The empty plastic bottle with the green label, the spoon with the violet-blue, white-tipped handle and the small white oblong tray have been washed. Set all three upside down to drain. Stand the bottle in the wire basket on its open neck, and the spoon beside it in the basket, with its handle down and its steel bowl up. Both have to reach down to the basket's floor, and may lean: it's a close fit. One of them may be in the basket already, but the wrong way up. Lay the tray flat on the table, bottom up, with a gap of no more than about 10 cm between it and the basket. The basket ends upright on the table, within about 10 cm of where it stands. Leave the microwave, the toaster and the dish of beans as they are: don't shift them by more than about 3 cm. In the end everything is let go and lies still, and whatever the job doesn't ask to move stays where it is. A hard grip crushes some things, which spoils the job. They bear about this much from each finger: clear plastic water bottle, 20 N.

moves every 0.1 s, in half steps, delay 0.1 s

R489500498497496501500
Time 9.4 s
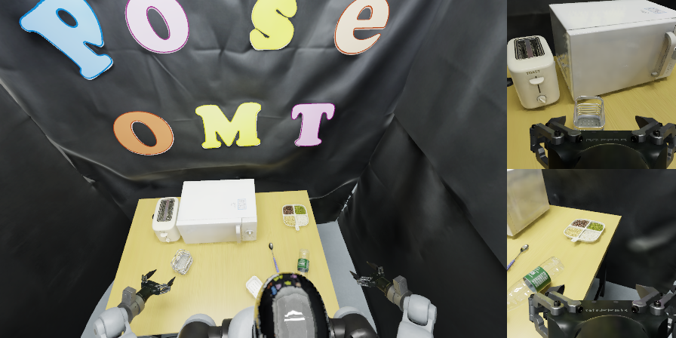C548 R628792354467557575592502540102e612755220 L401788345529558576594496467102e431758215

R479502496493490503500
R456504490488480504500
R441508488482474505500
R432508487481470504500e579444514
R428508486481466504500e588434519
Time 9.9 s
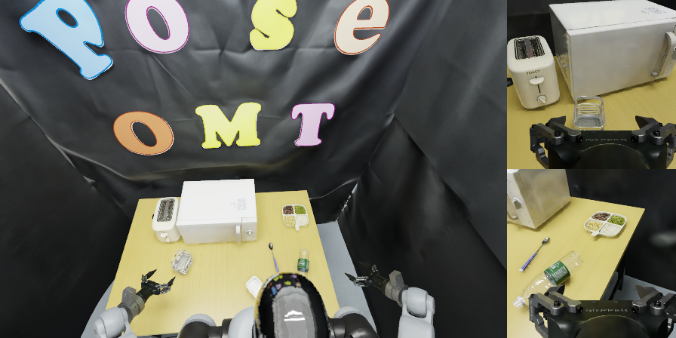C548 R616792352452563561583510555102e621750224 L401788345529558576594496467102e431758215

R429514480479466503500
R428514482479466503500
R428514482482468502500e576440548
R429512484483468501500e579430554
R432520477482466498500
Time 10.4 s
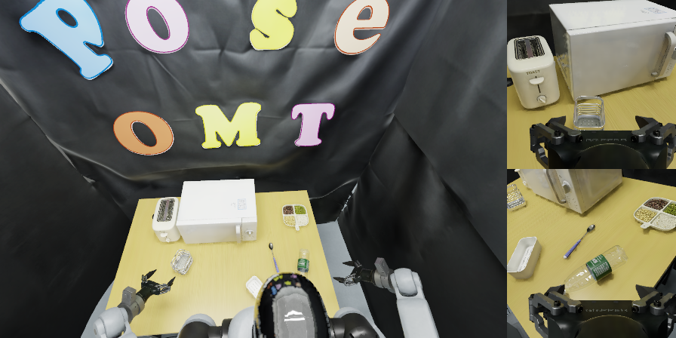C548 R599795348438569537566521572102e638737232 L401788345529558576594496467102e431758215

R432518479483468496500
R431518481486472496500
R428518482487472494500e553436580
R429520480488476492500e550428583
R434524476490476486500
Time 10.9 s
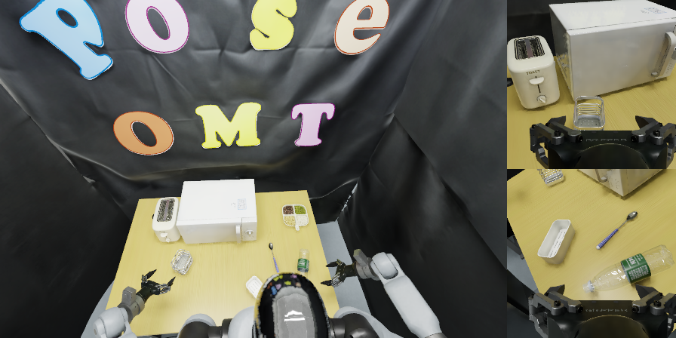C548 R581800342435576509546529584102e653724252 L401788345529558576594496467102e431758215

R433526475492482487500
R433524478493486486500
R433526478494490484500e512478577
R434522480498492482500e512458591
R438524478500496486500
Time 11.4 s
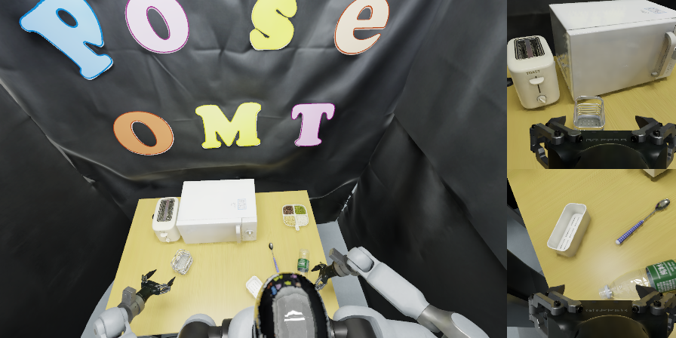C548 R564807337444583499541528587102e658714271 L401788345529558576594496467102e431758215

R461518486498498484500e505444580
R456524483498500484500e498434604
R471518490498502482500e492420614
R459526485496504473500e474396663
R447534482497508465500e455396700
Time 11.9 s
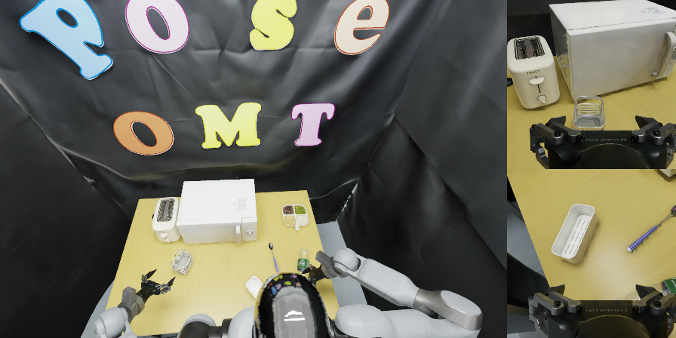C548 R555809336447585498541527587102e658708286 L401788345529558576594496467102e431758215

R448544478498512456500e430400727
R462552475497512446500e406412737
R475556472498514441500e384434728
R473550472499512447500e366464704
R455540473499510458500e353494672
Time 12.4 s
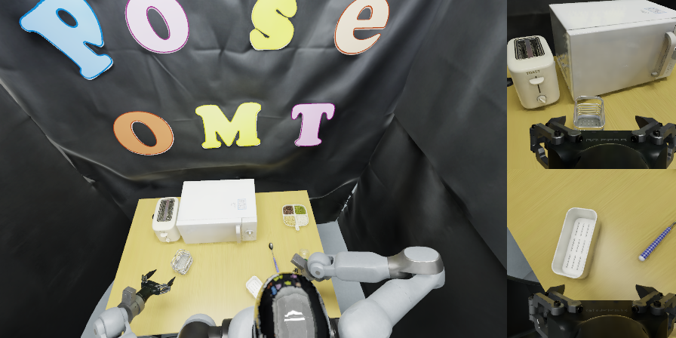C548 R539817333470595502558517579102e641701325 L401788345529558576594496467102e431758215

R436530477498508470500e352512637
R432526487500510478500
R438520493501510484500
R454514494499508487500e408508549
R462512496499508490500e421500537
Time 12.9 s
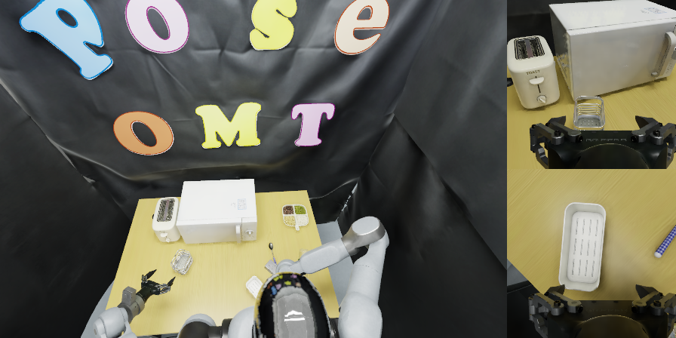C548 R525823328490600501568506573102e611704351 L401788345529558576594496467102e431758215

R470510502501506491500
R473510497500504493500
R477508499501506496500
R479506498501504496500
R486504500
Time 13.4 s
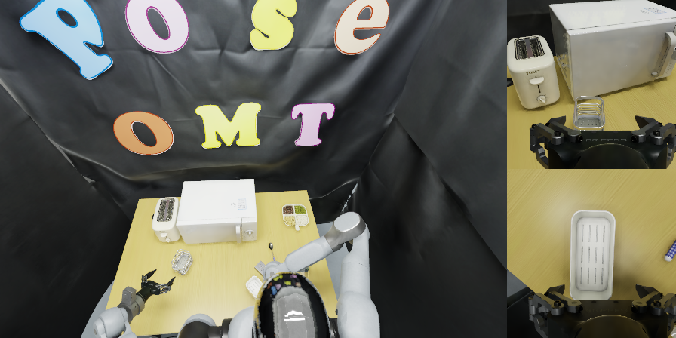C548 R520825328497600502572501569102e598705357 L401788345529558576594496467102e431758215

R486502500499502497500
R488504500499504497500
R486504500499504497500
R488504500e492528497
R488502500501502498500e498532496
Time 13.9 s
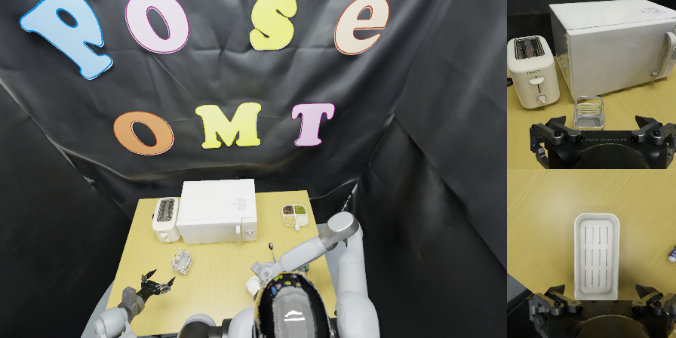C548 R517826328500600502573499568102e594707358 L401788345529558576594496467102e431758215

R492502497
R496500499
hold
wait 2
R498508499
R498518499
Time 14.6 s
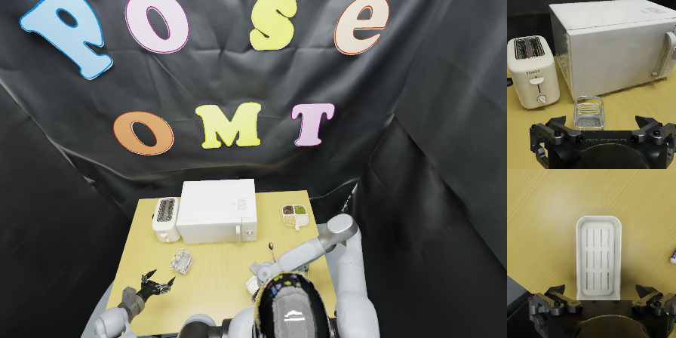C548 R517826328500600502574499567102e594712357 L401788345529558576594496467102e431758215

R501534498
R502544497e504542491
R502534497e507540490
R502528497498502499494
R501524503500500500494
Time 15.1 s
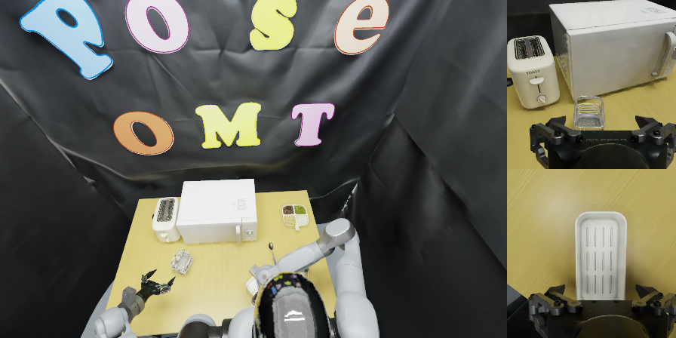C548 R516834327500600502574499567101e594718356 L401788345529558576594496467102e431758215

R502524501500500500490
R502520497498500499493
R502516497
R501512498e504518493
R501512498e507520493
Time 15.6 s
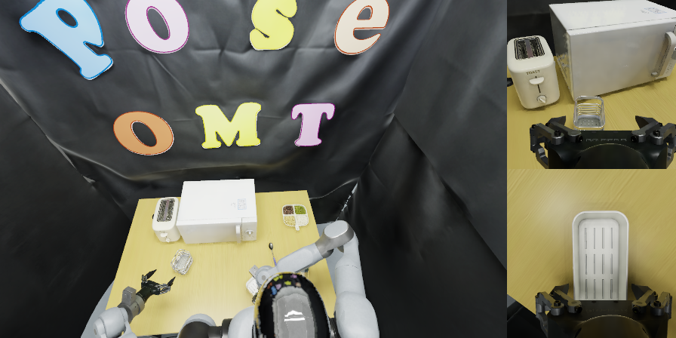C548 R517838327500600501574499567091e594721355 L401788345529558576594496467102e431758215

R500512500
R500512500
R500510500
R501508498500500500494
R501504498500500500494
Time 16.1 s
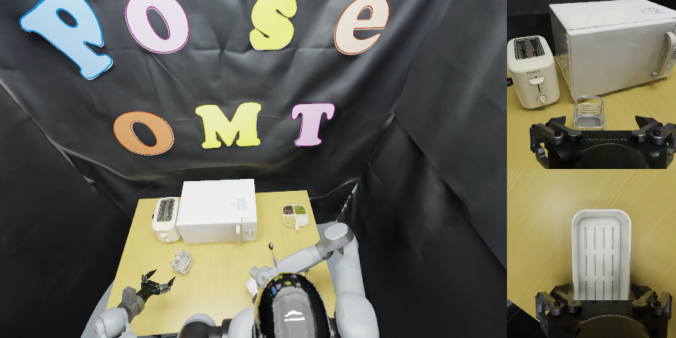C548 R517840328500600501574499567090e594724354 L401788345529558576594496467102e431758215

R501502498500500500487
R501502498500500500487
R501502498500498500487
R501502498500498500487
R501500498500500500487
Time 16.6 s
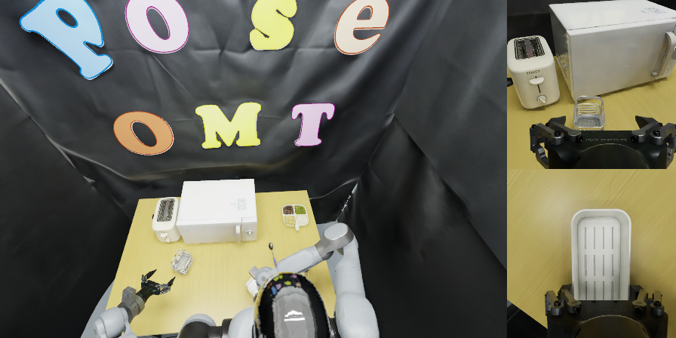C548 R517841328500600502574499567075e594724354 L401788345529558576594496467102e431758215

R501500498500500500494
R501500498500500500494
R501500498500500500494
R500500500500500500504
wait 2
R500490500 L511500502502506501500
R500480500 L521500504504510501500
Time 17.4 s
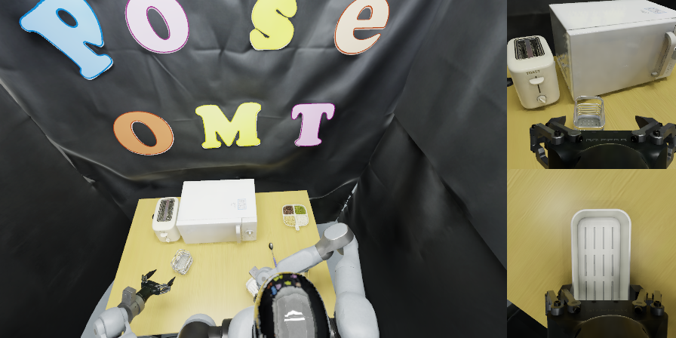C548 R517840327500600501574499567075e595723354 L402788345530558576594496466102e430757215

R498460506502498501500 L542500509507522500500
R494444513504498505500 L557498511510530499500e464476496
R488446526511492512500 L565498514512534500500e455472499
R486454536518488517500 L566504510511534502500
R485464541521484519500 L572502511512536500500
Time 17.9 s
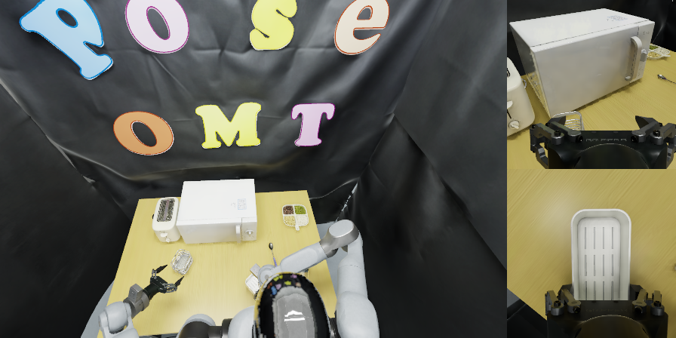C548 R515830332493599508570499571075e599717354 L417788347549552571582502443102e423754216

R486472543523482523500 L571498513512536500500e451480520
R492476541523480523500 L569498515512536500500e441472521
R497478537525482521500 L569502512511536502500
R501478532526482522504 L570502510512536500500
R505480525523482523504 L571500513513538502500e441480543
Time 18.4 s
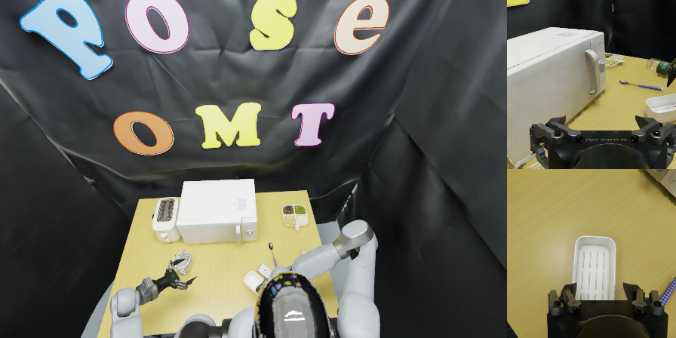C548 R511824343470591528557494582068e610713351 L435787351569545556559510420102e413751221

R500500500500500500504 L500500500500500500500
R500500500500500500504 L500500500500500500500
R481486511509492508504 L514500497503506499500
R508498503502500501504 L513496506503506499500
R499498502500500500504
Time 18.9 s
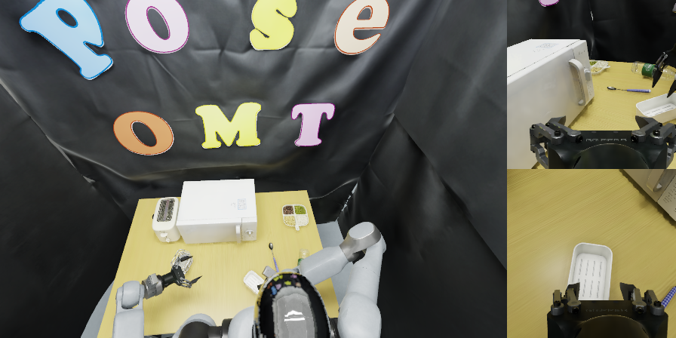C548 R511823344465589530554493584059e615712349 L439786351573543553553513416102e408749225

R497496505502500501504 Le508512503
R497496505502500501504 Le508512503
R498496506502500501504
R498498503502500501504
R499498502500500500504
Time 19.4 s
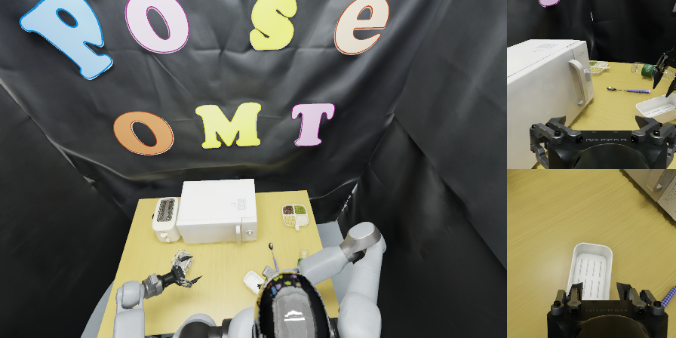C548 R511823344465589530554493584049e615712349 L439786352573543553553513416102e409750225

R499498502500500500504
R499500502500500500504
R500500500500500500504
R500500500500500500504
R500500500500500500504
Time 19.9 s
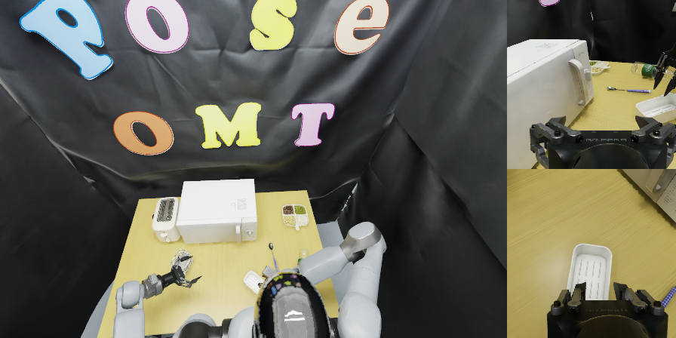C548 R511823345465589530554493584039e615712349 L439786352573543553553513416102e409750225

R500500500500500500504
R500500500500500500504
R500500500500500500504
R500500500500500500504
R500500500500500500504
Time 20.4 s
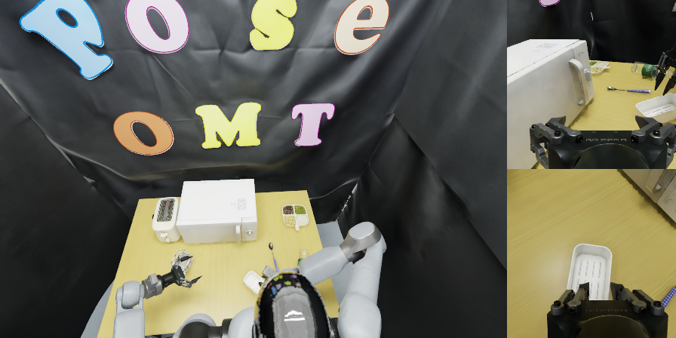C548 R511823345465589530554493584030e615712349 L439786352573543553553513416102e409750225

R500500500500500500504
R500500500500500500504
R500500500500500500504
R500500500500500500504
R500500500500500500504
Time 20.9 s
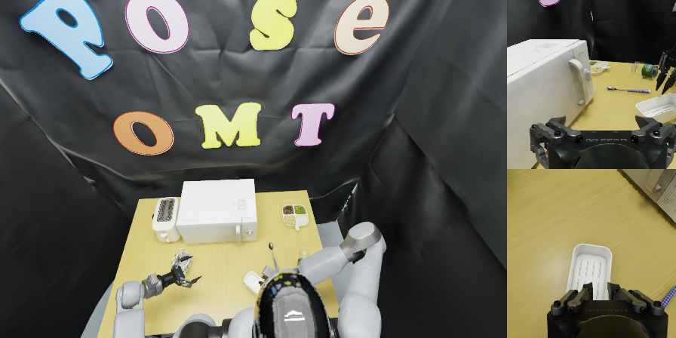C548 R511823345465589530554493584020e615712349 L439786352573543553553513416102e409750225

R500500500500500500504
R500500500500500500504
R500500500500500500504
R500500500500500500504
R500500500500500500504
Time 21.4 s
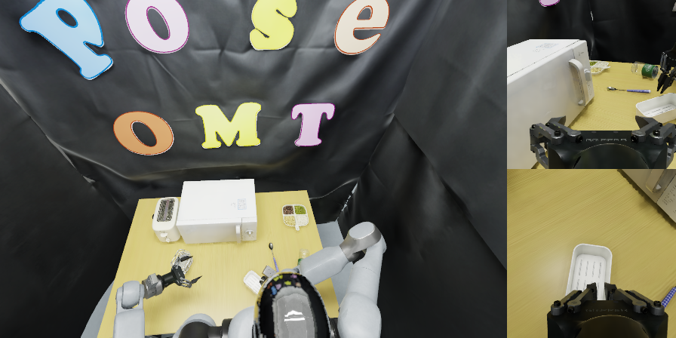C548 R511823345465589530554493584011e615712349 L439786352573543553553513416102e409750225

R500500500500500500504
R500500500500500500504
R500500500500500500504
R500500500500500500504
R500500500500500500504
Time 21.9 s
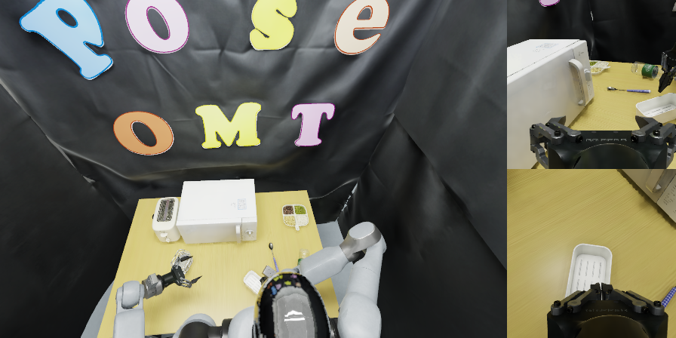C548 R511823345465589530554493584001e615712349 L439786352573543553553513416102e409750225

R500500500500500500504
hold
R500500500500500500504
R501502498500502500514
R502502497499502502508
R503504492498502503521
R504506491499504504515
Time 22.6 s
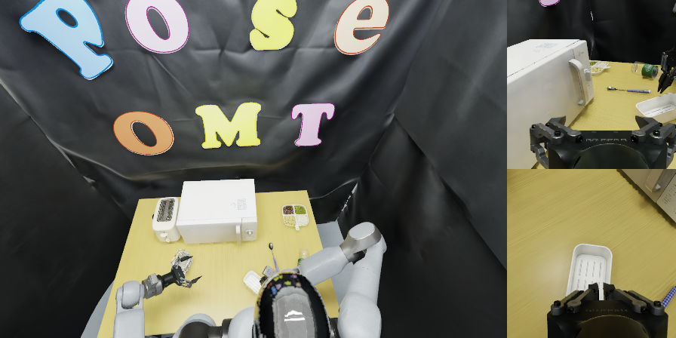C548 R511823345464588531555494583011e615713348 L439786352573543553553513416102e409750225

R504508486498506503530
R507508486499506502522
R507508486499506502533
R508510484498506503523
R507508486498506503533
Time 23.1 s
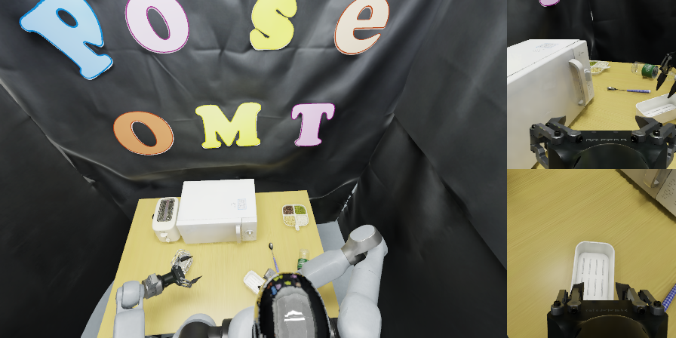C548 R512824342463587532559496580057e617716347 L439786352573543553553513416102e409750225

R507508486498506503522
R507508486499506504530
R509510487498506503519
R506516487498506503518
R500518493499506502509
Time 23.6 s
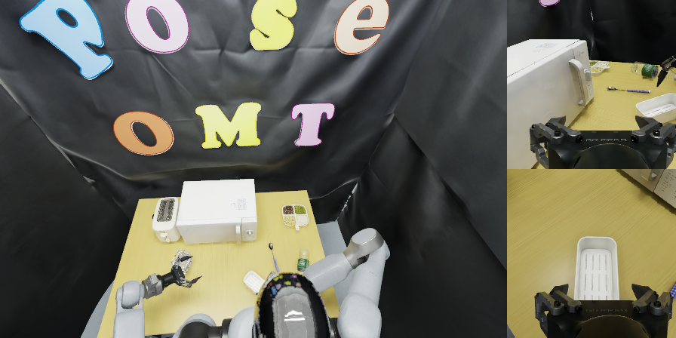C548 R512826339461586533563499577096e618719345 L439786352573543553553513416102e409750225

R496534499
R487542508e489534495
R491532511e494528494
R492526509499502502491
R489524509499500502491
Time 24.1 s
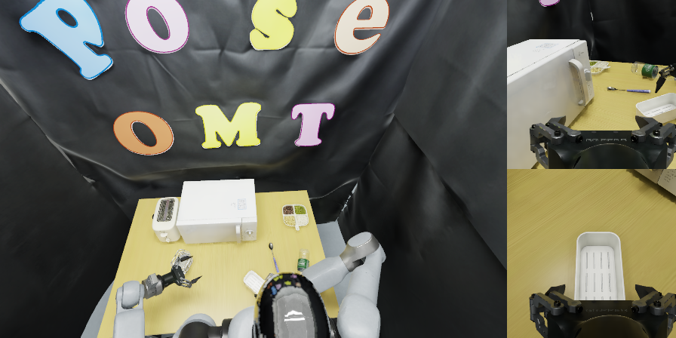C548 R510833340461586533565500576099e616725344 L439786352573543553553513416102e409750225

R492524509500500500493
R492518509
R492516504
R495512504
R495510504500502500495
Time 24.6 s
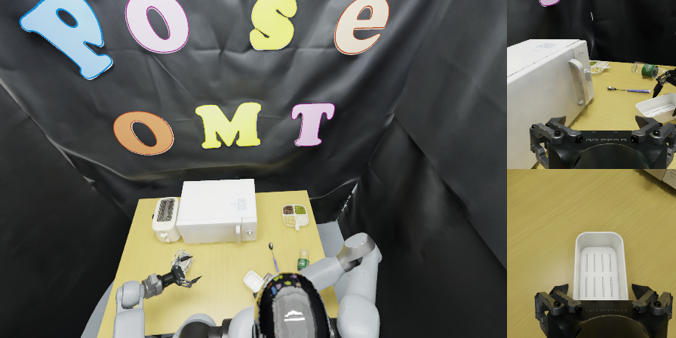C548 R508838342461586533564500576093e614727345 L439786352573543553553513416102e409750225

R495510504500502500495
R495510504
R497510505
R498508503
R499504502500500500491
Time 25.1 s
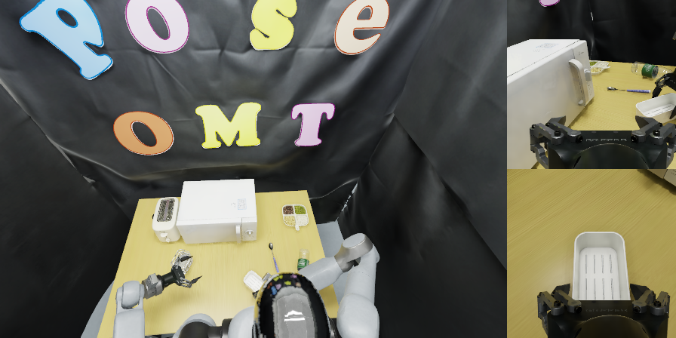C548 R507839343461586533565500576088e613729345 L439786352573543553553513416102e409750225

R498502499500500500491
R498500499500500500482
R500502500500500500482
R500502500500500500482
R500500500500500500482
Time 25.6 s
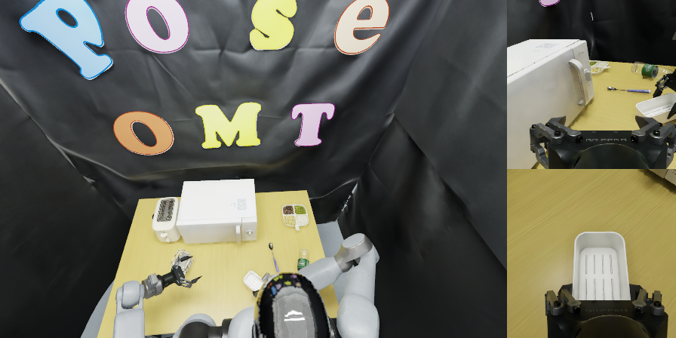C548 R507840343461586533565500576075e613729345 L439786352573543553553513416102e409750225

R500500500500500500491
R502500501500500500491
R502500501500500500491
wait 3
R500492500 L510498499501502496500
R500482500 L517496499499502490500
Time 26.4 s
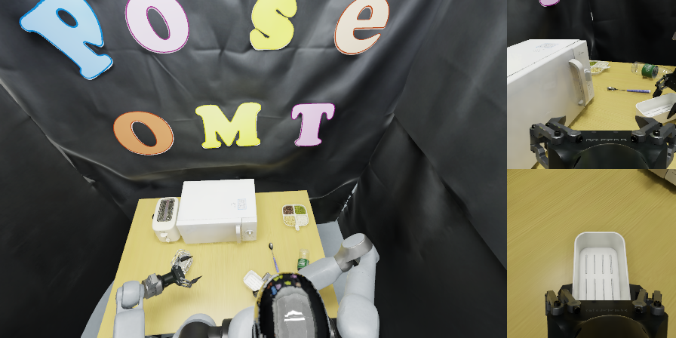C548 R507840343461586533565500576075e613728345 L439786352573543553553512416102e409750225

R500460500501500503490 L533494500499502480500e487488501
R499442504499498504490 L545492501497500472500e484486502
R506432509498494513490 L550496500494502470500
R507430514500492522490e581456460 L553494499495502468500
R523436520500490526490e598454438 L554490502496502466500
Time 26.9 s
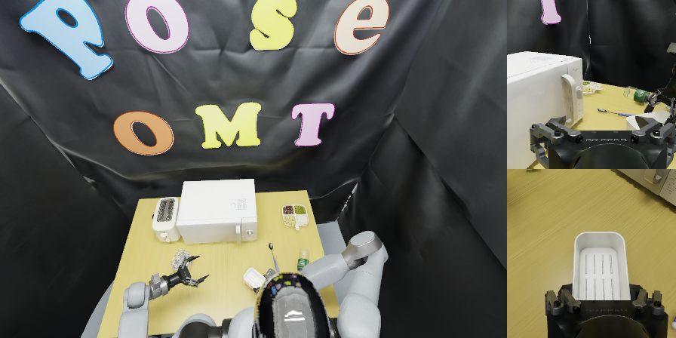C548 R508827344452582531562506579075e623720341 L451783352582525551553497415102e409751227

R524436518497488529490 L555492500494502465500e501510513
R534438525497490529490 L554492502496502466500e497506512
R535440520497488529490 L552494501495504468500
R537442520497486527490 L554492502496502466500
R538442523495486526490 L554492502497502465500
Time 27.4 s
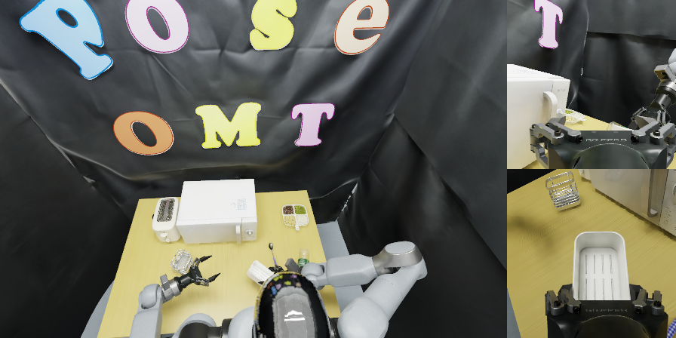C548 R513810346428566520546524586075e643708325 L465780352587500549548478415102e412756230

R531440525495486526490e542482437 L555492500497502465500e518524512
R527440525495484526490e530492450 L553490504496502466500e515520514
R514436526492482526490 L554494502495502468500
R507438529491482525490 L554490502496502466500
R492438531490482527490 L554490502494502465500
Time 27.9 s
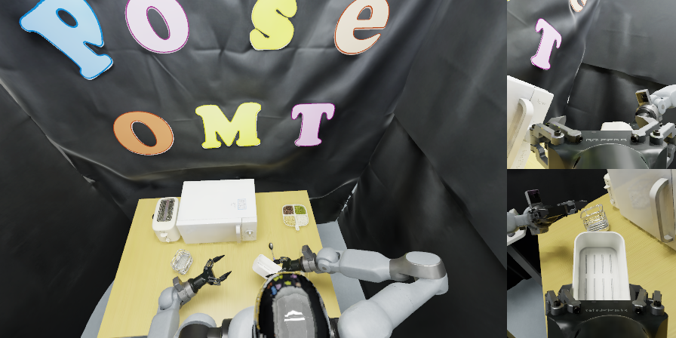C548 R517795348413549503525539589075e649704315 L477777353585477548538464415102e419763232

R481440528490480527490 L554492502494502465500e531526515
R472446527489480524490 L552492501496502466500e528522516
R471458526490484519490e472528539 L545496501497502472500
R476470518493488514490e478526526 L532496502497500479500
R478476515495492511490 L525496502498500484500
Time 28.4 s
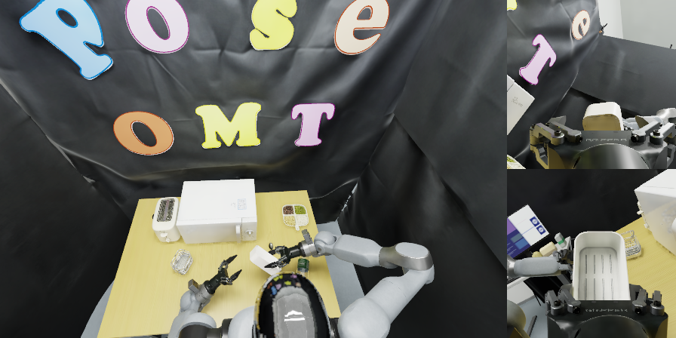C548 R511780353406528482499551586075e643707324 L490775353575455548524451416102e428770236

R478478512495492511490 L523496501498502484500e505508511
R479480510496494509490 L521496502499502487500e500504512
R485486509496496507490 L517500499498500492500
R487486506496496507490 L512498500498500492500
R489490505497496505490 L510498499500500493500
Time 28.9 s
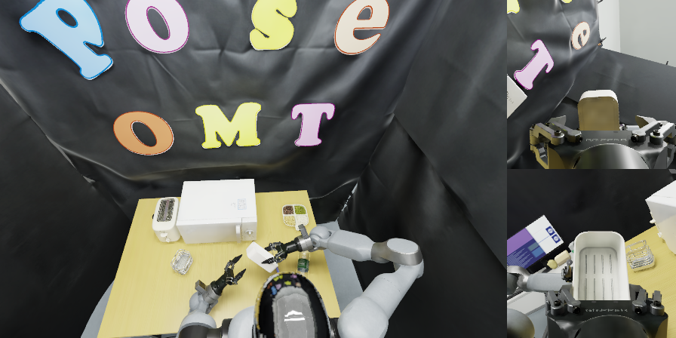C548 R507776355405521477491554584075e640709329 L494774353571448548518448417102e431772237

R491490503 L507498500499500494500e489498509
R489490505498496503490 L509498501499500494500e485498509
R489488502497496505490 L510502499501502496500
R489490505 L509500501499500494500
R493492503498498503490 L506500502
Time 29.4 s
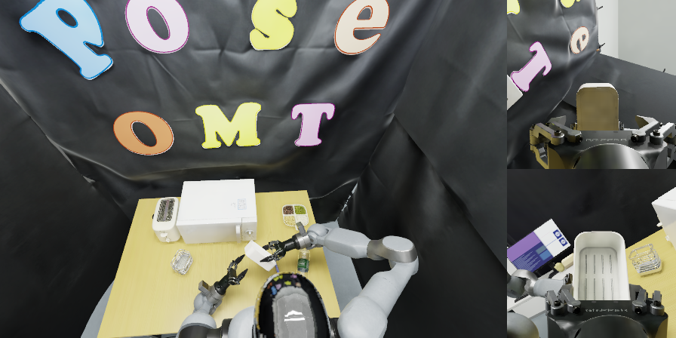C548 R505774355405517473487556582075e637710331 L497773353568444548515447417102e431773239

R494494501 Le491498503
R496498502 Le487496506
R497496501
R497496501
hold
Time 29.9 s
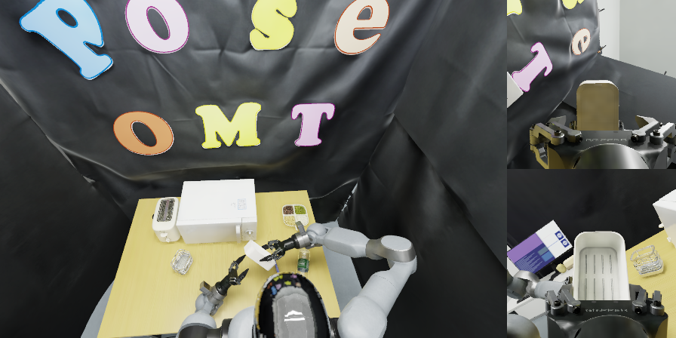C548 R505773356405516473486556582075e636711332 L497773353567444549515446417102e430773239

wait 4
L504496505
L509492511
L521482519
L532476524499502502500
L538468525499502502492e496504517
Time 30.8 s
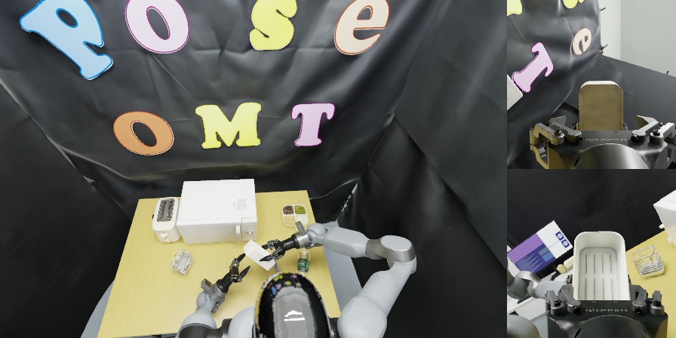C548 R504773356405516473486556582075e636711332 L501771357568445549516446418102e430773241

L538468525500502500492e498506518
L528474516500502500488
L519484510500500500492
L512492503500500500484
L504498501500500500484
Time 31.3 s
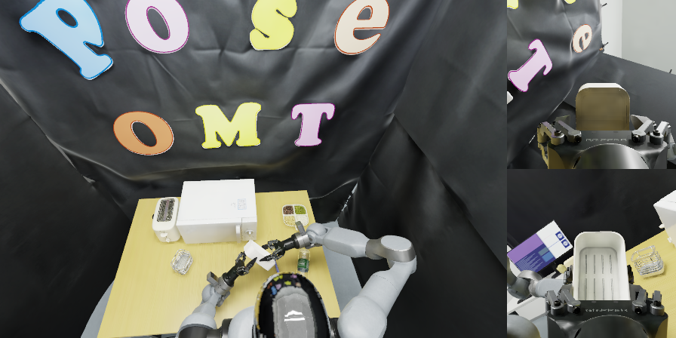C548 R504773356405516473486556582075e636711332 L507765362568446549516445418086e430774244

L500500500500500500484
L501502498500500500484
L502502501500500500484
L502502501500500500484
L500502500500500500492
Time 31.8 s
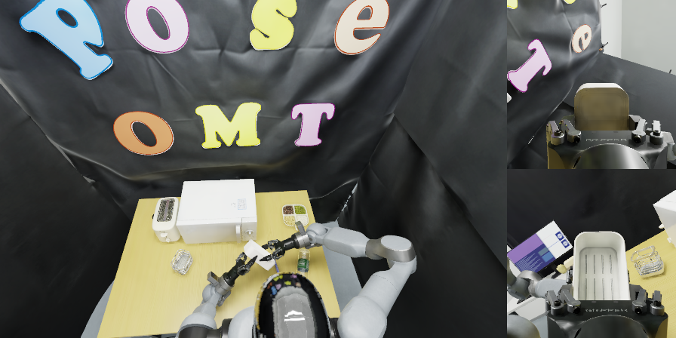C548 R504773356405516473486556582075e636711332 L507765362568445549515446418073e430774244

L501502498500500500492
L501502498500500500492
L500500500
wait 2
R498500499500500500526
R498500499500500500526
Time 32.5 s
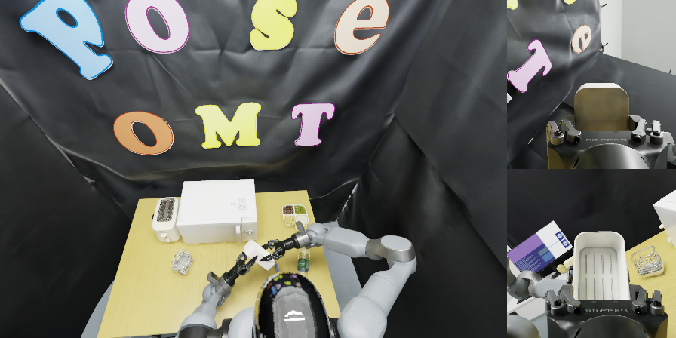C548 R504773356405516473486556582077e636711332 L507765362568445549516446417073e431774244

R500500500500500500520
R502502501501500498505
hold
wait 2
R509500504 L494506498496500502490
R519498508 L488512497491498506490
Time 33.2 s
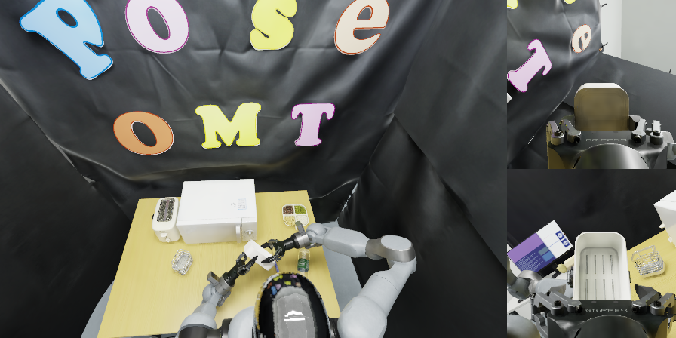C548 R505773355405516472486556582099e637710332 L506766362568446550516445418073e429773242

R537494513 L472520491482496512490
R551492517 L461526486476496515490
R559496520503500499500 L456528483472494517490
R557500519507498497500e517500478 L456528483471494519490
R551514514513490494500e508502491 L457526481471494519490
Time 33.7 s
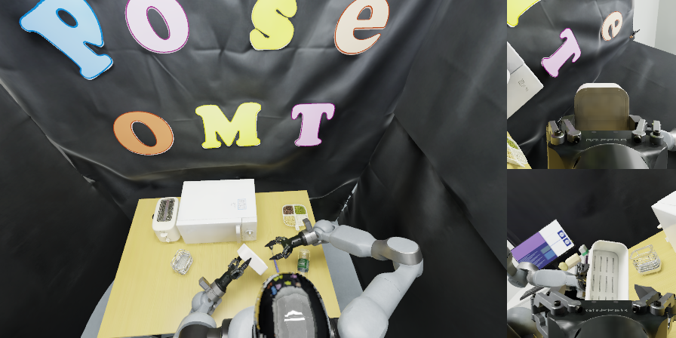C548 R516772358406518471485554583099e639708329 L497775359571470563529430434073e420763231

R542518513520486494500 L456526483472494520490e465440448
R535526509524482492500 L457526481471494519490e470440451
R532528506528480490500 L456526483471494519490
R531530504528478490500 L456526483473494518490
R533530505525478490500 L456528483473494518490
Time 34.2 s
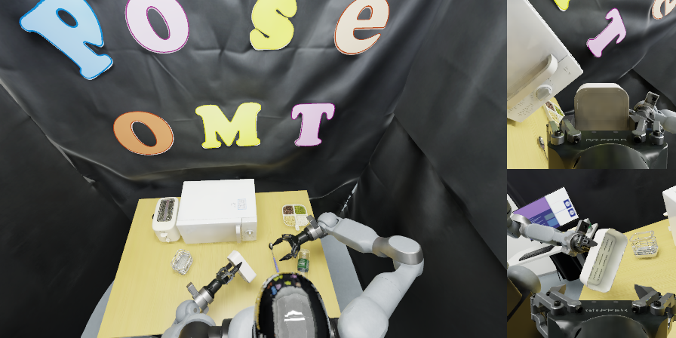C548 R526778359413531462475539589099e639707329 L485784356569498572544422456073e412749221

R533532505527478489500 L456530483471494519490
R533532505528478490500 L458526484471494519490
R532530502527478492500 L459526485471494519490
R532530502525480490500 L459528485471494519490
R532530502527478489500 L458528484471494519490
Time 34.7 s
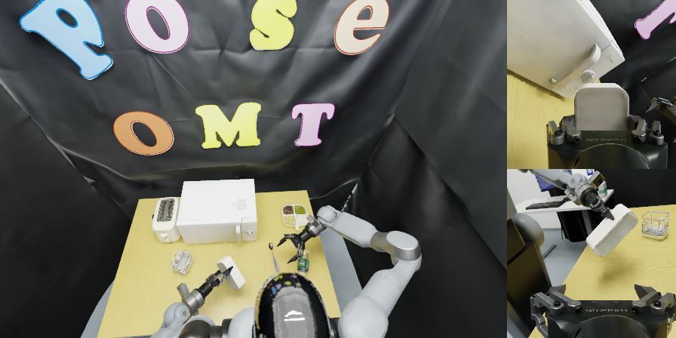C548 R535788360425549456460519590099e637704332 L473794352562531572560422482073e405735216

R532530502527478489500 L458526484471494519490
R531530501527478492500 L458528484471494519490
R531530501527478492500 L458528487472496520490
R532530499525478490500 L457528486471496519490e451458535
R532528499525478490500 L456528487471494519490e440450547
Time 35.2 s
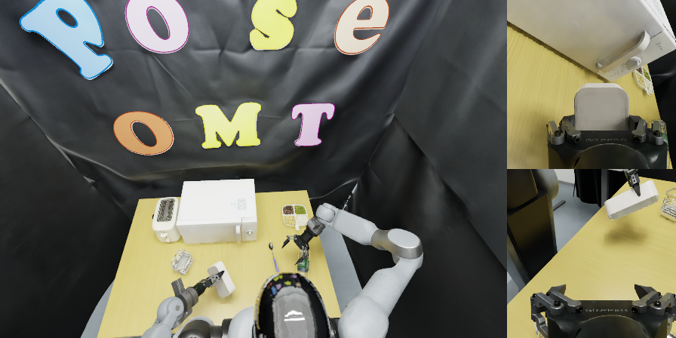C548 R545797361441568457442501581099e637700332 L459804348548563562574433510073e399727218

R532530499525478490500 L457532486472494520490
R532528499525478490500 L458530484471494519490
R530528498527478492500 L457530486471494519490e447460570
R530528498527478492500 L456528490472496520490e437448588
R531530496525478490500 L454534486470496521490
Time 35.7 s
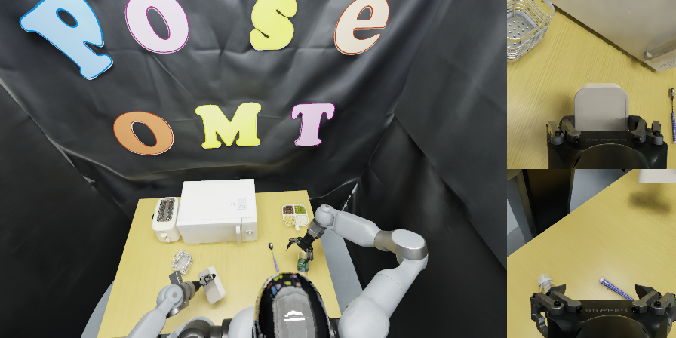C548 R554806363456583466427488567099e639698330 L447814343532585543582453532073e387718233

R530528498525478490500 L450534489470494521490
R530528498525478490500 L448534488470494521490
R529528495524478492500e518512476 L448536488470494521490
R529530495524478492500e519514474 L446536488470492521490e467416641
R527530496524478492500 L443536489471492522490
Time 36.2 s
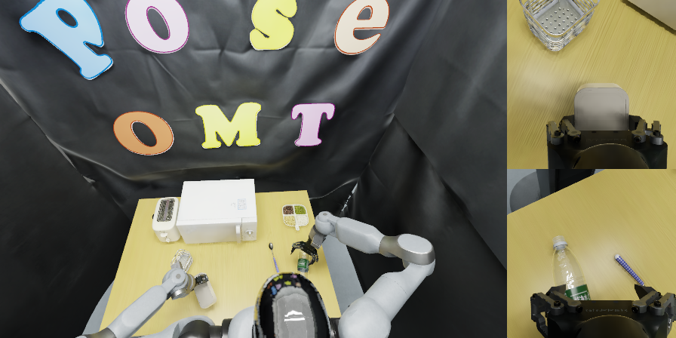C548 R563813365469593479415482549099e643698326 L437822339516597521586476546073e378707256

R525528495524478492500 L444540490474494521490
R526528493523482491500 L452540490479498517490
R518520490513488494500 L468530491486498510490e517484569
R511514491509490497500 L481526500494498506490e508508532
R512514496511490495500 L492526502
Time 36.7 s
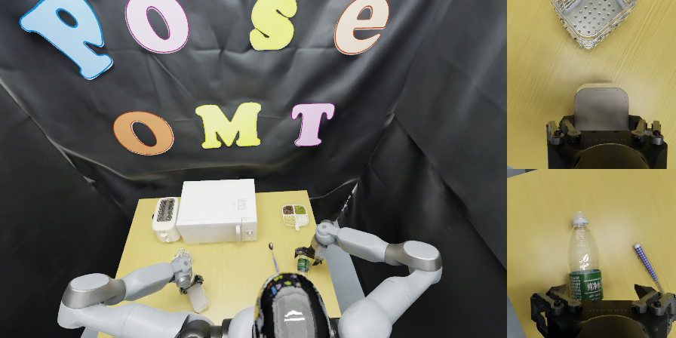C548 R569820366478597494407481530099e646699321 L427831336503600502585496552073e379687292

R511514495509492497500 L494524501498500503490
R508510496507492497500 L494520501
R509510497506494499500 L495516504e502512511
R505506496e507510490 L494510501499500502490e497516498
R506506494501498498500 L496508502
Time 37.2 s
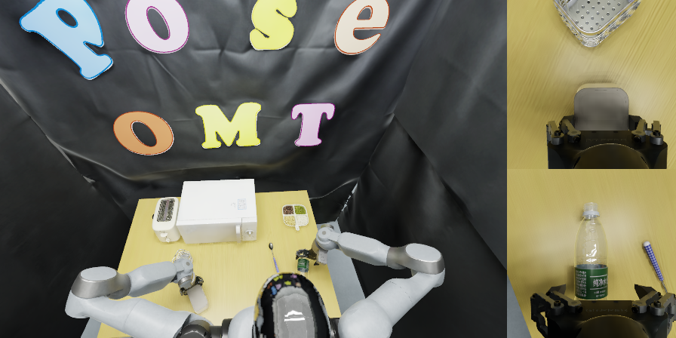C548 R572822366480598499405481524099e647700319 L426835336501600501585498552073e381689297

R503504499504496498500 L498510503
R504504501504496498500 L498512503
R504506498504496498500 L497512505
R504506498 L498508503e498512496
R501504496 L498504503500500500527e497512491
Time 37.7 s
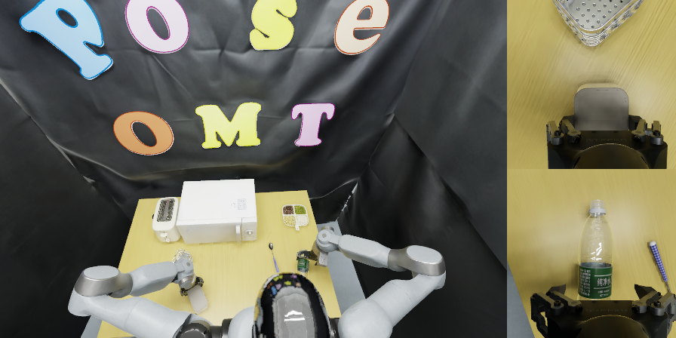C548 R573823366482598502404482520099e648701318 L426838336501600501585499552073e381690298

L499502502500498500527
L496500502500500500521
L497500501500500500506
hold
hold
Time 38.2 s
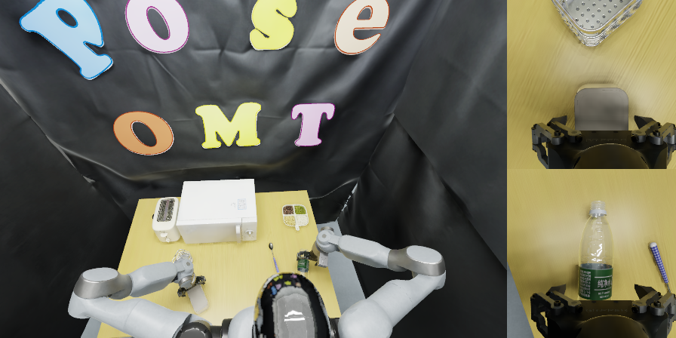C548 R573823366482598501404482520099e648701318 L426838336502600500585498552099e380691296

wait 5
R501510498502502501500 L500492500
R501520498 L500484500
R501540496500506500500 L504468498
R497548501500506500500 L508460496
R498538496 L508468498
R497532501498502499495 L509474497e491510463
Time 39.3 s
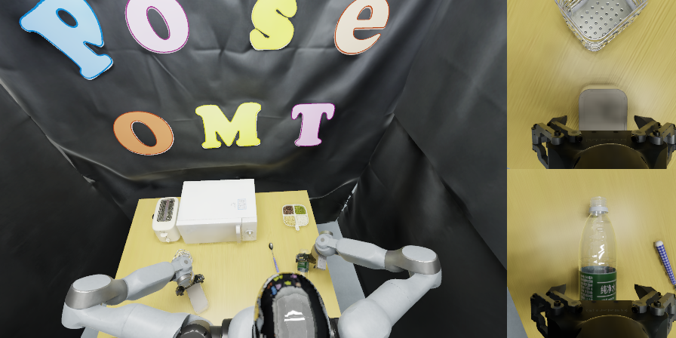C548 R572831366481598503405481523099e647704319 L425832336501600501585499553099e378691290

R496530502500502500495 L507474497e491512463
R496528499500500500490e494522506 L508476498
R498522499500500500490 L507480500
R496516502500500500490 L506484499
R497510505500500500494 L507488500
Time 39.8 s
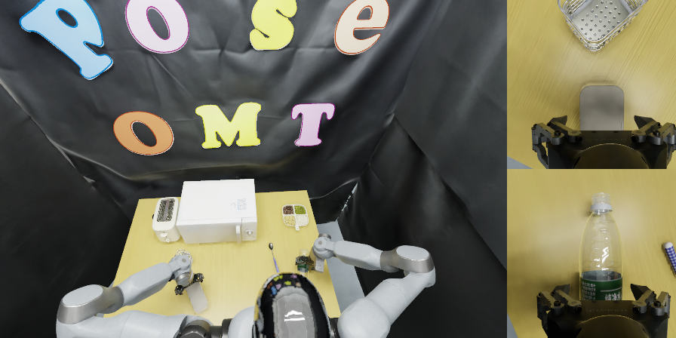C548 R572838365482598503405482524087e645708321 L425827336501600500585499553099e377693283

R497508505500500500492 L506490502
R495508504500500500494 L506488499
R496510502 L506488499
R496510502 L506488499
R498508503 L506490499
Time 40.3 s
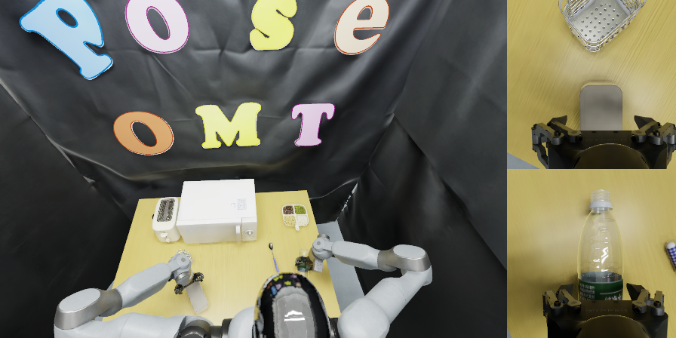C548 R571840366482598503405482524079e644709323 L425824336501600501585499553099e376693280

R499504502500500500495 L506496499
R501502503500500500495 L506498499
R499500502500500500490 L506498499
R500500500500500500490 L506498499
R500500500500500500490 L506498499
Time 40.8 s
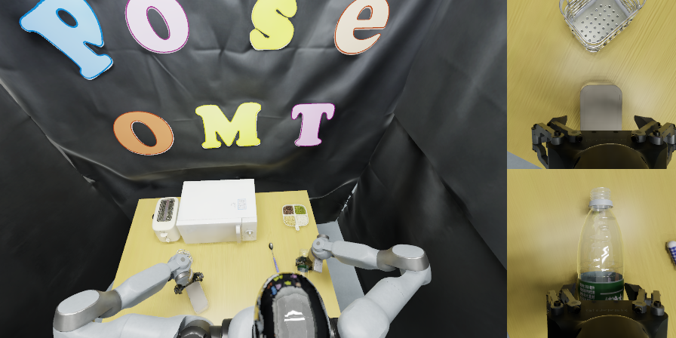C548 R571841366482598503405482524070e644710323 L426824336501600501585499553099e376694280

R500500500500500500490 L503498499
R500500500500500500490
R500500500500500500490
R500500500500500500490
R500500500500500500495
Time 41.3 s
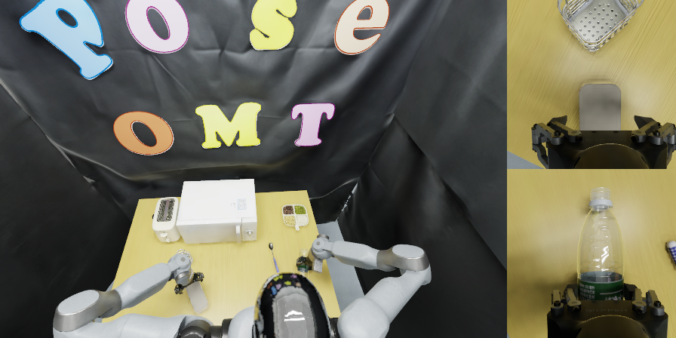C548 R571841366482598503405482524062e644710323 L426824336502600500585498552099e376694280

R500500500500500500495
R500500500500500500495
R500500500500500500505
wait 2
R500494500 L501500503502504504500
R500488500 L501498506503508507500
R500476500 L501496510507518512500
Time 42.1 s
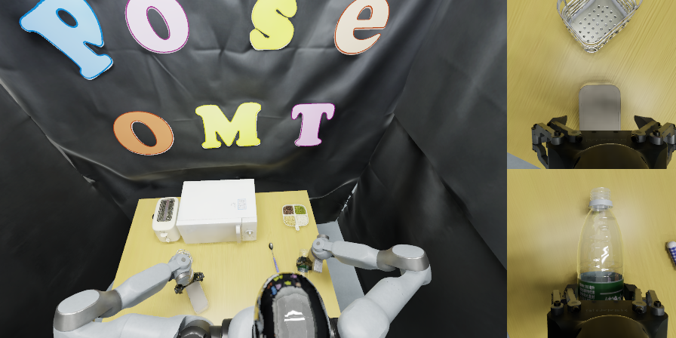C548 R571840366482598502405482524062e644709323 L426823337500600502586500550099e377693281

R497466501 L497496515511526517500
R496460502 L502494516511530519500
R494458501 L503494517513530520500
R486466500505498503500 L505492515513532520500
R476472501507494507500 L505494511511532519500
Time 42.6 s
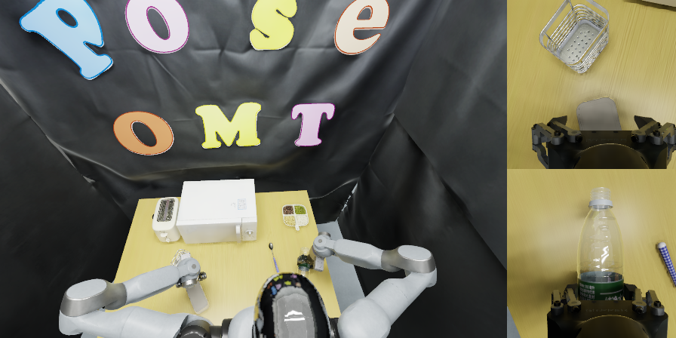C548 R570832366481598503405481523062e646706320 L425821342484597516595511527099e378690289

R468478498508492510500 L504492512512532518500
R463480502511492509500 L504492512514532519500
R460484500511492509500e507512486 L505490511515530517500
R459484497509492511500e507514486 L506490509513530516500
R460486495509492511500 L504490508512530518500
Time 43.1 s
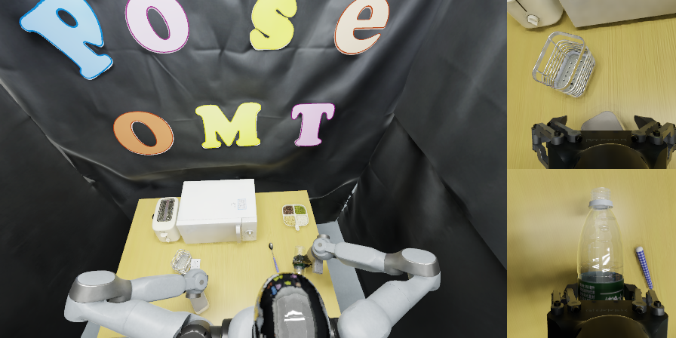C548 R561828365473596510405472514062e648707318 L425818347475590535597526503099e380689295

R461486498509492511500 L506490509515532517500
R461484498509492511500 L507488507515532517500e502506508
R462484499511492509500 L507488504513530516500
R462484496511492509500 L508486505515530514500
R460486495508492510500 L506486502513530516500
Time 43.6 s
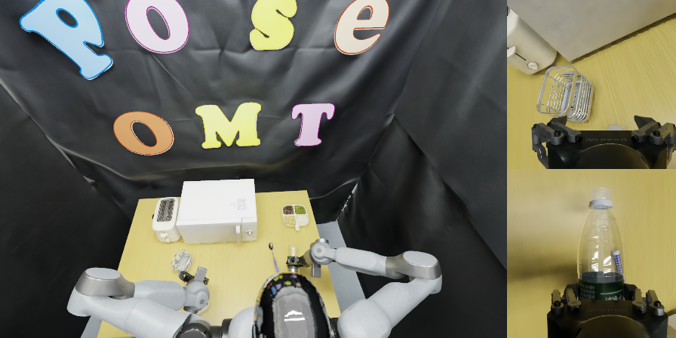C548 R551824365464592516407463504062e648708316 L426814351474579555589542481099e381690298

R461486498508492510500 L507486500515532517500
R460484500511492509500e503516492 L509484501516532515500
R459484497511492509500e503516492 L508486498515530514500
R460486495509492511500 L509482501517530514500
R461486498509492511500 L509482501519530515500e493510481
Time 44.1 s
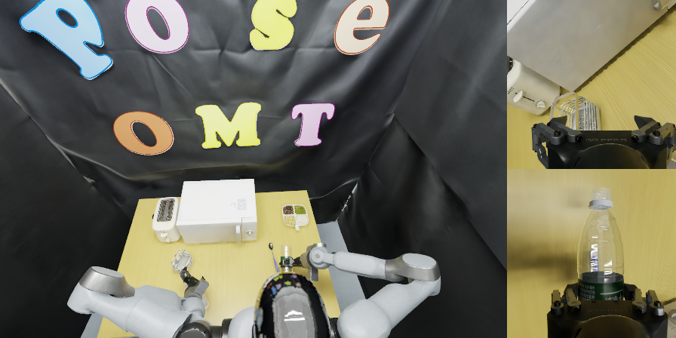C548 R542821365456587520410456495063e648710315 L429809353481567572576556467099e381690300

R461486498509492511500 L504484498518528517500e490512472
R460484495509490511500 L499484497518526517500
R462486496511490509500 L504482501519528515500
R462486496511492509500 L506482499518530517500e490502472
R459488492508492510500 L508480498518530517500e485504457
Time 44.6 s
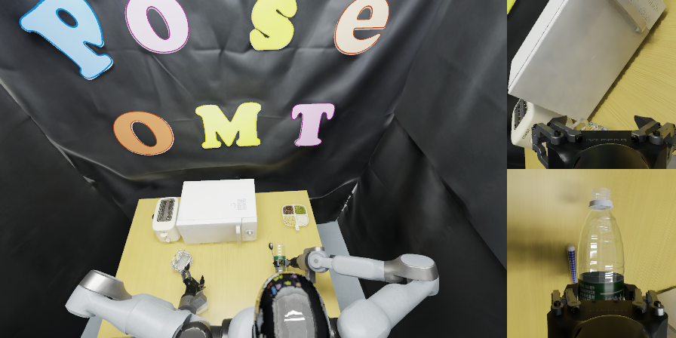C548 R532817365446580525416449482063e648712316 L433801354498549587555574460099e380692296

R459488492508492510500 L502482497521526516500
R460488495509492511500e496520499 L507480500521528516500
R461488494509490511500e497520498 L505484496521528516500e493502471
R461486498508492510500 L510480499521530516500e488504456
R461484501509492508500 L502484497521526516500
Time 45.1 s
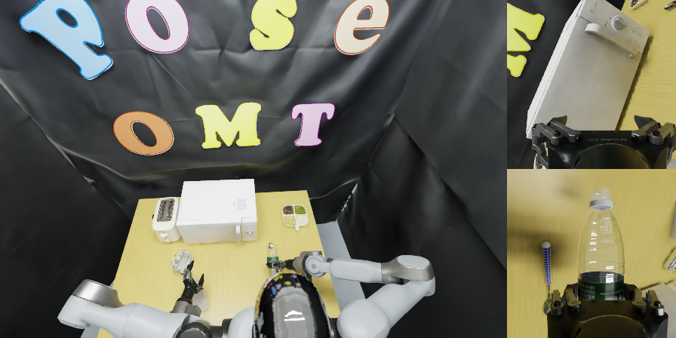C548 R523814363438574526422444473063e647715316 L437795354514533593537586464099e378693290

R461484501511492509500 L510482499522526517500
R462486499511492509500 L508486498522526517500e494510470
R463488497509492511500 L510484499523526515500e493508460
R463488497509492511500 L509484501524526518500
R463490497509492508500 L511486502524526518500
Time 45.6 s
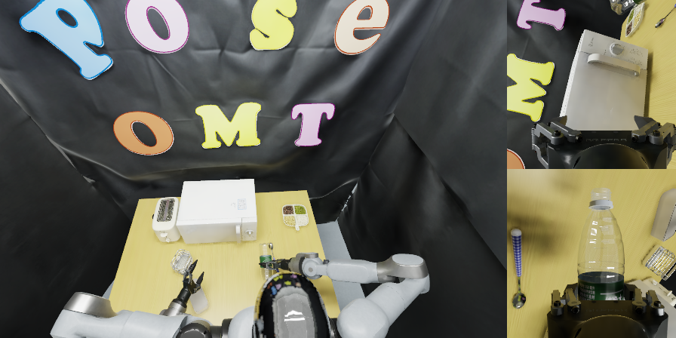C548 R513810363429565528430440462063e645718319 L441789354534516593517596477099e377694282

R462488496509492508500 L512486503524526518500e494514451
R462488496511492509500e491524503 L511488502524524518500e491520422
R463490497511492509500e490526501 L508490505523522515500
R462488499509492511500 L509490504525524516500
R461486501509492511500 L519492503526528519500
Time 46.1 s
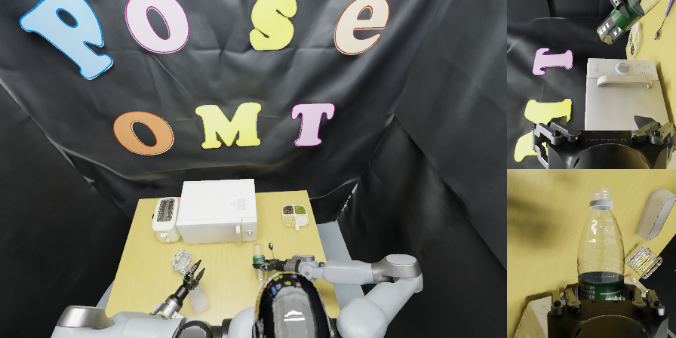C548 R502806362421555528439438450063e642723321 L446783354555501584498600500099e376697278

R463486502508492510500 L518498502523526520500e505504539
R463486502509492508500 L518498505523524520500
R463486502511492509500 L517496507524524518500
R462486499509492511500 L519498508526524519500
R464488500511492509500 L519500508526524519500
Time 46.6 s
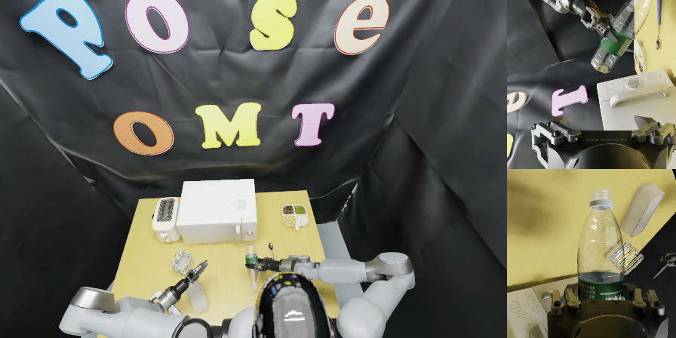C548 R493803362416547526448438441063e638726324 L451781355571494571486597522099e378698288

R464486500511492509500 L521502509525524521500
R462486499511492509500e482524505 L519502510525524521500e505502518
R461488501511492509500e482526505 L518502512525524521500e505502515
R461486501509492511500 L516504513526522522500
R463486502509492511500 L518506512526522522500
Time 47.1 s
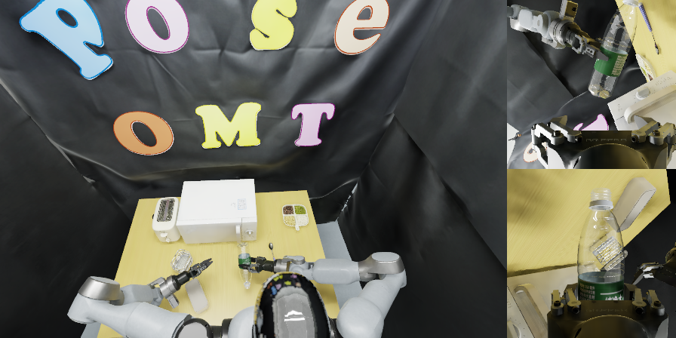C548 R482799360409536522459440431063e633732327 L457781357586494550476584550099e380698296

R463486502509492508500 L519506515525522521500
R464486500509494508500 L519508515523520523500e504496512
R467486502509494508500 L516506515522518522500e501496503
R477492502506494506500 L508502513516512513500
R481492504506496506500 L506504509512510510500
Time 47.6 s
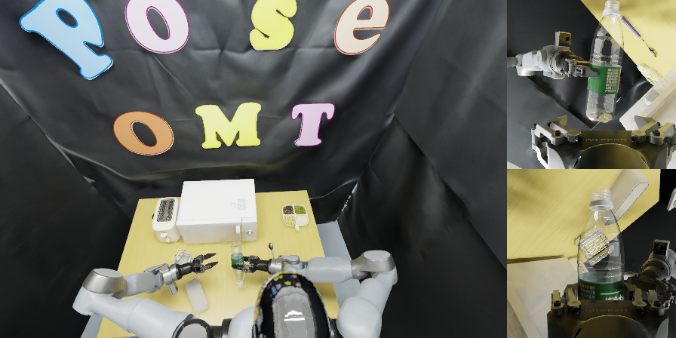C548 R475796360406529519467442425063e629735329 L462781360593501536474569567099e381697300

R483492503506498506500 L508506505511510512500
R486494500504498505500 L506504509509508511500e498500496
R487494501503498502500 L506506506507506507500e497504491
R488494504503498502500 L503504507506504506500
R488494504505498503500 L503506502506506509500
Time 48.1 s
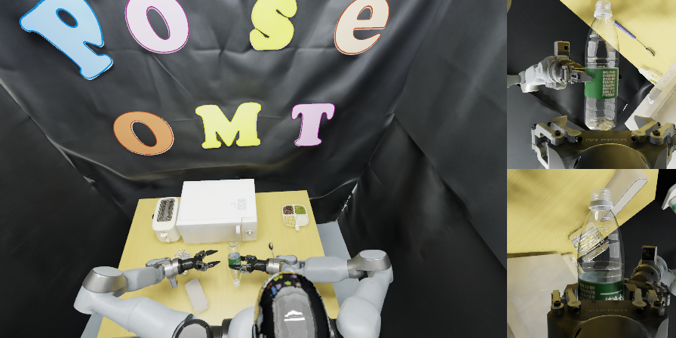C548 R471794359405525517472444422063e626737331 L465782361596505529474560575099e381696301

R488494504505498503500 L504504505507506507500
R490494501 L503506502506504506500
R494496501 L502506501
R498496503e502508494
R499496504 L499504497
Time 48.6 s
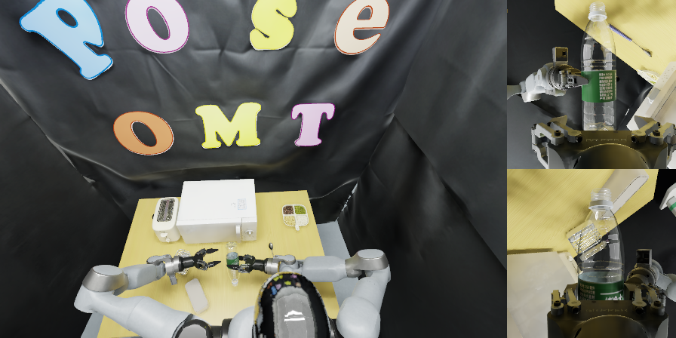C548 R469794359404523517473446421063e625738331 L465782362596508526474556579099e382695301

R501498503 L499504497
hold
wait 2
L511502502
L521504504
L542504506499502497500
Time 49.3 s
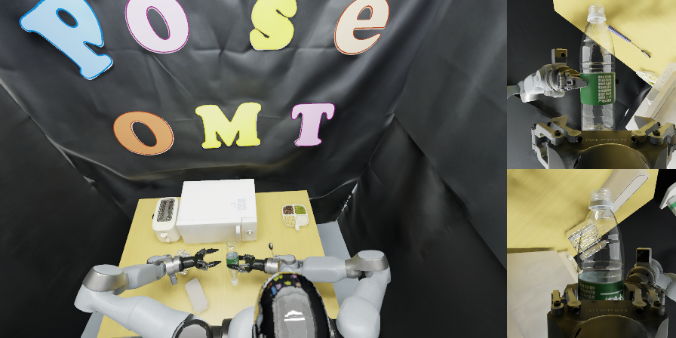C548 R469793360404523517473445421063e625738331 L466783362596509526473556579099e382696302

L549502509
L541500508e505510511
L532500506498500499495e502510504
L527502506498500499495
L529500503498500499490
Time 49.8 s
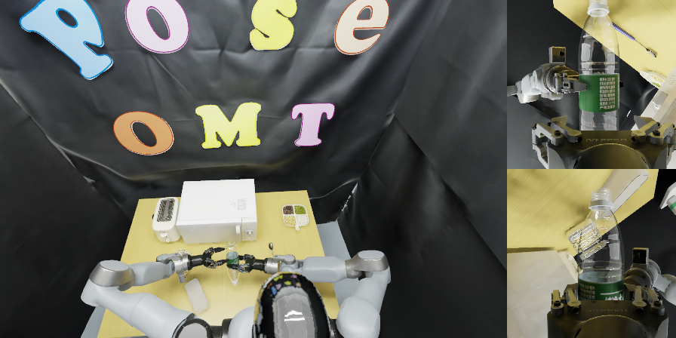C548 R469793360404523517473446421063e625738331 L476784364596508526474557578096e384697306

L526500505500500500490
L519498503501500498490
L515498503501500498494
L511500502498500499492
L512500503498500499494
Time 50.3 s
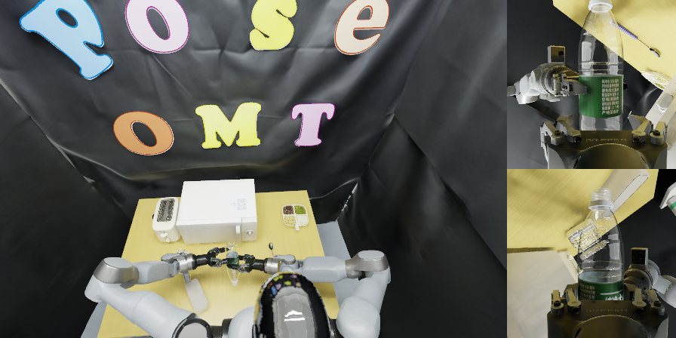C548 R469793360404523517473446421063e625738331 L480784365596508526475557578082e385698309

L512500503500500500495
L513500502
L512498500
L507498500500502500495
L504498501500500500495
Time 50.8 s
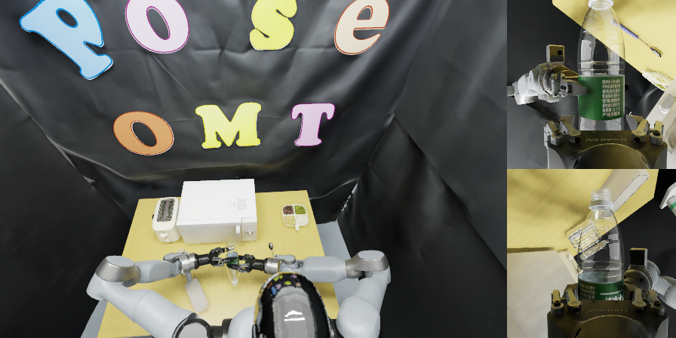C548 R469793360404523517473446421063e625738331 L482784365596508526474557578077e386698310

L502498501500500500490
L501498498500500500490
L500500500501500498490
L500500500498500499490
L501500498500502500490
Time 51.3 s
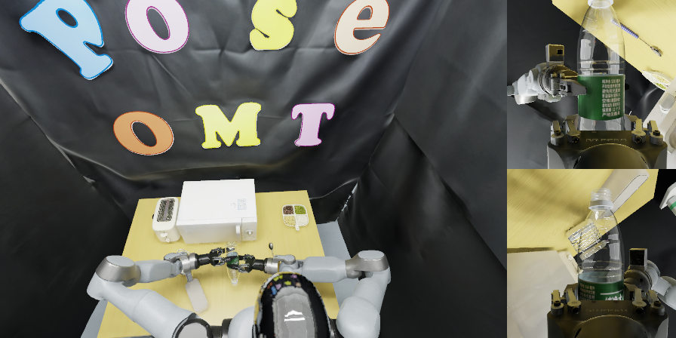C548 R469793359404523517473445421063e625738331 L482784366596508526474557578064e386698310

L501498498500502500490
L501500498500500500495
L501500498500500500495
L501500498500500500495
L501500498500500500505
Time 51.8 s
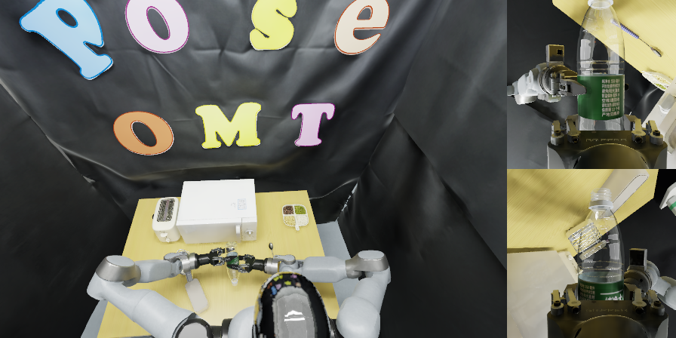C548 R469793360404523517473446421063e625738331 L482784366596508526474557578063e386698310

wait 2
R501500503499500502529
R501500503499500502529
R500500500500500500522
R499498497500498500506 L498500503
L498500503
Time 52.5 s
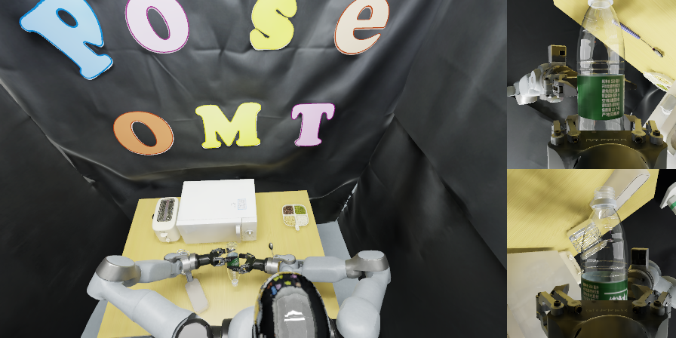C548 R469793360404523517473445421091e625738331 L483784365596508525475557578063e386698310

hold
hold
R510498499 L488498504500498500500
R519496496 L480498506500494500500
R540490493 L457496510499488502500
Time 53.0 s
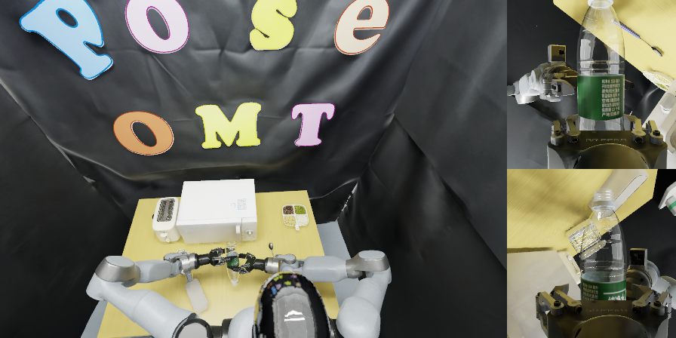C548 R471793360404522517473445421091e627737329 L481784366596508527473557578063e384697307

R555486489 L443494510499486502500
R565492488499502497500 L436490510501482503500
R565496488499504494500 L434488509501480506500
R563512491497512486495 L435484508503476507500
R562526497495518478495e539482459 L438480507506474509500
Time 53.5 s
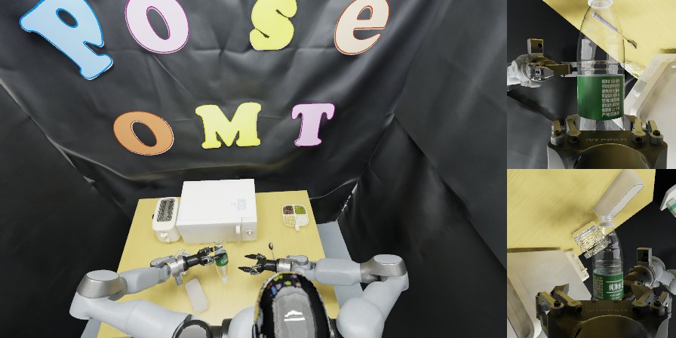C548 R487793359406528521467446423090e637731322 L464782369589511544458554573063e379696290

R557534494493520474490e531488463 L439478505512474510500e476516362
R556536499493522471490 L438474507516472513500
R554538497493522471490 L436472510517472514500
R553540496493522471490 L440470511520474513500
R553542496493522471490 L439474513523478513500
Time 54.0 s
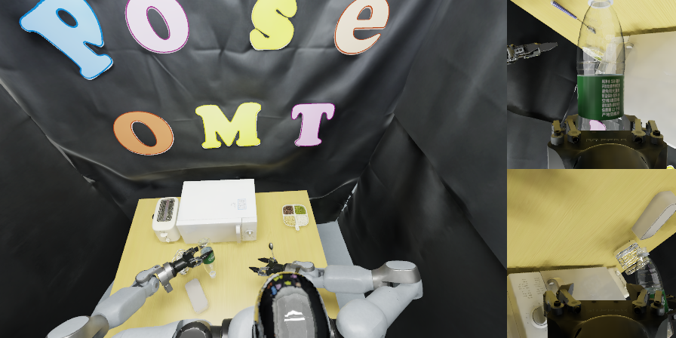C548 R503804361423553537438455436075e643728316 L447777371574515565435538565063e377701260

R553542496492522473490 L436476510521478512500e517536416
R554542495491524470490 L432480513520480513500e520540422
R553544496491522470490e489524498 L433482511518480512500
R547540495492520473490e486530500 L431484514518482512500
R552542501493524471490 L429486513519482510500
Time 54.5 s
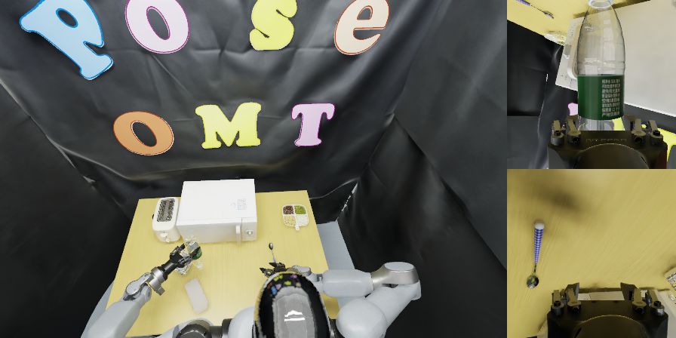C548 R519817362450573547416472455058e641731316 L430772374560509579421519558063e381708242

R547538498493522474490 L429490513517484511500e523546458
R539534499494518477490 L438494510513486509500e528556454
R531526501495514482493 L451492509511488505500
R522520503497510486500 L464494507508492505500
R523520501497510486500 L467496507508492505500e524544475
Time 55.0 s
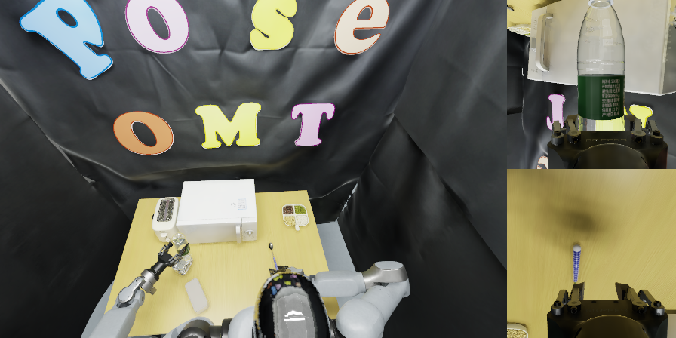C548 R530825363474583549405488470045e636736320 L417769376551503586414507550063e385716235

R519518500498510489500 L471498505507494504500e530556469
R514514500498508492500 L474498502505494503500
R513512502497506493500 L478496505505496503500
R509508501499504494500 L483496503e523538484
R508506503 L487500501502496501500e528546480
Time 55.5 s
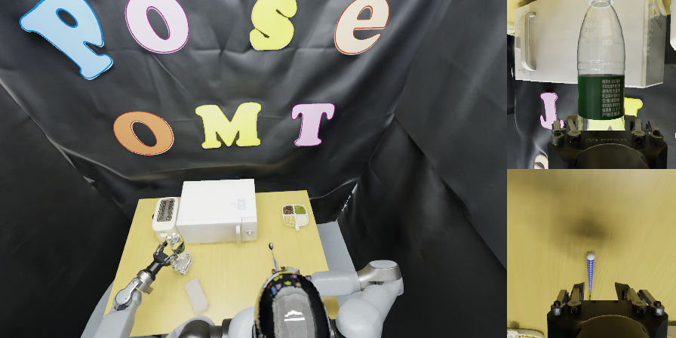C548 R534828363483586549403494476045e633739321 L412769377548501588412502548063e388723232

R507508500498502496500 L484498502504494501500
R510508499499504494500 L488496504
R509506501499504494500 L486498503503498502500
R506506499 L488500500e521532490
R504504501 L494500498e522532488
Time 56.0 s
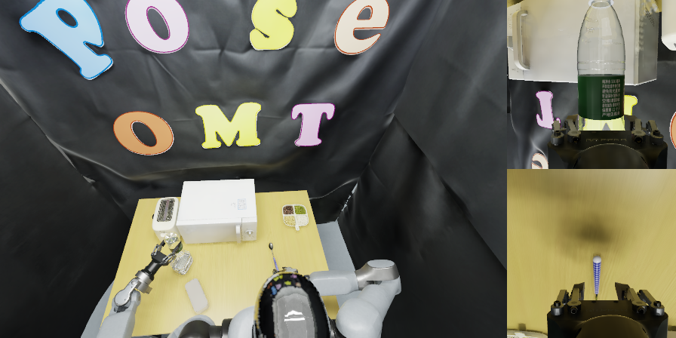C548 R537830363487587548402498478045e632740322 L409768378545499589411500545063e392729229

L494498501
hold
hold
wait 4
L498506499
L498514499
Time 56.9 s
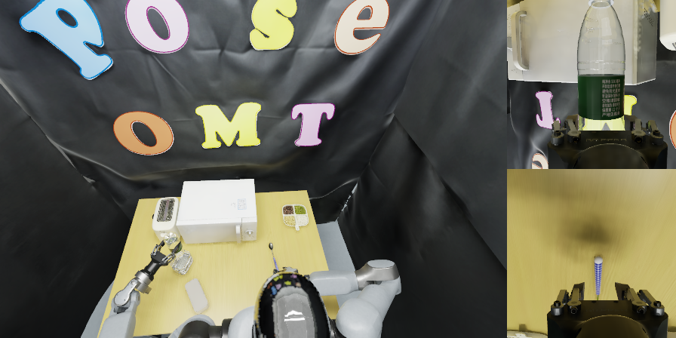C548 R537830363488587548402498479045e632740322 L408768378545499589411499545063e395733228

L498530499
L498540499e521542504
L498552499e528552504
L496554499
L497554501
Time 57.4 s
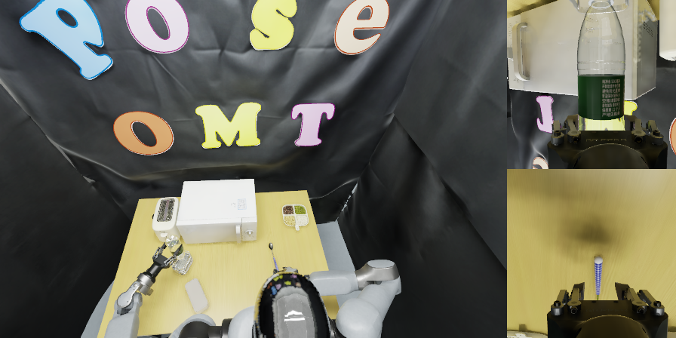C548 R537830363488587548402498479045e632740322 L408777378545499589411499545063e398740230

L497550501
L498540499e530542505
L498532499e534544503
L494524501
L496520502
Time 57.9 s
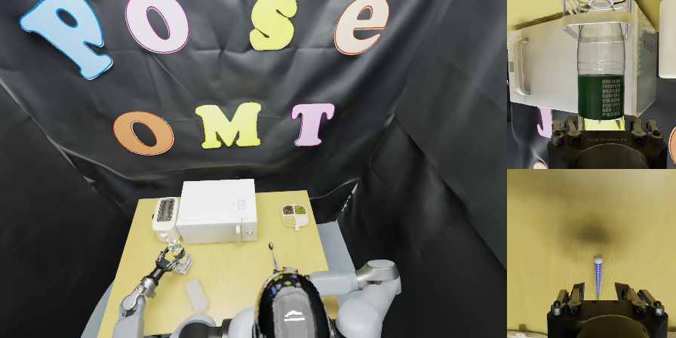C548 R537830363488587548402498479045e632740322 L408788378545499589411499545063e404750232

L500518500
L501516498e526528500
L501512498e531532501
L497508501
L497508501
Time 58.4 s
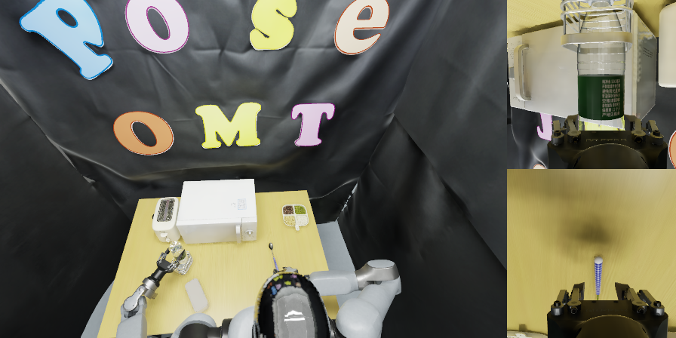C548 R537830363488587548402498479045e632740322 L408792377545499589411500545063e407754233

L500510500
L503512499e521520502
L502506501e521520502
hold
hold
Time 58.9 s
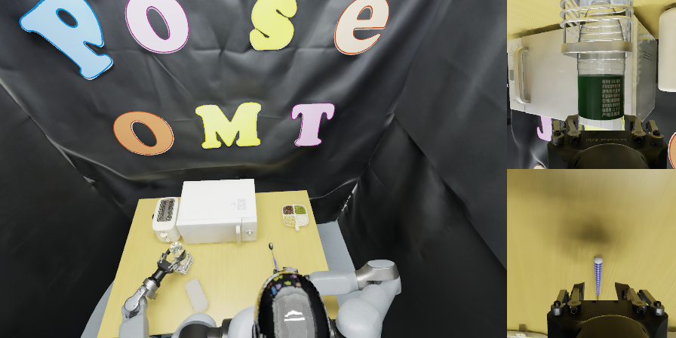C548 R537830363488587548402498479045e632740322 L408793378545499589411499545063e410757234

hold
hold
L501500498500500500529
L501500498500500500529
L500500500500500500522
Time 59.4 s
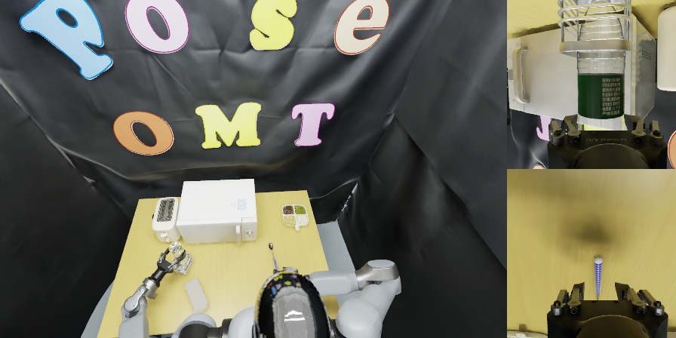C548 R537830363488587548402498479045e632740322 L408794378545499589411499545086e410757234

L500500500500500500506
hold
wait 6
R498508503 L496500492
R498516506 L492500483
R497530512501500498495 L483500467
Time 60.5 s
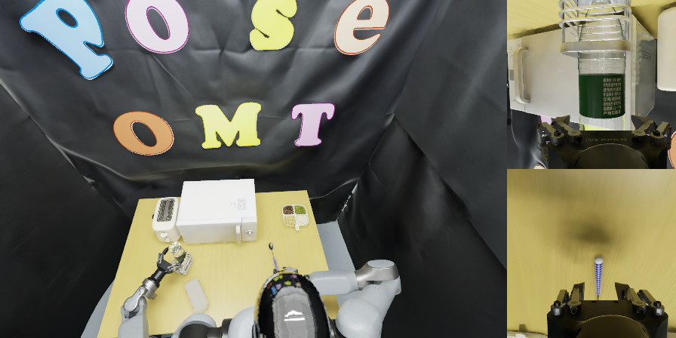C548 R537831364488587548402498479045e632740322 L408794377545499589411499545091e410757234

R497536515501500498495 L478500461e516502479
R498528511 L479502470e519508486
R498522511500500500488 L482502476
R495520511500500500489 L485500478
R497518512500500500492 L485502478
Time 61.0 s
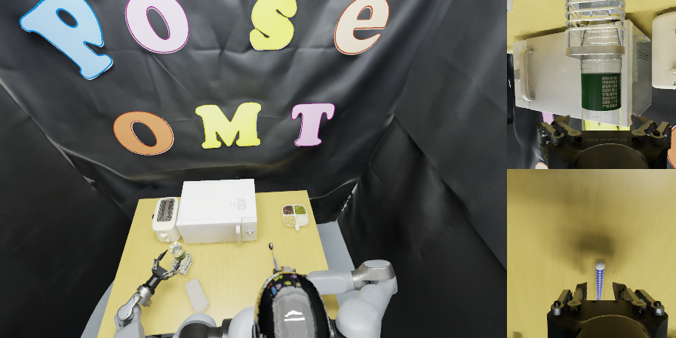C548 R536838367488587548402499478032e629742323 L403793369545499589411499545091e413757230

R496514509 L488502482e516508494
R497512508 L490502486e519512496
R498510503 L491500492
R498508503500500500495 L493498493
R497508505500500500495 L492500490
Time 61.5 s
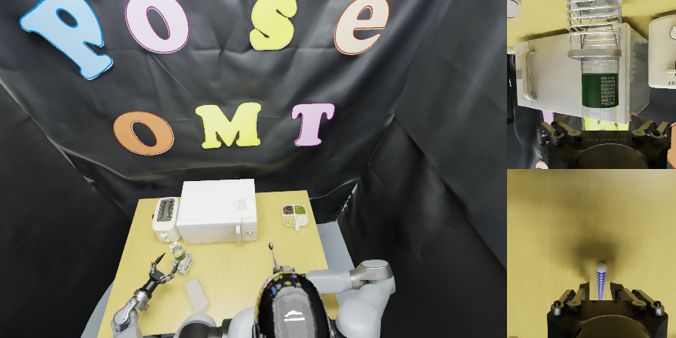C548 R536841368488587548402499478029e628743323 L402794366545499589411499545091e415758229

R497508505 L492500490
R497508505 L492500490e518512498
R496506502 L494500494e519516500
R498504499500502500474 L496500499
R501504498498502499475
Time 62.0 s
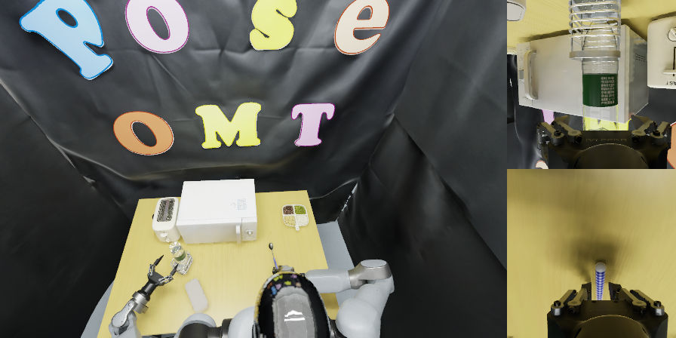C548 R536842370488586549402499478015e627744324 L401794364545499589411499545091e417759228

R499504497498500499485
R499504497500500500488
R499504497500500500488
R501504496498500499488
R501504496
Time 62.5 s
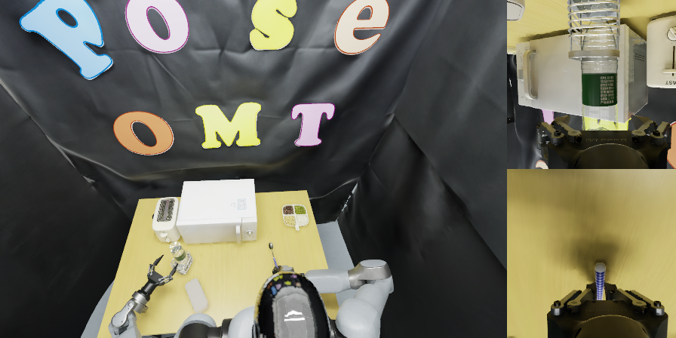C548 R536842370489586549402499478013e627744324 L400794364545499589411499545091e417759228

R501504496
R501504496
R501504496
R501504496
R501504496
R501504496
R501504496
R501504496
R501504496
R501504496
R501504496
R501504496
R499494497 L503500495498498499500
R499482497 L507500493495498497500
R495460497501498503490 L519498486493496493494
R491442503504496505490 L527492482491494492494
R474446495508488505490 L534492477488494490491
R458456487512480508490 L536490478488496490494
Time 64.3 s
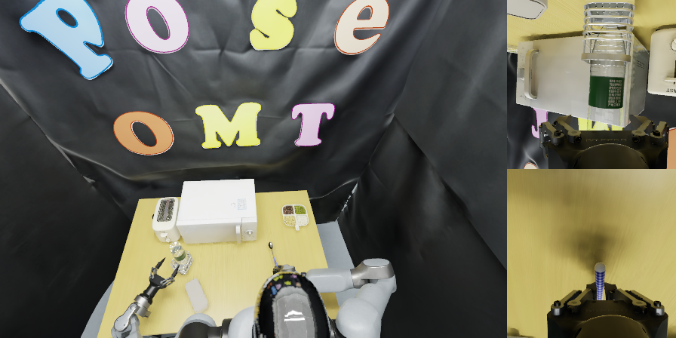C548 R534835369486586549403499476013e629742324 L403795360541503591409508540086e421757222

R443472470511472512490 L538488479489496488491
R439480469513470513490 L537490481489494488493
R436484470514468512490e506506487 L537490481488494490491
R435484472515466514490e506506487 L538488482486494488494
R434484476512468515490 L539486485487496487491
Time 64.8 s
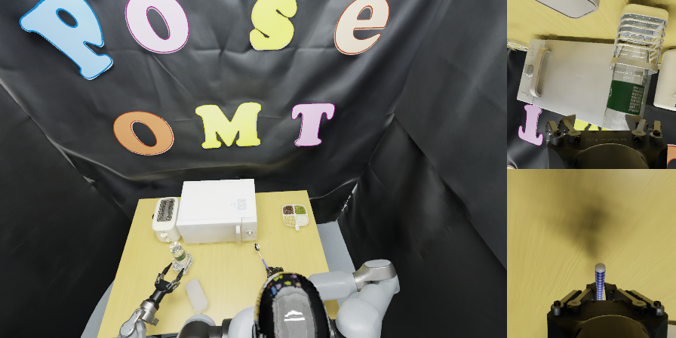C548 R516828362461575553415493448013e631741323 L412794354535512593408524532072e428751210

R437484483513468513490 L540486486489496488493
R432480494515468514490 L539490488487494487491
R433482497512468515490 L543490490487494487494
R431480503513468516490 L545488494487496487491
R432480508513470516490e488502511 L545488494487496487493e504468476
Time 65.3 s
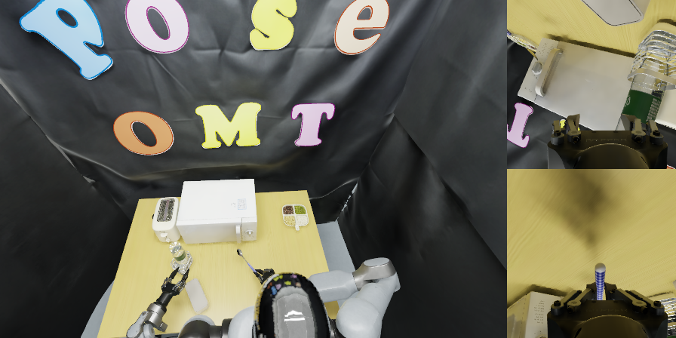C548 R500824358439565546433489426013e630740324 L420794351532519593410537523062e433746204

R434482509511472517490e485504512 L545488496487496487491e500468478
R432478515512472518490 L548492496486498488494
R433476518512472518490 L548488500487498487491
R434476516511472519490 L546488499487496487494
R434476514510472521490 L545488501487496487494e495478489
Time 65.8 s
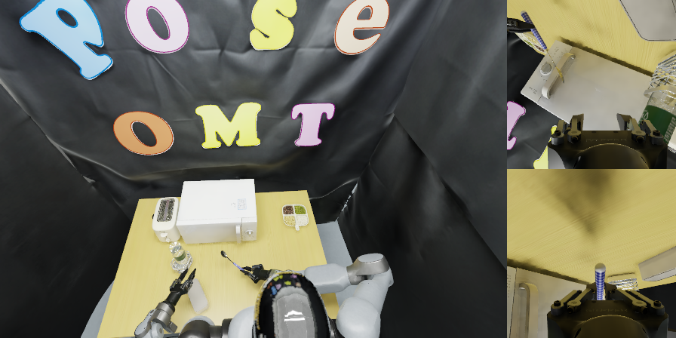C548 R480817358417547530461488409013e624740329 L430793350530529591415551512048e434740199

R434476514513472520490 L547486502487498487500e487476491
R436476510513474520490 L547488502486500488500
R443478510510478518490e463522512 L539486502488500490500
R460482510507486514490e472520506 L531488501491500492500
R467484510506490513490 L523490501493500493500
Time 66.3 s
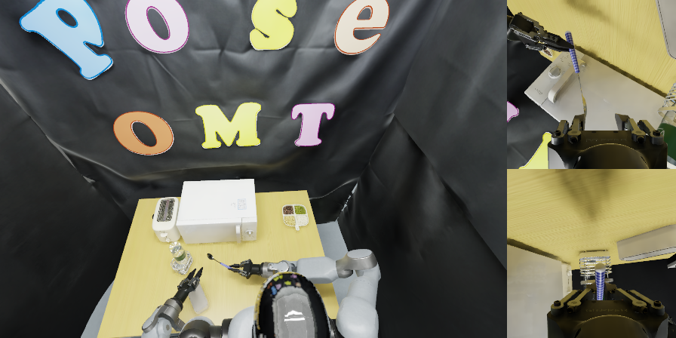C548 R465812358406531514483491402013e616743334 L439791350531536588420560504045e434737197

R470486502505488511490 L522492500494500494500e489490498
R472486503506490509490 L519492500496500495500e487488498
R476486503506492509490 L519494500495500497500
R481488504504494508490 L516494501
R486492503501496506490 L513492502499502497500
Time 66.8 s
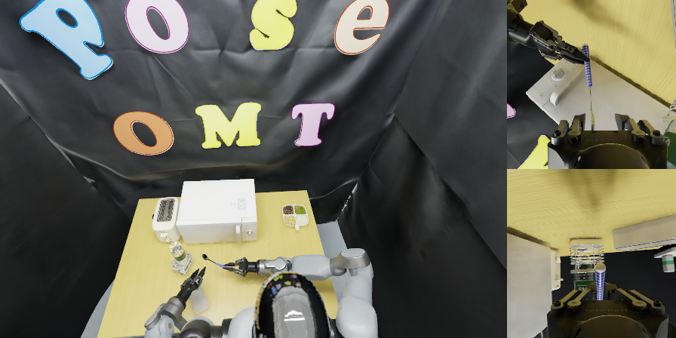C548 R460810358403524507491493401013e611745336 L442791350531539587422563500045e433736197

R487490501502496504490 L510496499498500496500
R487488501504496505490 L510498499
R486488503503496507490 L512494500498500499500e487492501
R486490503501496506490 L510496499497500498500e486490500
R489492502502496504490e494514491 L511494502
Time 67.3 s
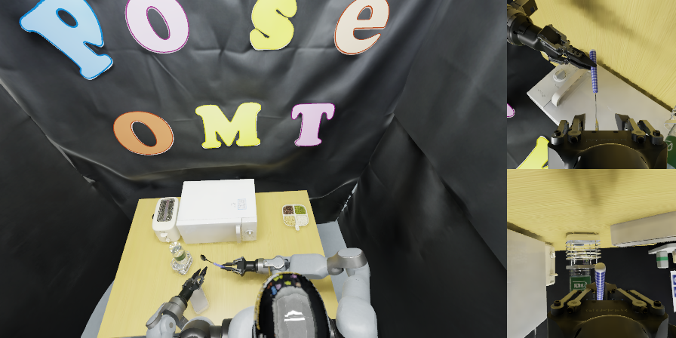C548 R457809357402520503496495400013e609747336 L443790350532541586423564498045e433736197

R493490503e498512492 L507496500
R497494505 L506496502
R499496504 L506496502
R498496503 L506496502
R498494503 L504498501
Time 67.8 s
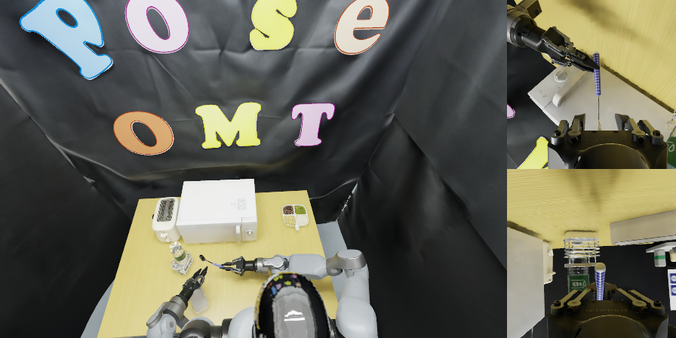C548 R456808357402519502497495400013e608748335 L444790350532541586424564498045e432735197

R499496502
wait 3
L503504507
L506508513501500498500
L511516524501500496495
L509522530499500497495
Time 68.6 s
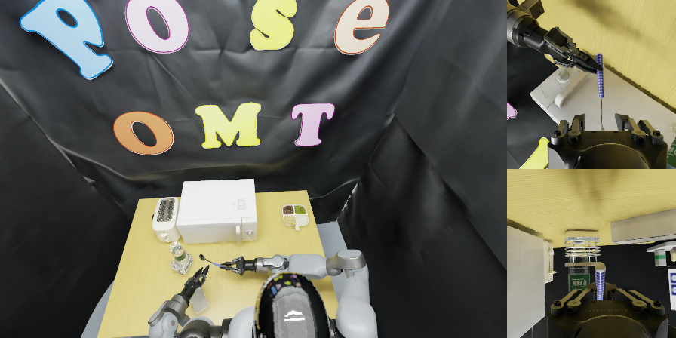C548 R456807358402519502497495400013e608748335 L446791353533540586425566499044e431738199

L508516524
L507514519500500500488
L507516519500500500489
L505514518500500500492
L503510514
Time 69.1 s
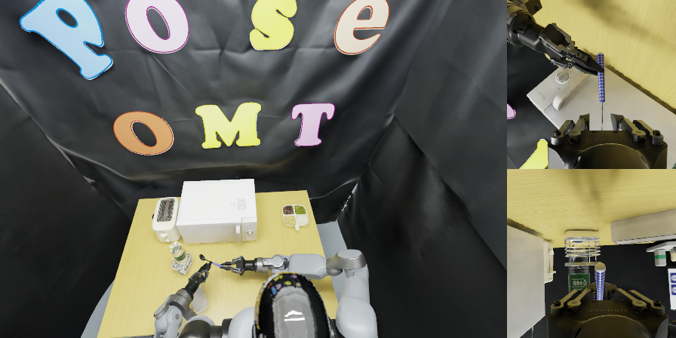C548 R456807358402519502497495400013e608748335 L449794358534539586425566499031e429744203

L502510511e488506511
L499508509e489504509
L499508509500500500494
L501508510500498500494
L502508508
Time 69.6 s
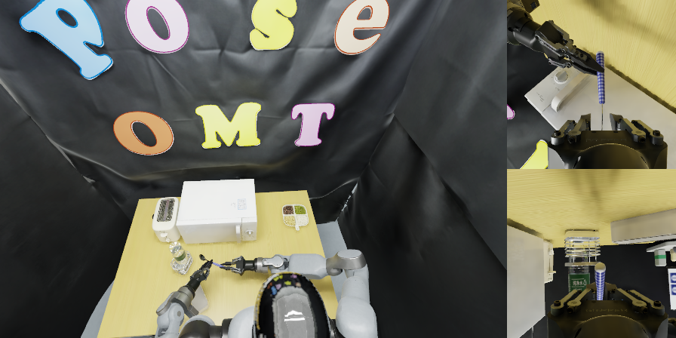C548 R456807358402519502497495400013e608748336 L450795360534539586425566499027e428746205

L500506507
L498504503500500500475
L496504502500500500475
L497504501500500500485
hold
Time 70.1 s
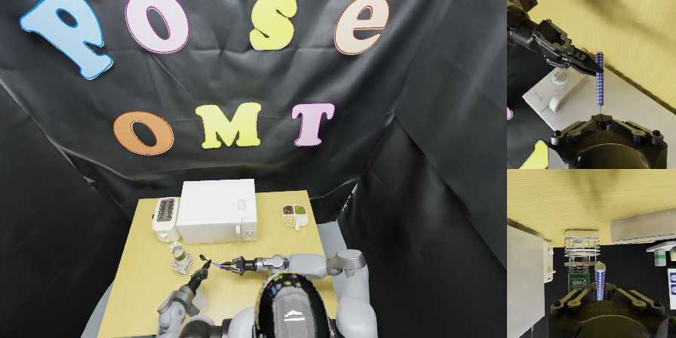C548 R456807357402519502497496400013e608748336 L450796362533539586425566499002e428747207

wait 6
R500500500500500500524
R500500500500500500524
R500500500500500500520
R500500500500500500505
hold
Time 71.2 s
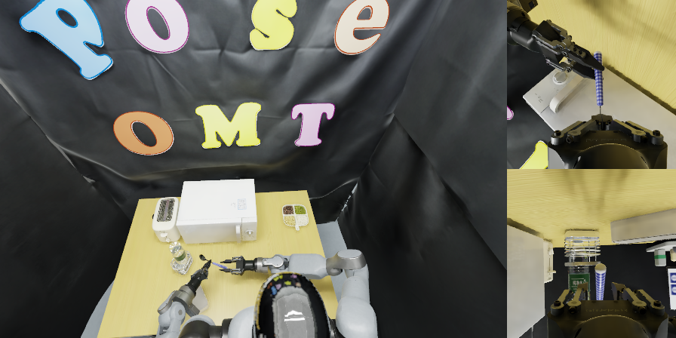C548 R456807358402519502497496400035e608748336 L450796362534539586425566499002e428747207

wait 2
R503500499 L488498500499498504499
R504500501 L479496498501498510499
R510498499 L464488496503496521499
R513498499 L451482494504496527499
R516496498 L444476494506496530499
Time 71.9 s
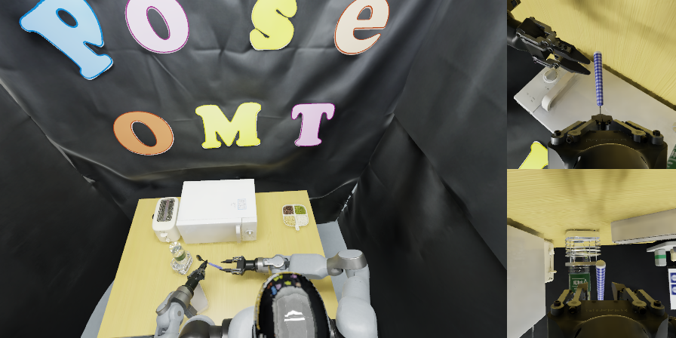C548 R457807358402519502497496400035e609748335 L444795361527542587419558498002e427745205

R517498497 L441476495506494535499
R517498497e517504485 L442474493506494535499
R517498497e518506483 L445470493507494533499e488466485
R517496499 L442474493507494533499e487466487
R517496499 L445476497507494533499
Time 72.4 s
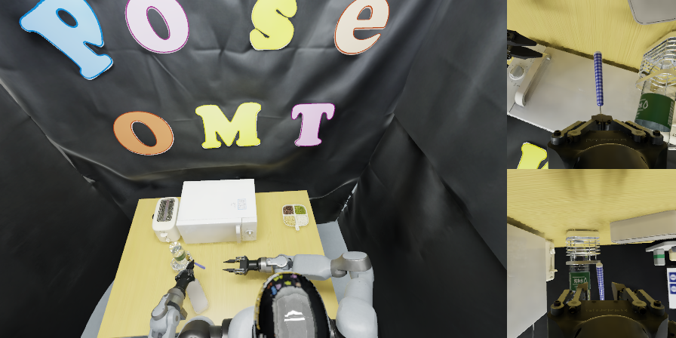C548 R462806358402518502497496400035e613747333 L426789359508543590404528495002e426738201

R516498498 L443478499506494530499
R513496499 L451480499507494526499
R510496499 L462486499506496520499
R508498498 L469492499503496517499
R508498498e510506488 L471496497502496516499
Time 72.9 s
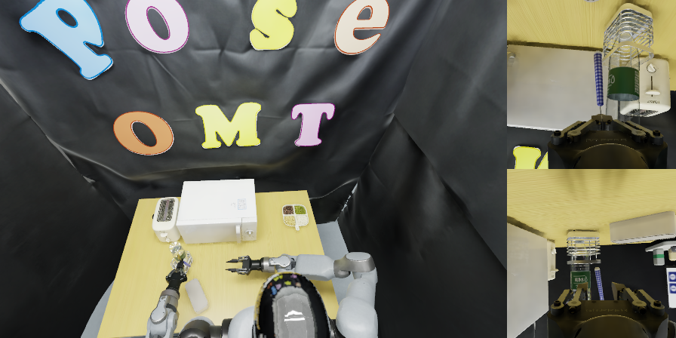C548 R465806358402519502497495400035e616747332 L415785359495538592401506492002e425735200

R508498498e509506487 L475494498502496511499e491490499
R507500500 L478496497503496509499e491490499
R504500498 L483498501502498508499
L488500500498500506499
R504500498 L490498501501500506499
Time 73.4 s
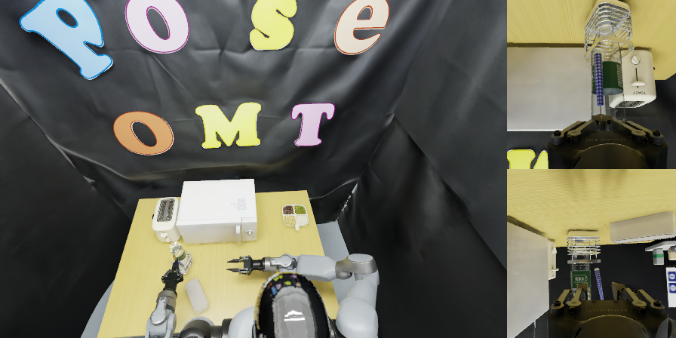C548 R466806357402518502497496400035e617747330 L410784359490536593401498489002e424733199

R504500498 L488498500501498506499
R504500498 L487500498501498506499
R503500499 L488498500501498506499
L491498499
Re504506491
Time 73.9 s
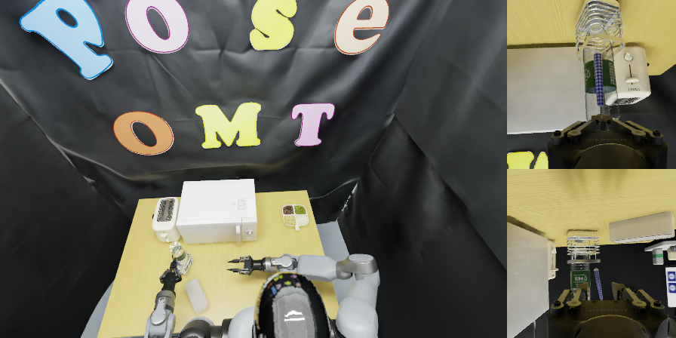C548 R466805357402519502497496400035e618747330 L408783359487535593401493489002e424733200

Re504506491
hold
hold
hold
L497508501
L496516502
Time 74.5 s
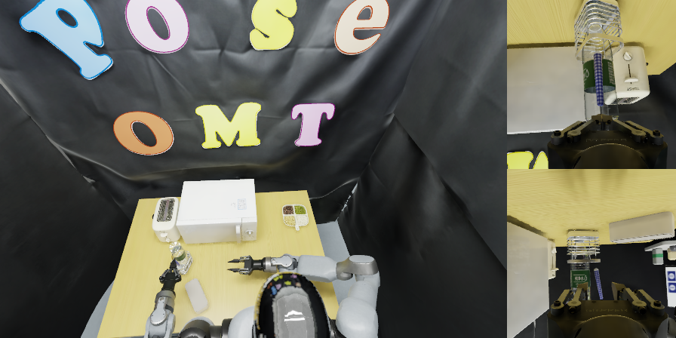C548 R466805357402518502497496400035e618748329 L407783359487534593401493488002e424734200

L494534506
L492546509
L492558509
L495564508
L497564508e479518525
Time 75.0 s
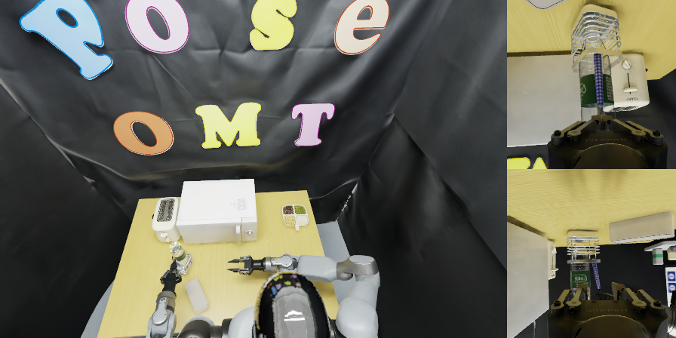C548 R466805357402518502497496400035e618748329 L406793361486534593401493488002e423738203

L497558508e475512524
L498544506
L497536505
L498528506
L499526504
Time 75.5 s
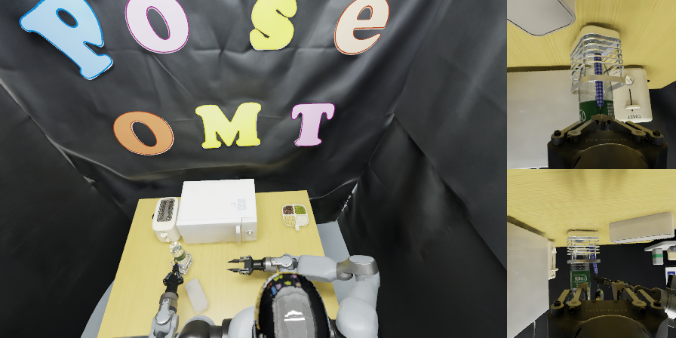C548 R466805357402518502497496400035e618748329 L405805362486534593401494488002e420742207

L501520503e482498512
L501518503e478494512
L501514503
L502514501
L501510503
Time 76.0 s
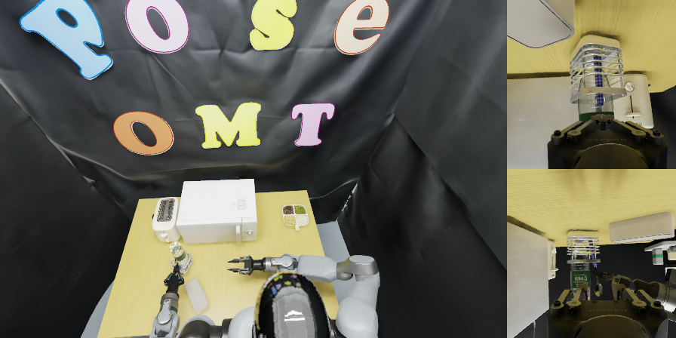C548 R466805357402518502497496400035e618748329 L404809363487534593401494488002e418742209

L501512503
L501512503
L501506503e486496507
Le487492506
hold
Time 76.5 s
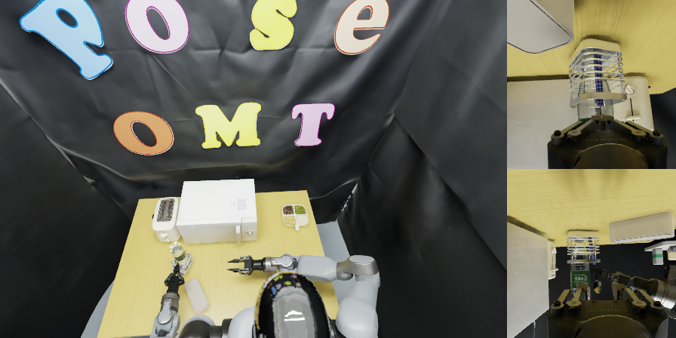C548 R466805357402518502497496400035e618748329 L404810363486534593401493488002e417743210

L503502499
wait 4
L500502500499500502517
L500502500499500502517
L502500501500500500514
hold
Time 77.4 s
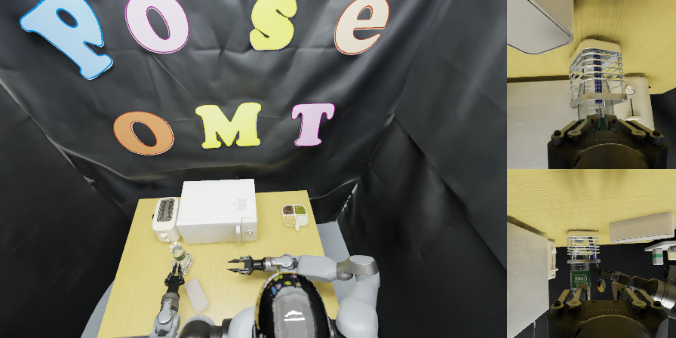C548 R466805357402518502497496400035e618748329 L404811363486535593401493488017e416742211

hold
hold
hold
L501496491
L502494482
L504486464
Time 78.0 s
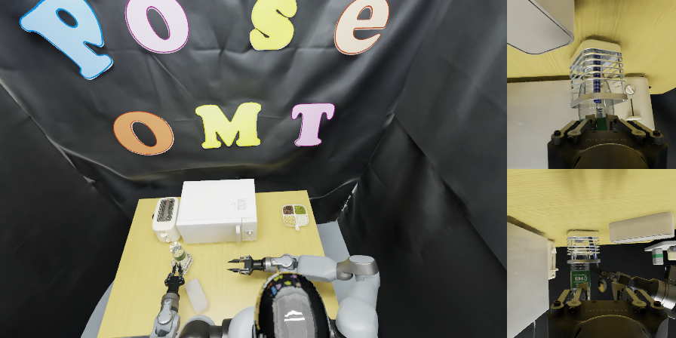C548 R466805357402518502497496400035e618748329 L405810362487535593401493488017e416741210

L506478454
L508466448500500500517e501440462
L509456446500500500517e499430461
L510446449502502501537
L507442452502500501529
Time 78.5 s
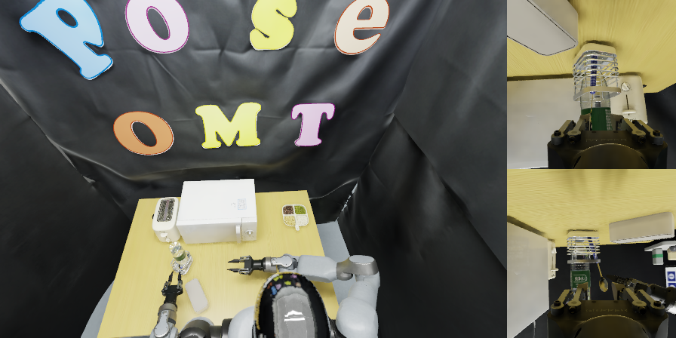C548 R466805357402518502497496400035e618748329 L406804350487535593401493488036e418729202

L505454463500500500529
L505466477501500498515
L502482489501500498508
L501492496
L500496500
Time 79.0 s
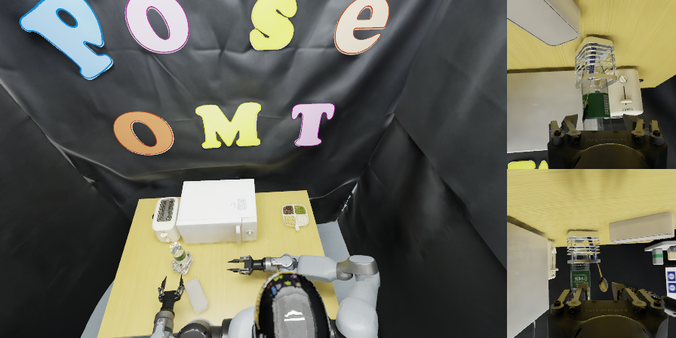C548 R466805357402518502497496400035e618748329 L407796343487535593401493489069e421719196

hold
hold
hold
hold
hold
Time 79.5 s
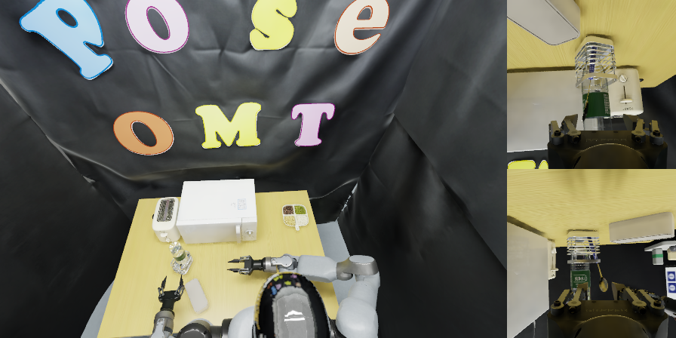C548 R466805357402518502497496400035e618748329 L407795343487535593401493489069e421719196

hold
hold
hold
hold
hold
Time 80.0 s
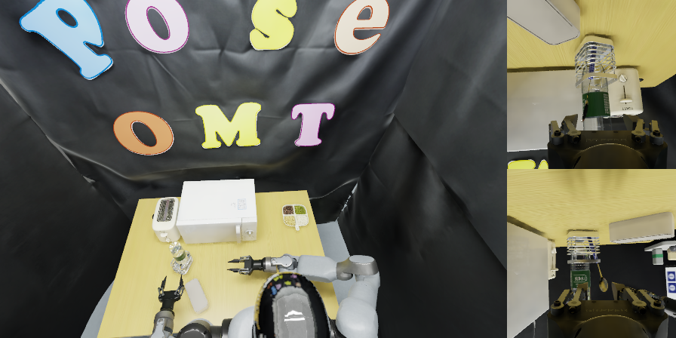C548 R466805357402518502497496400035e618748329 L407795343487535593401493488069e421719196

hold
hold
hold
hold
hold
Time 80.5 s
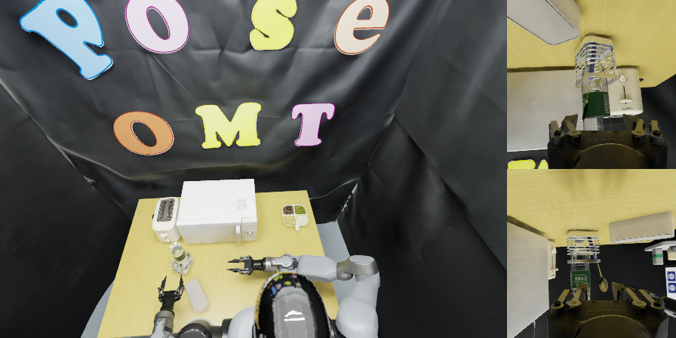C548 R466805357402518502497496400035e618748329 L407795343487535593401493488069e421718196

done
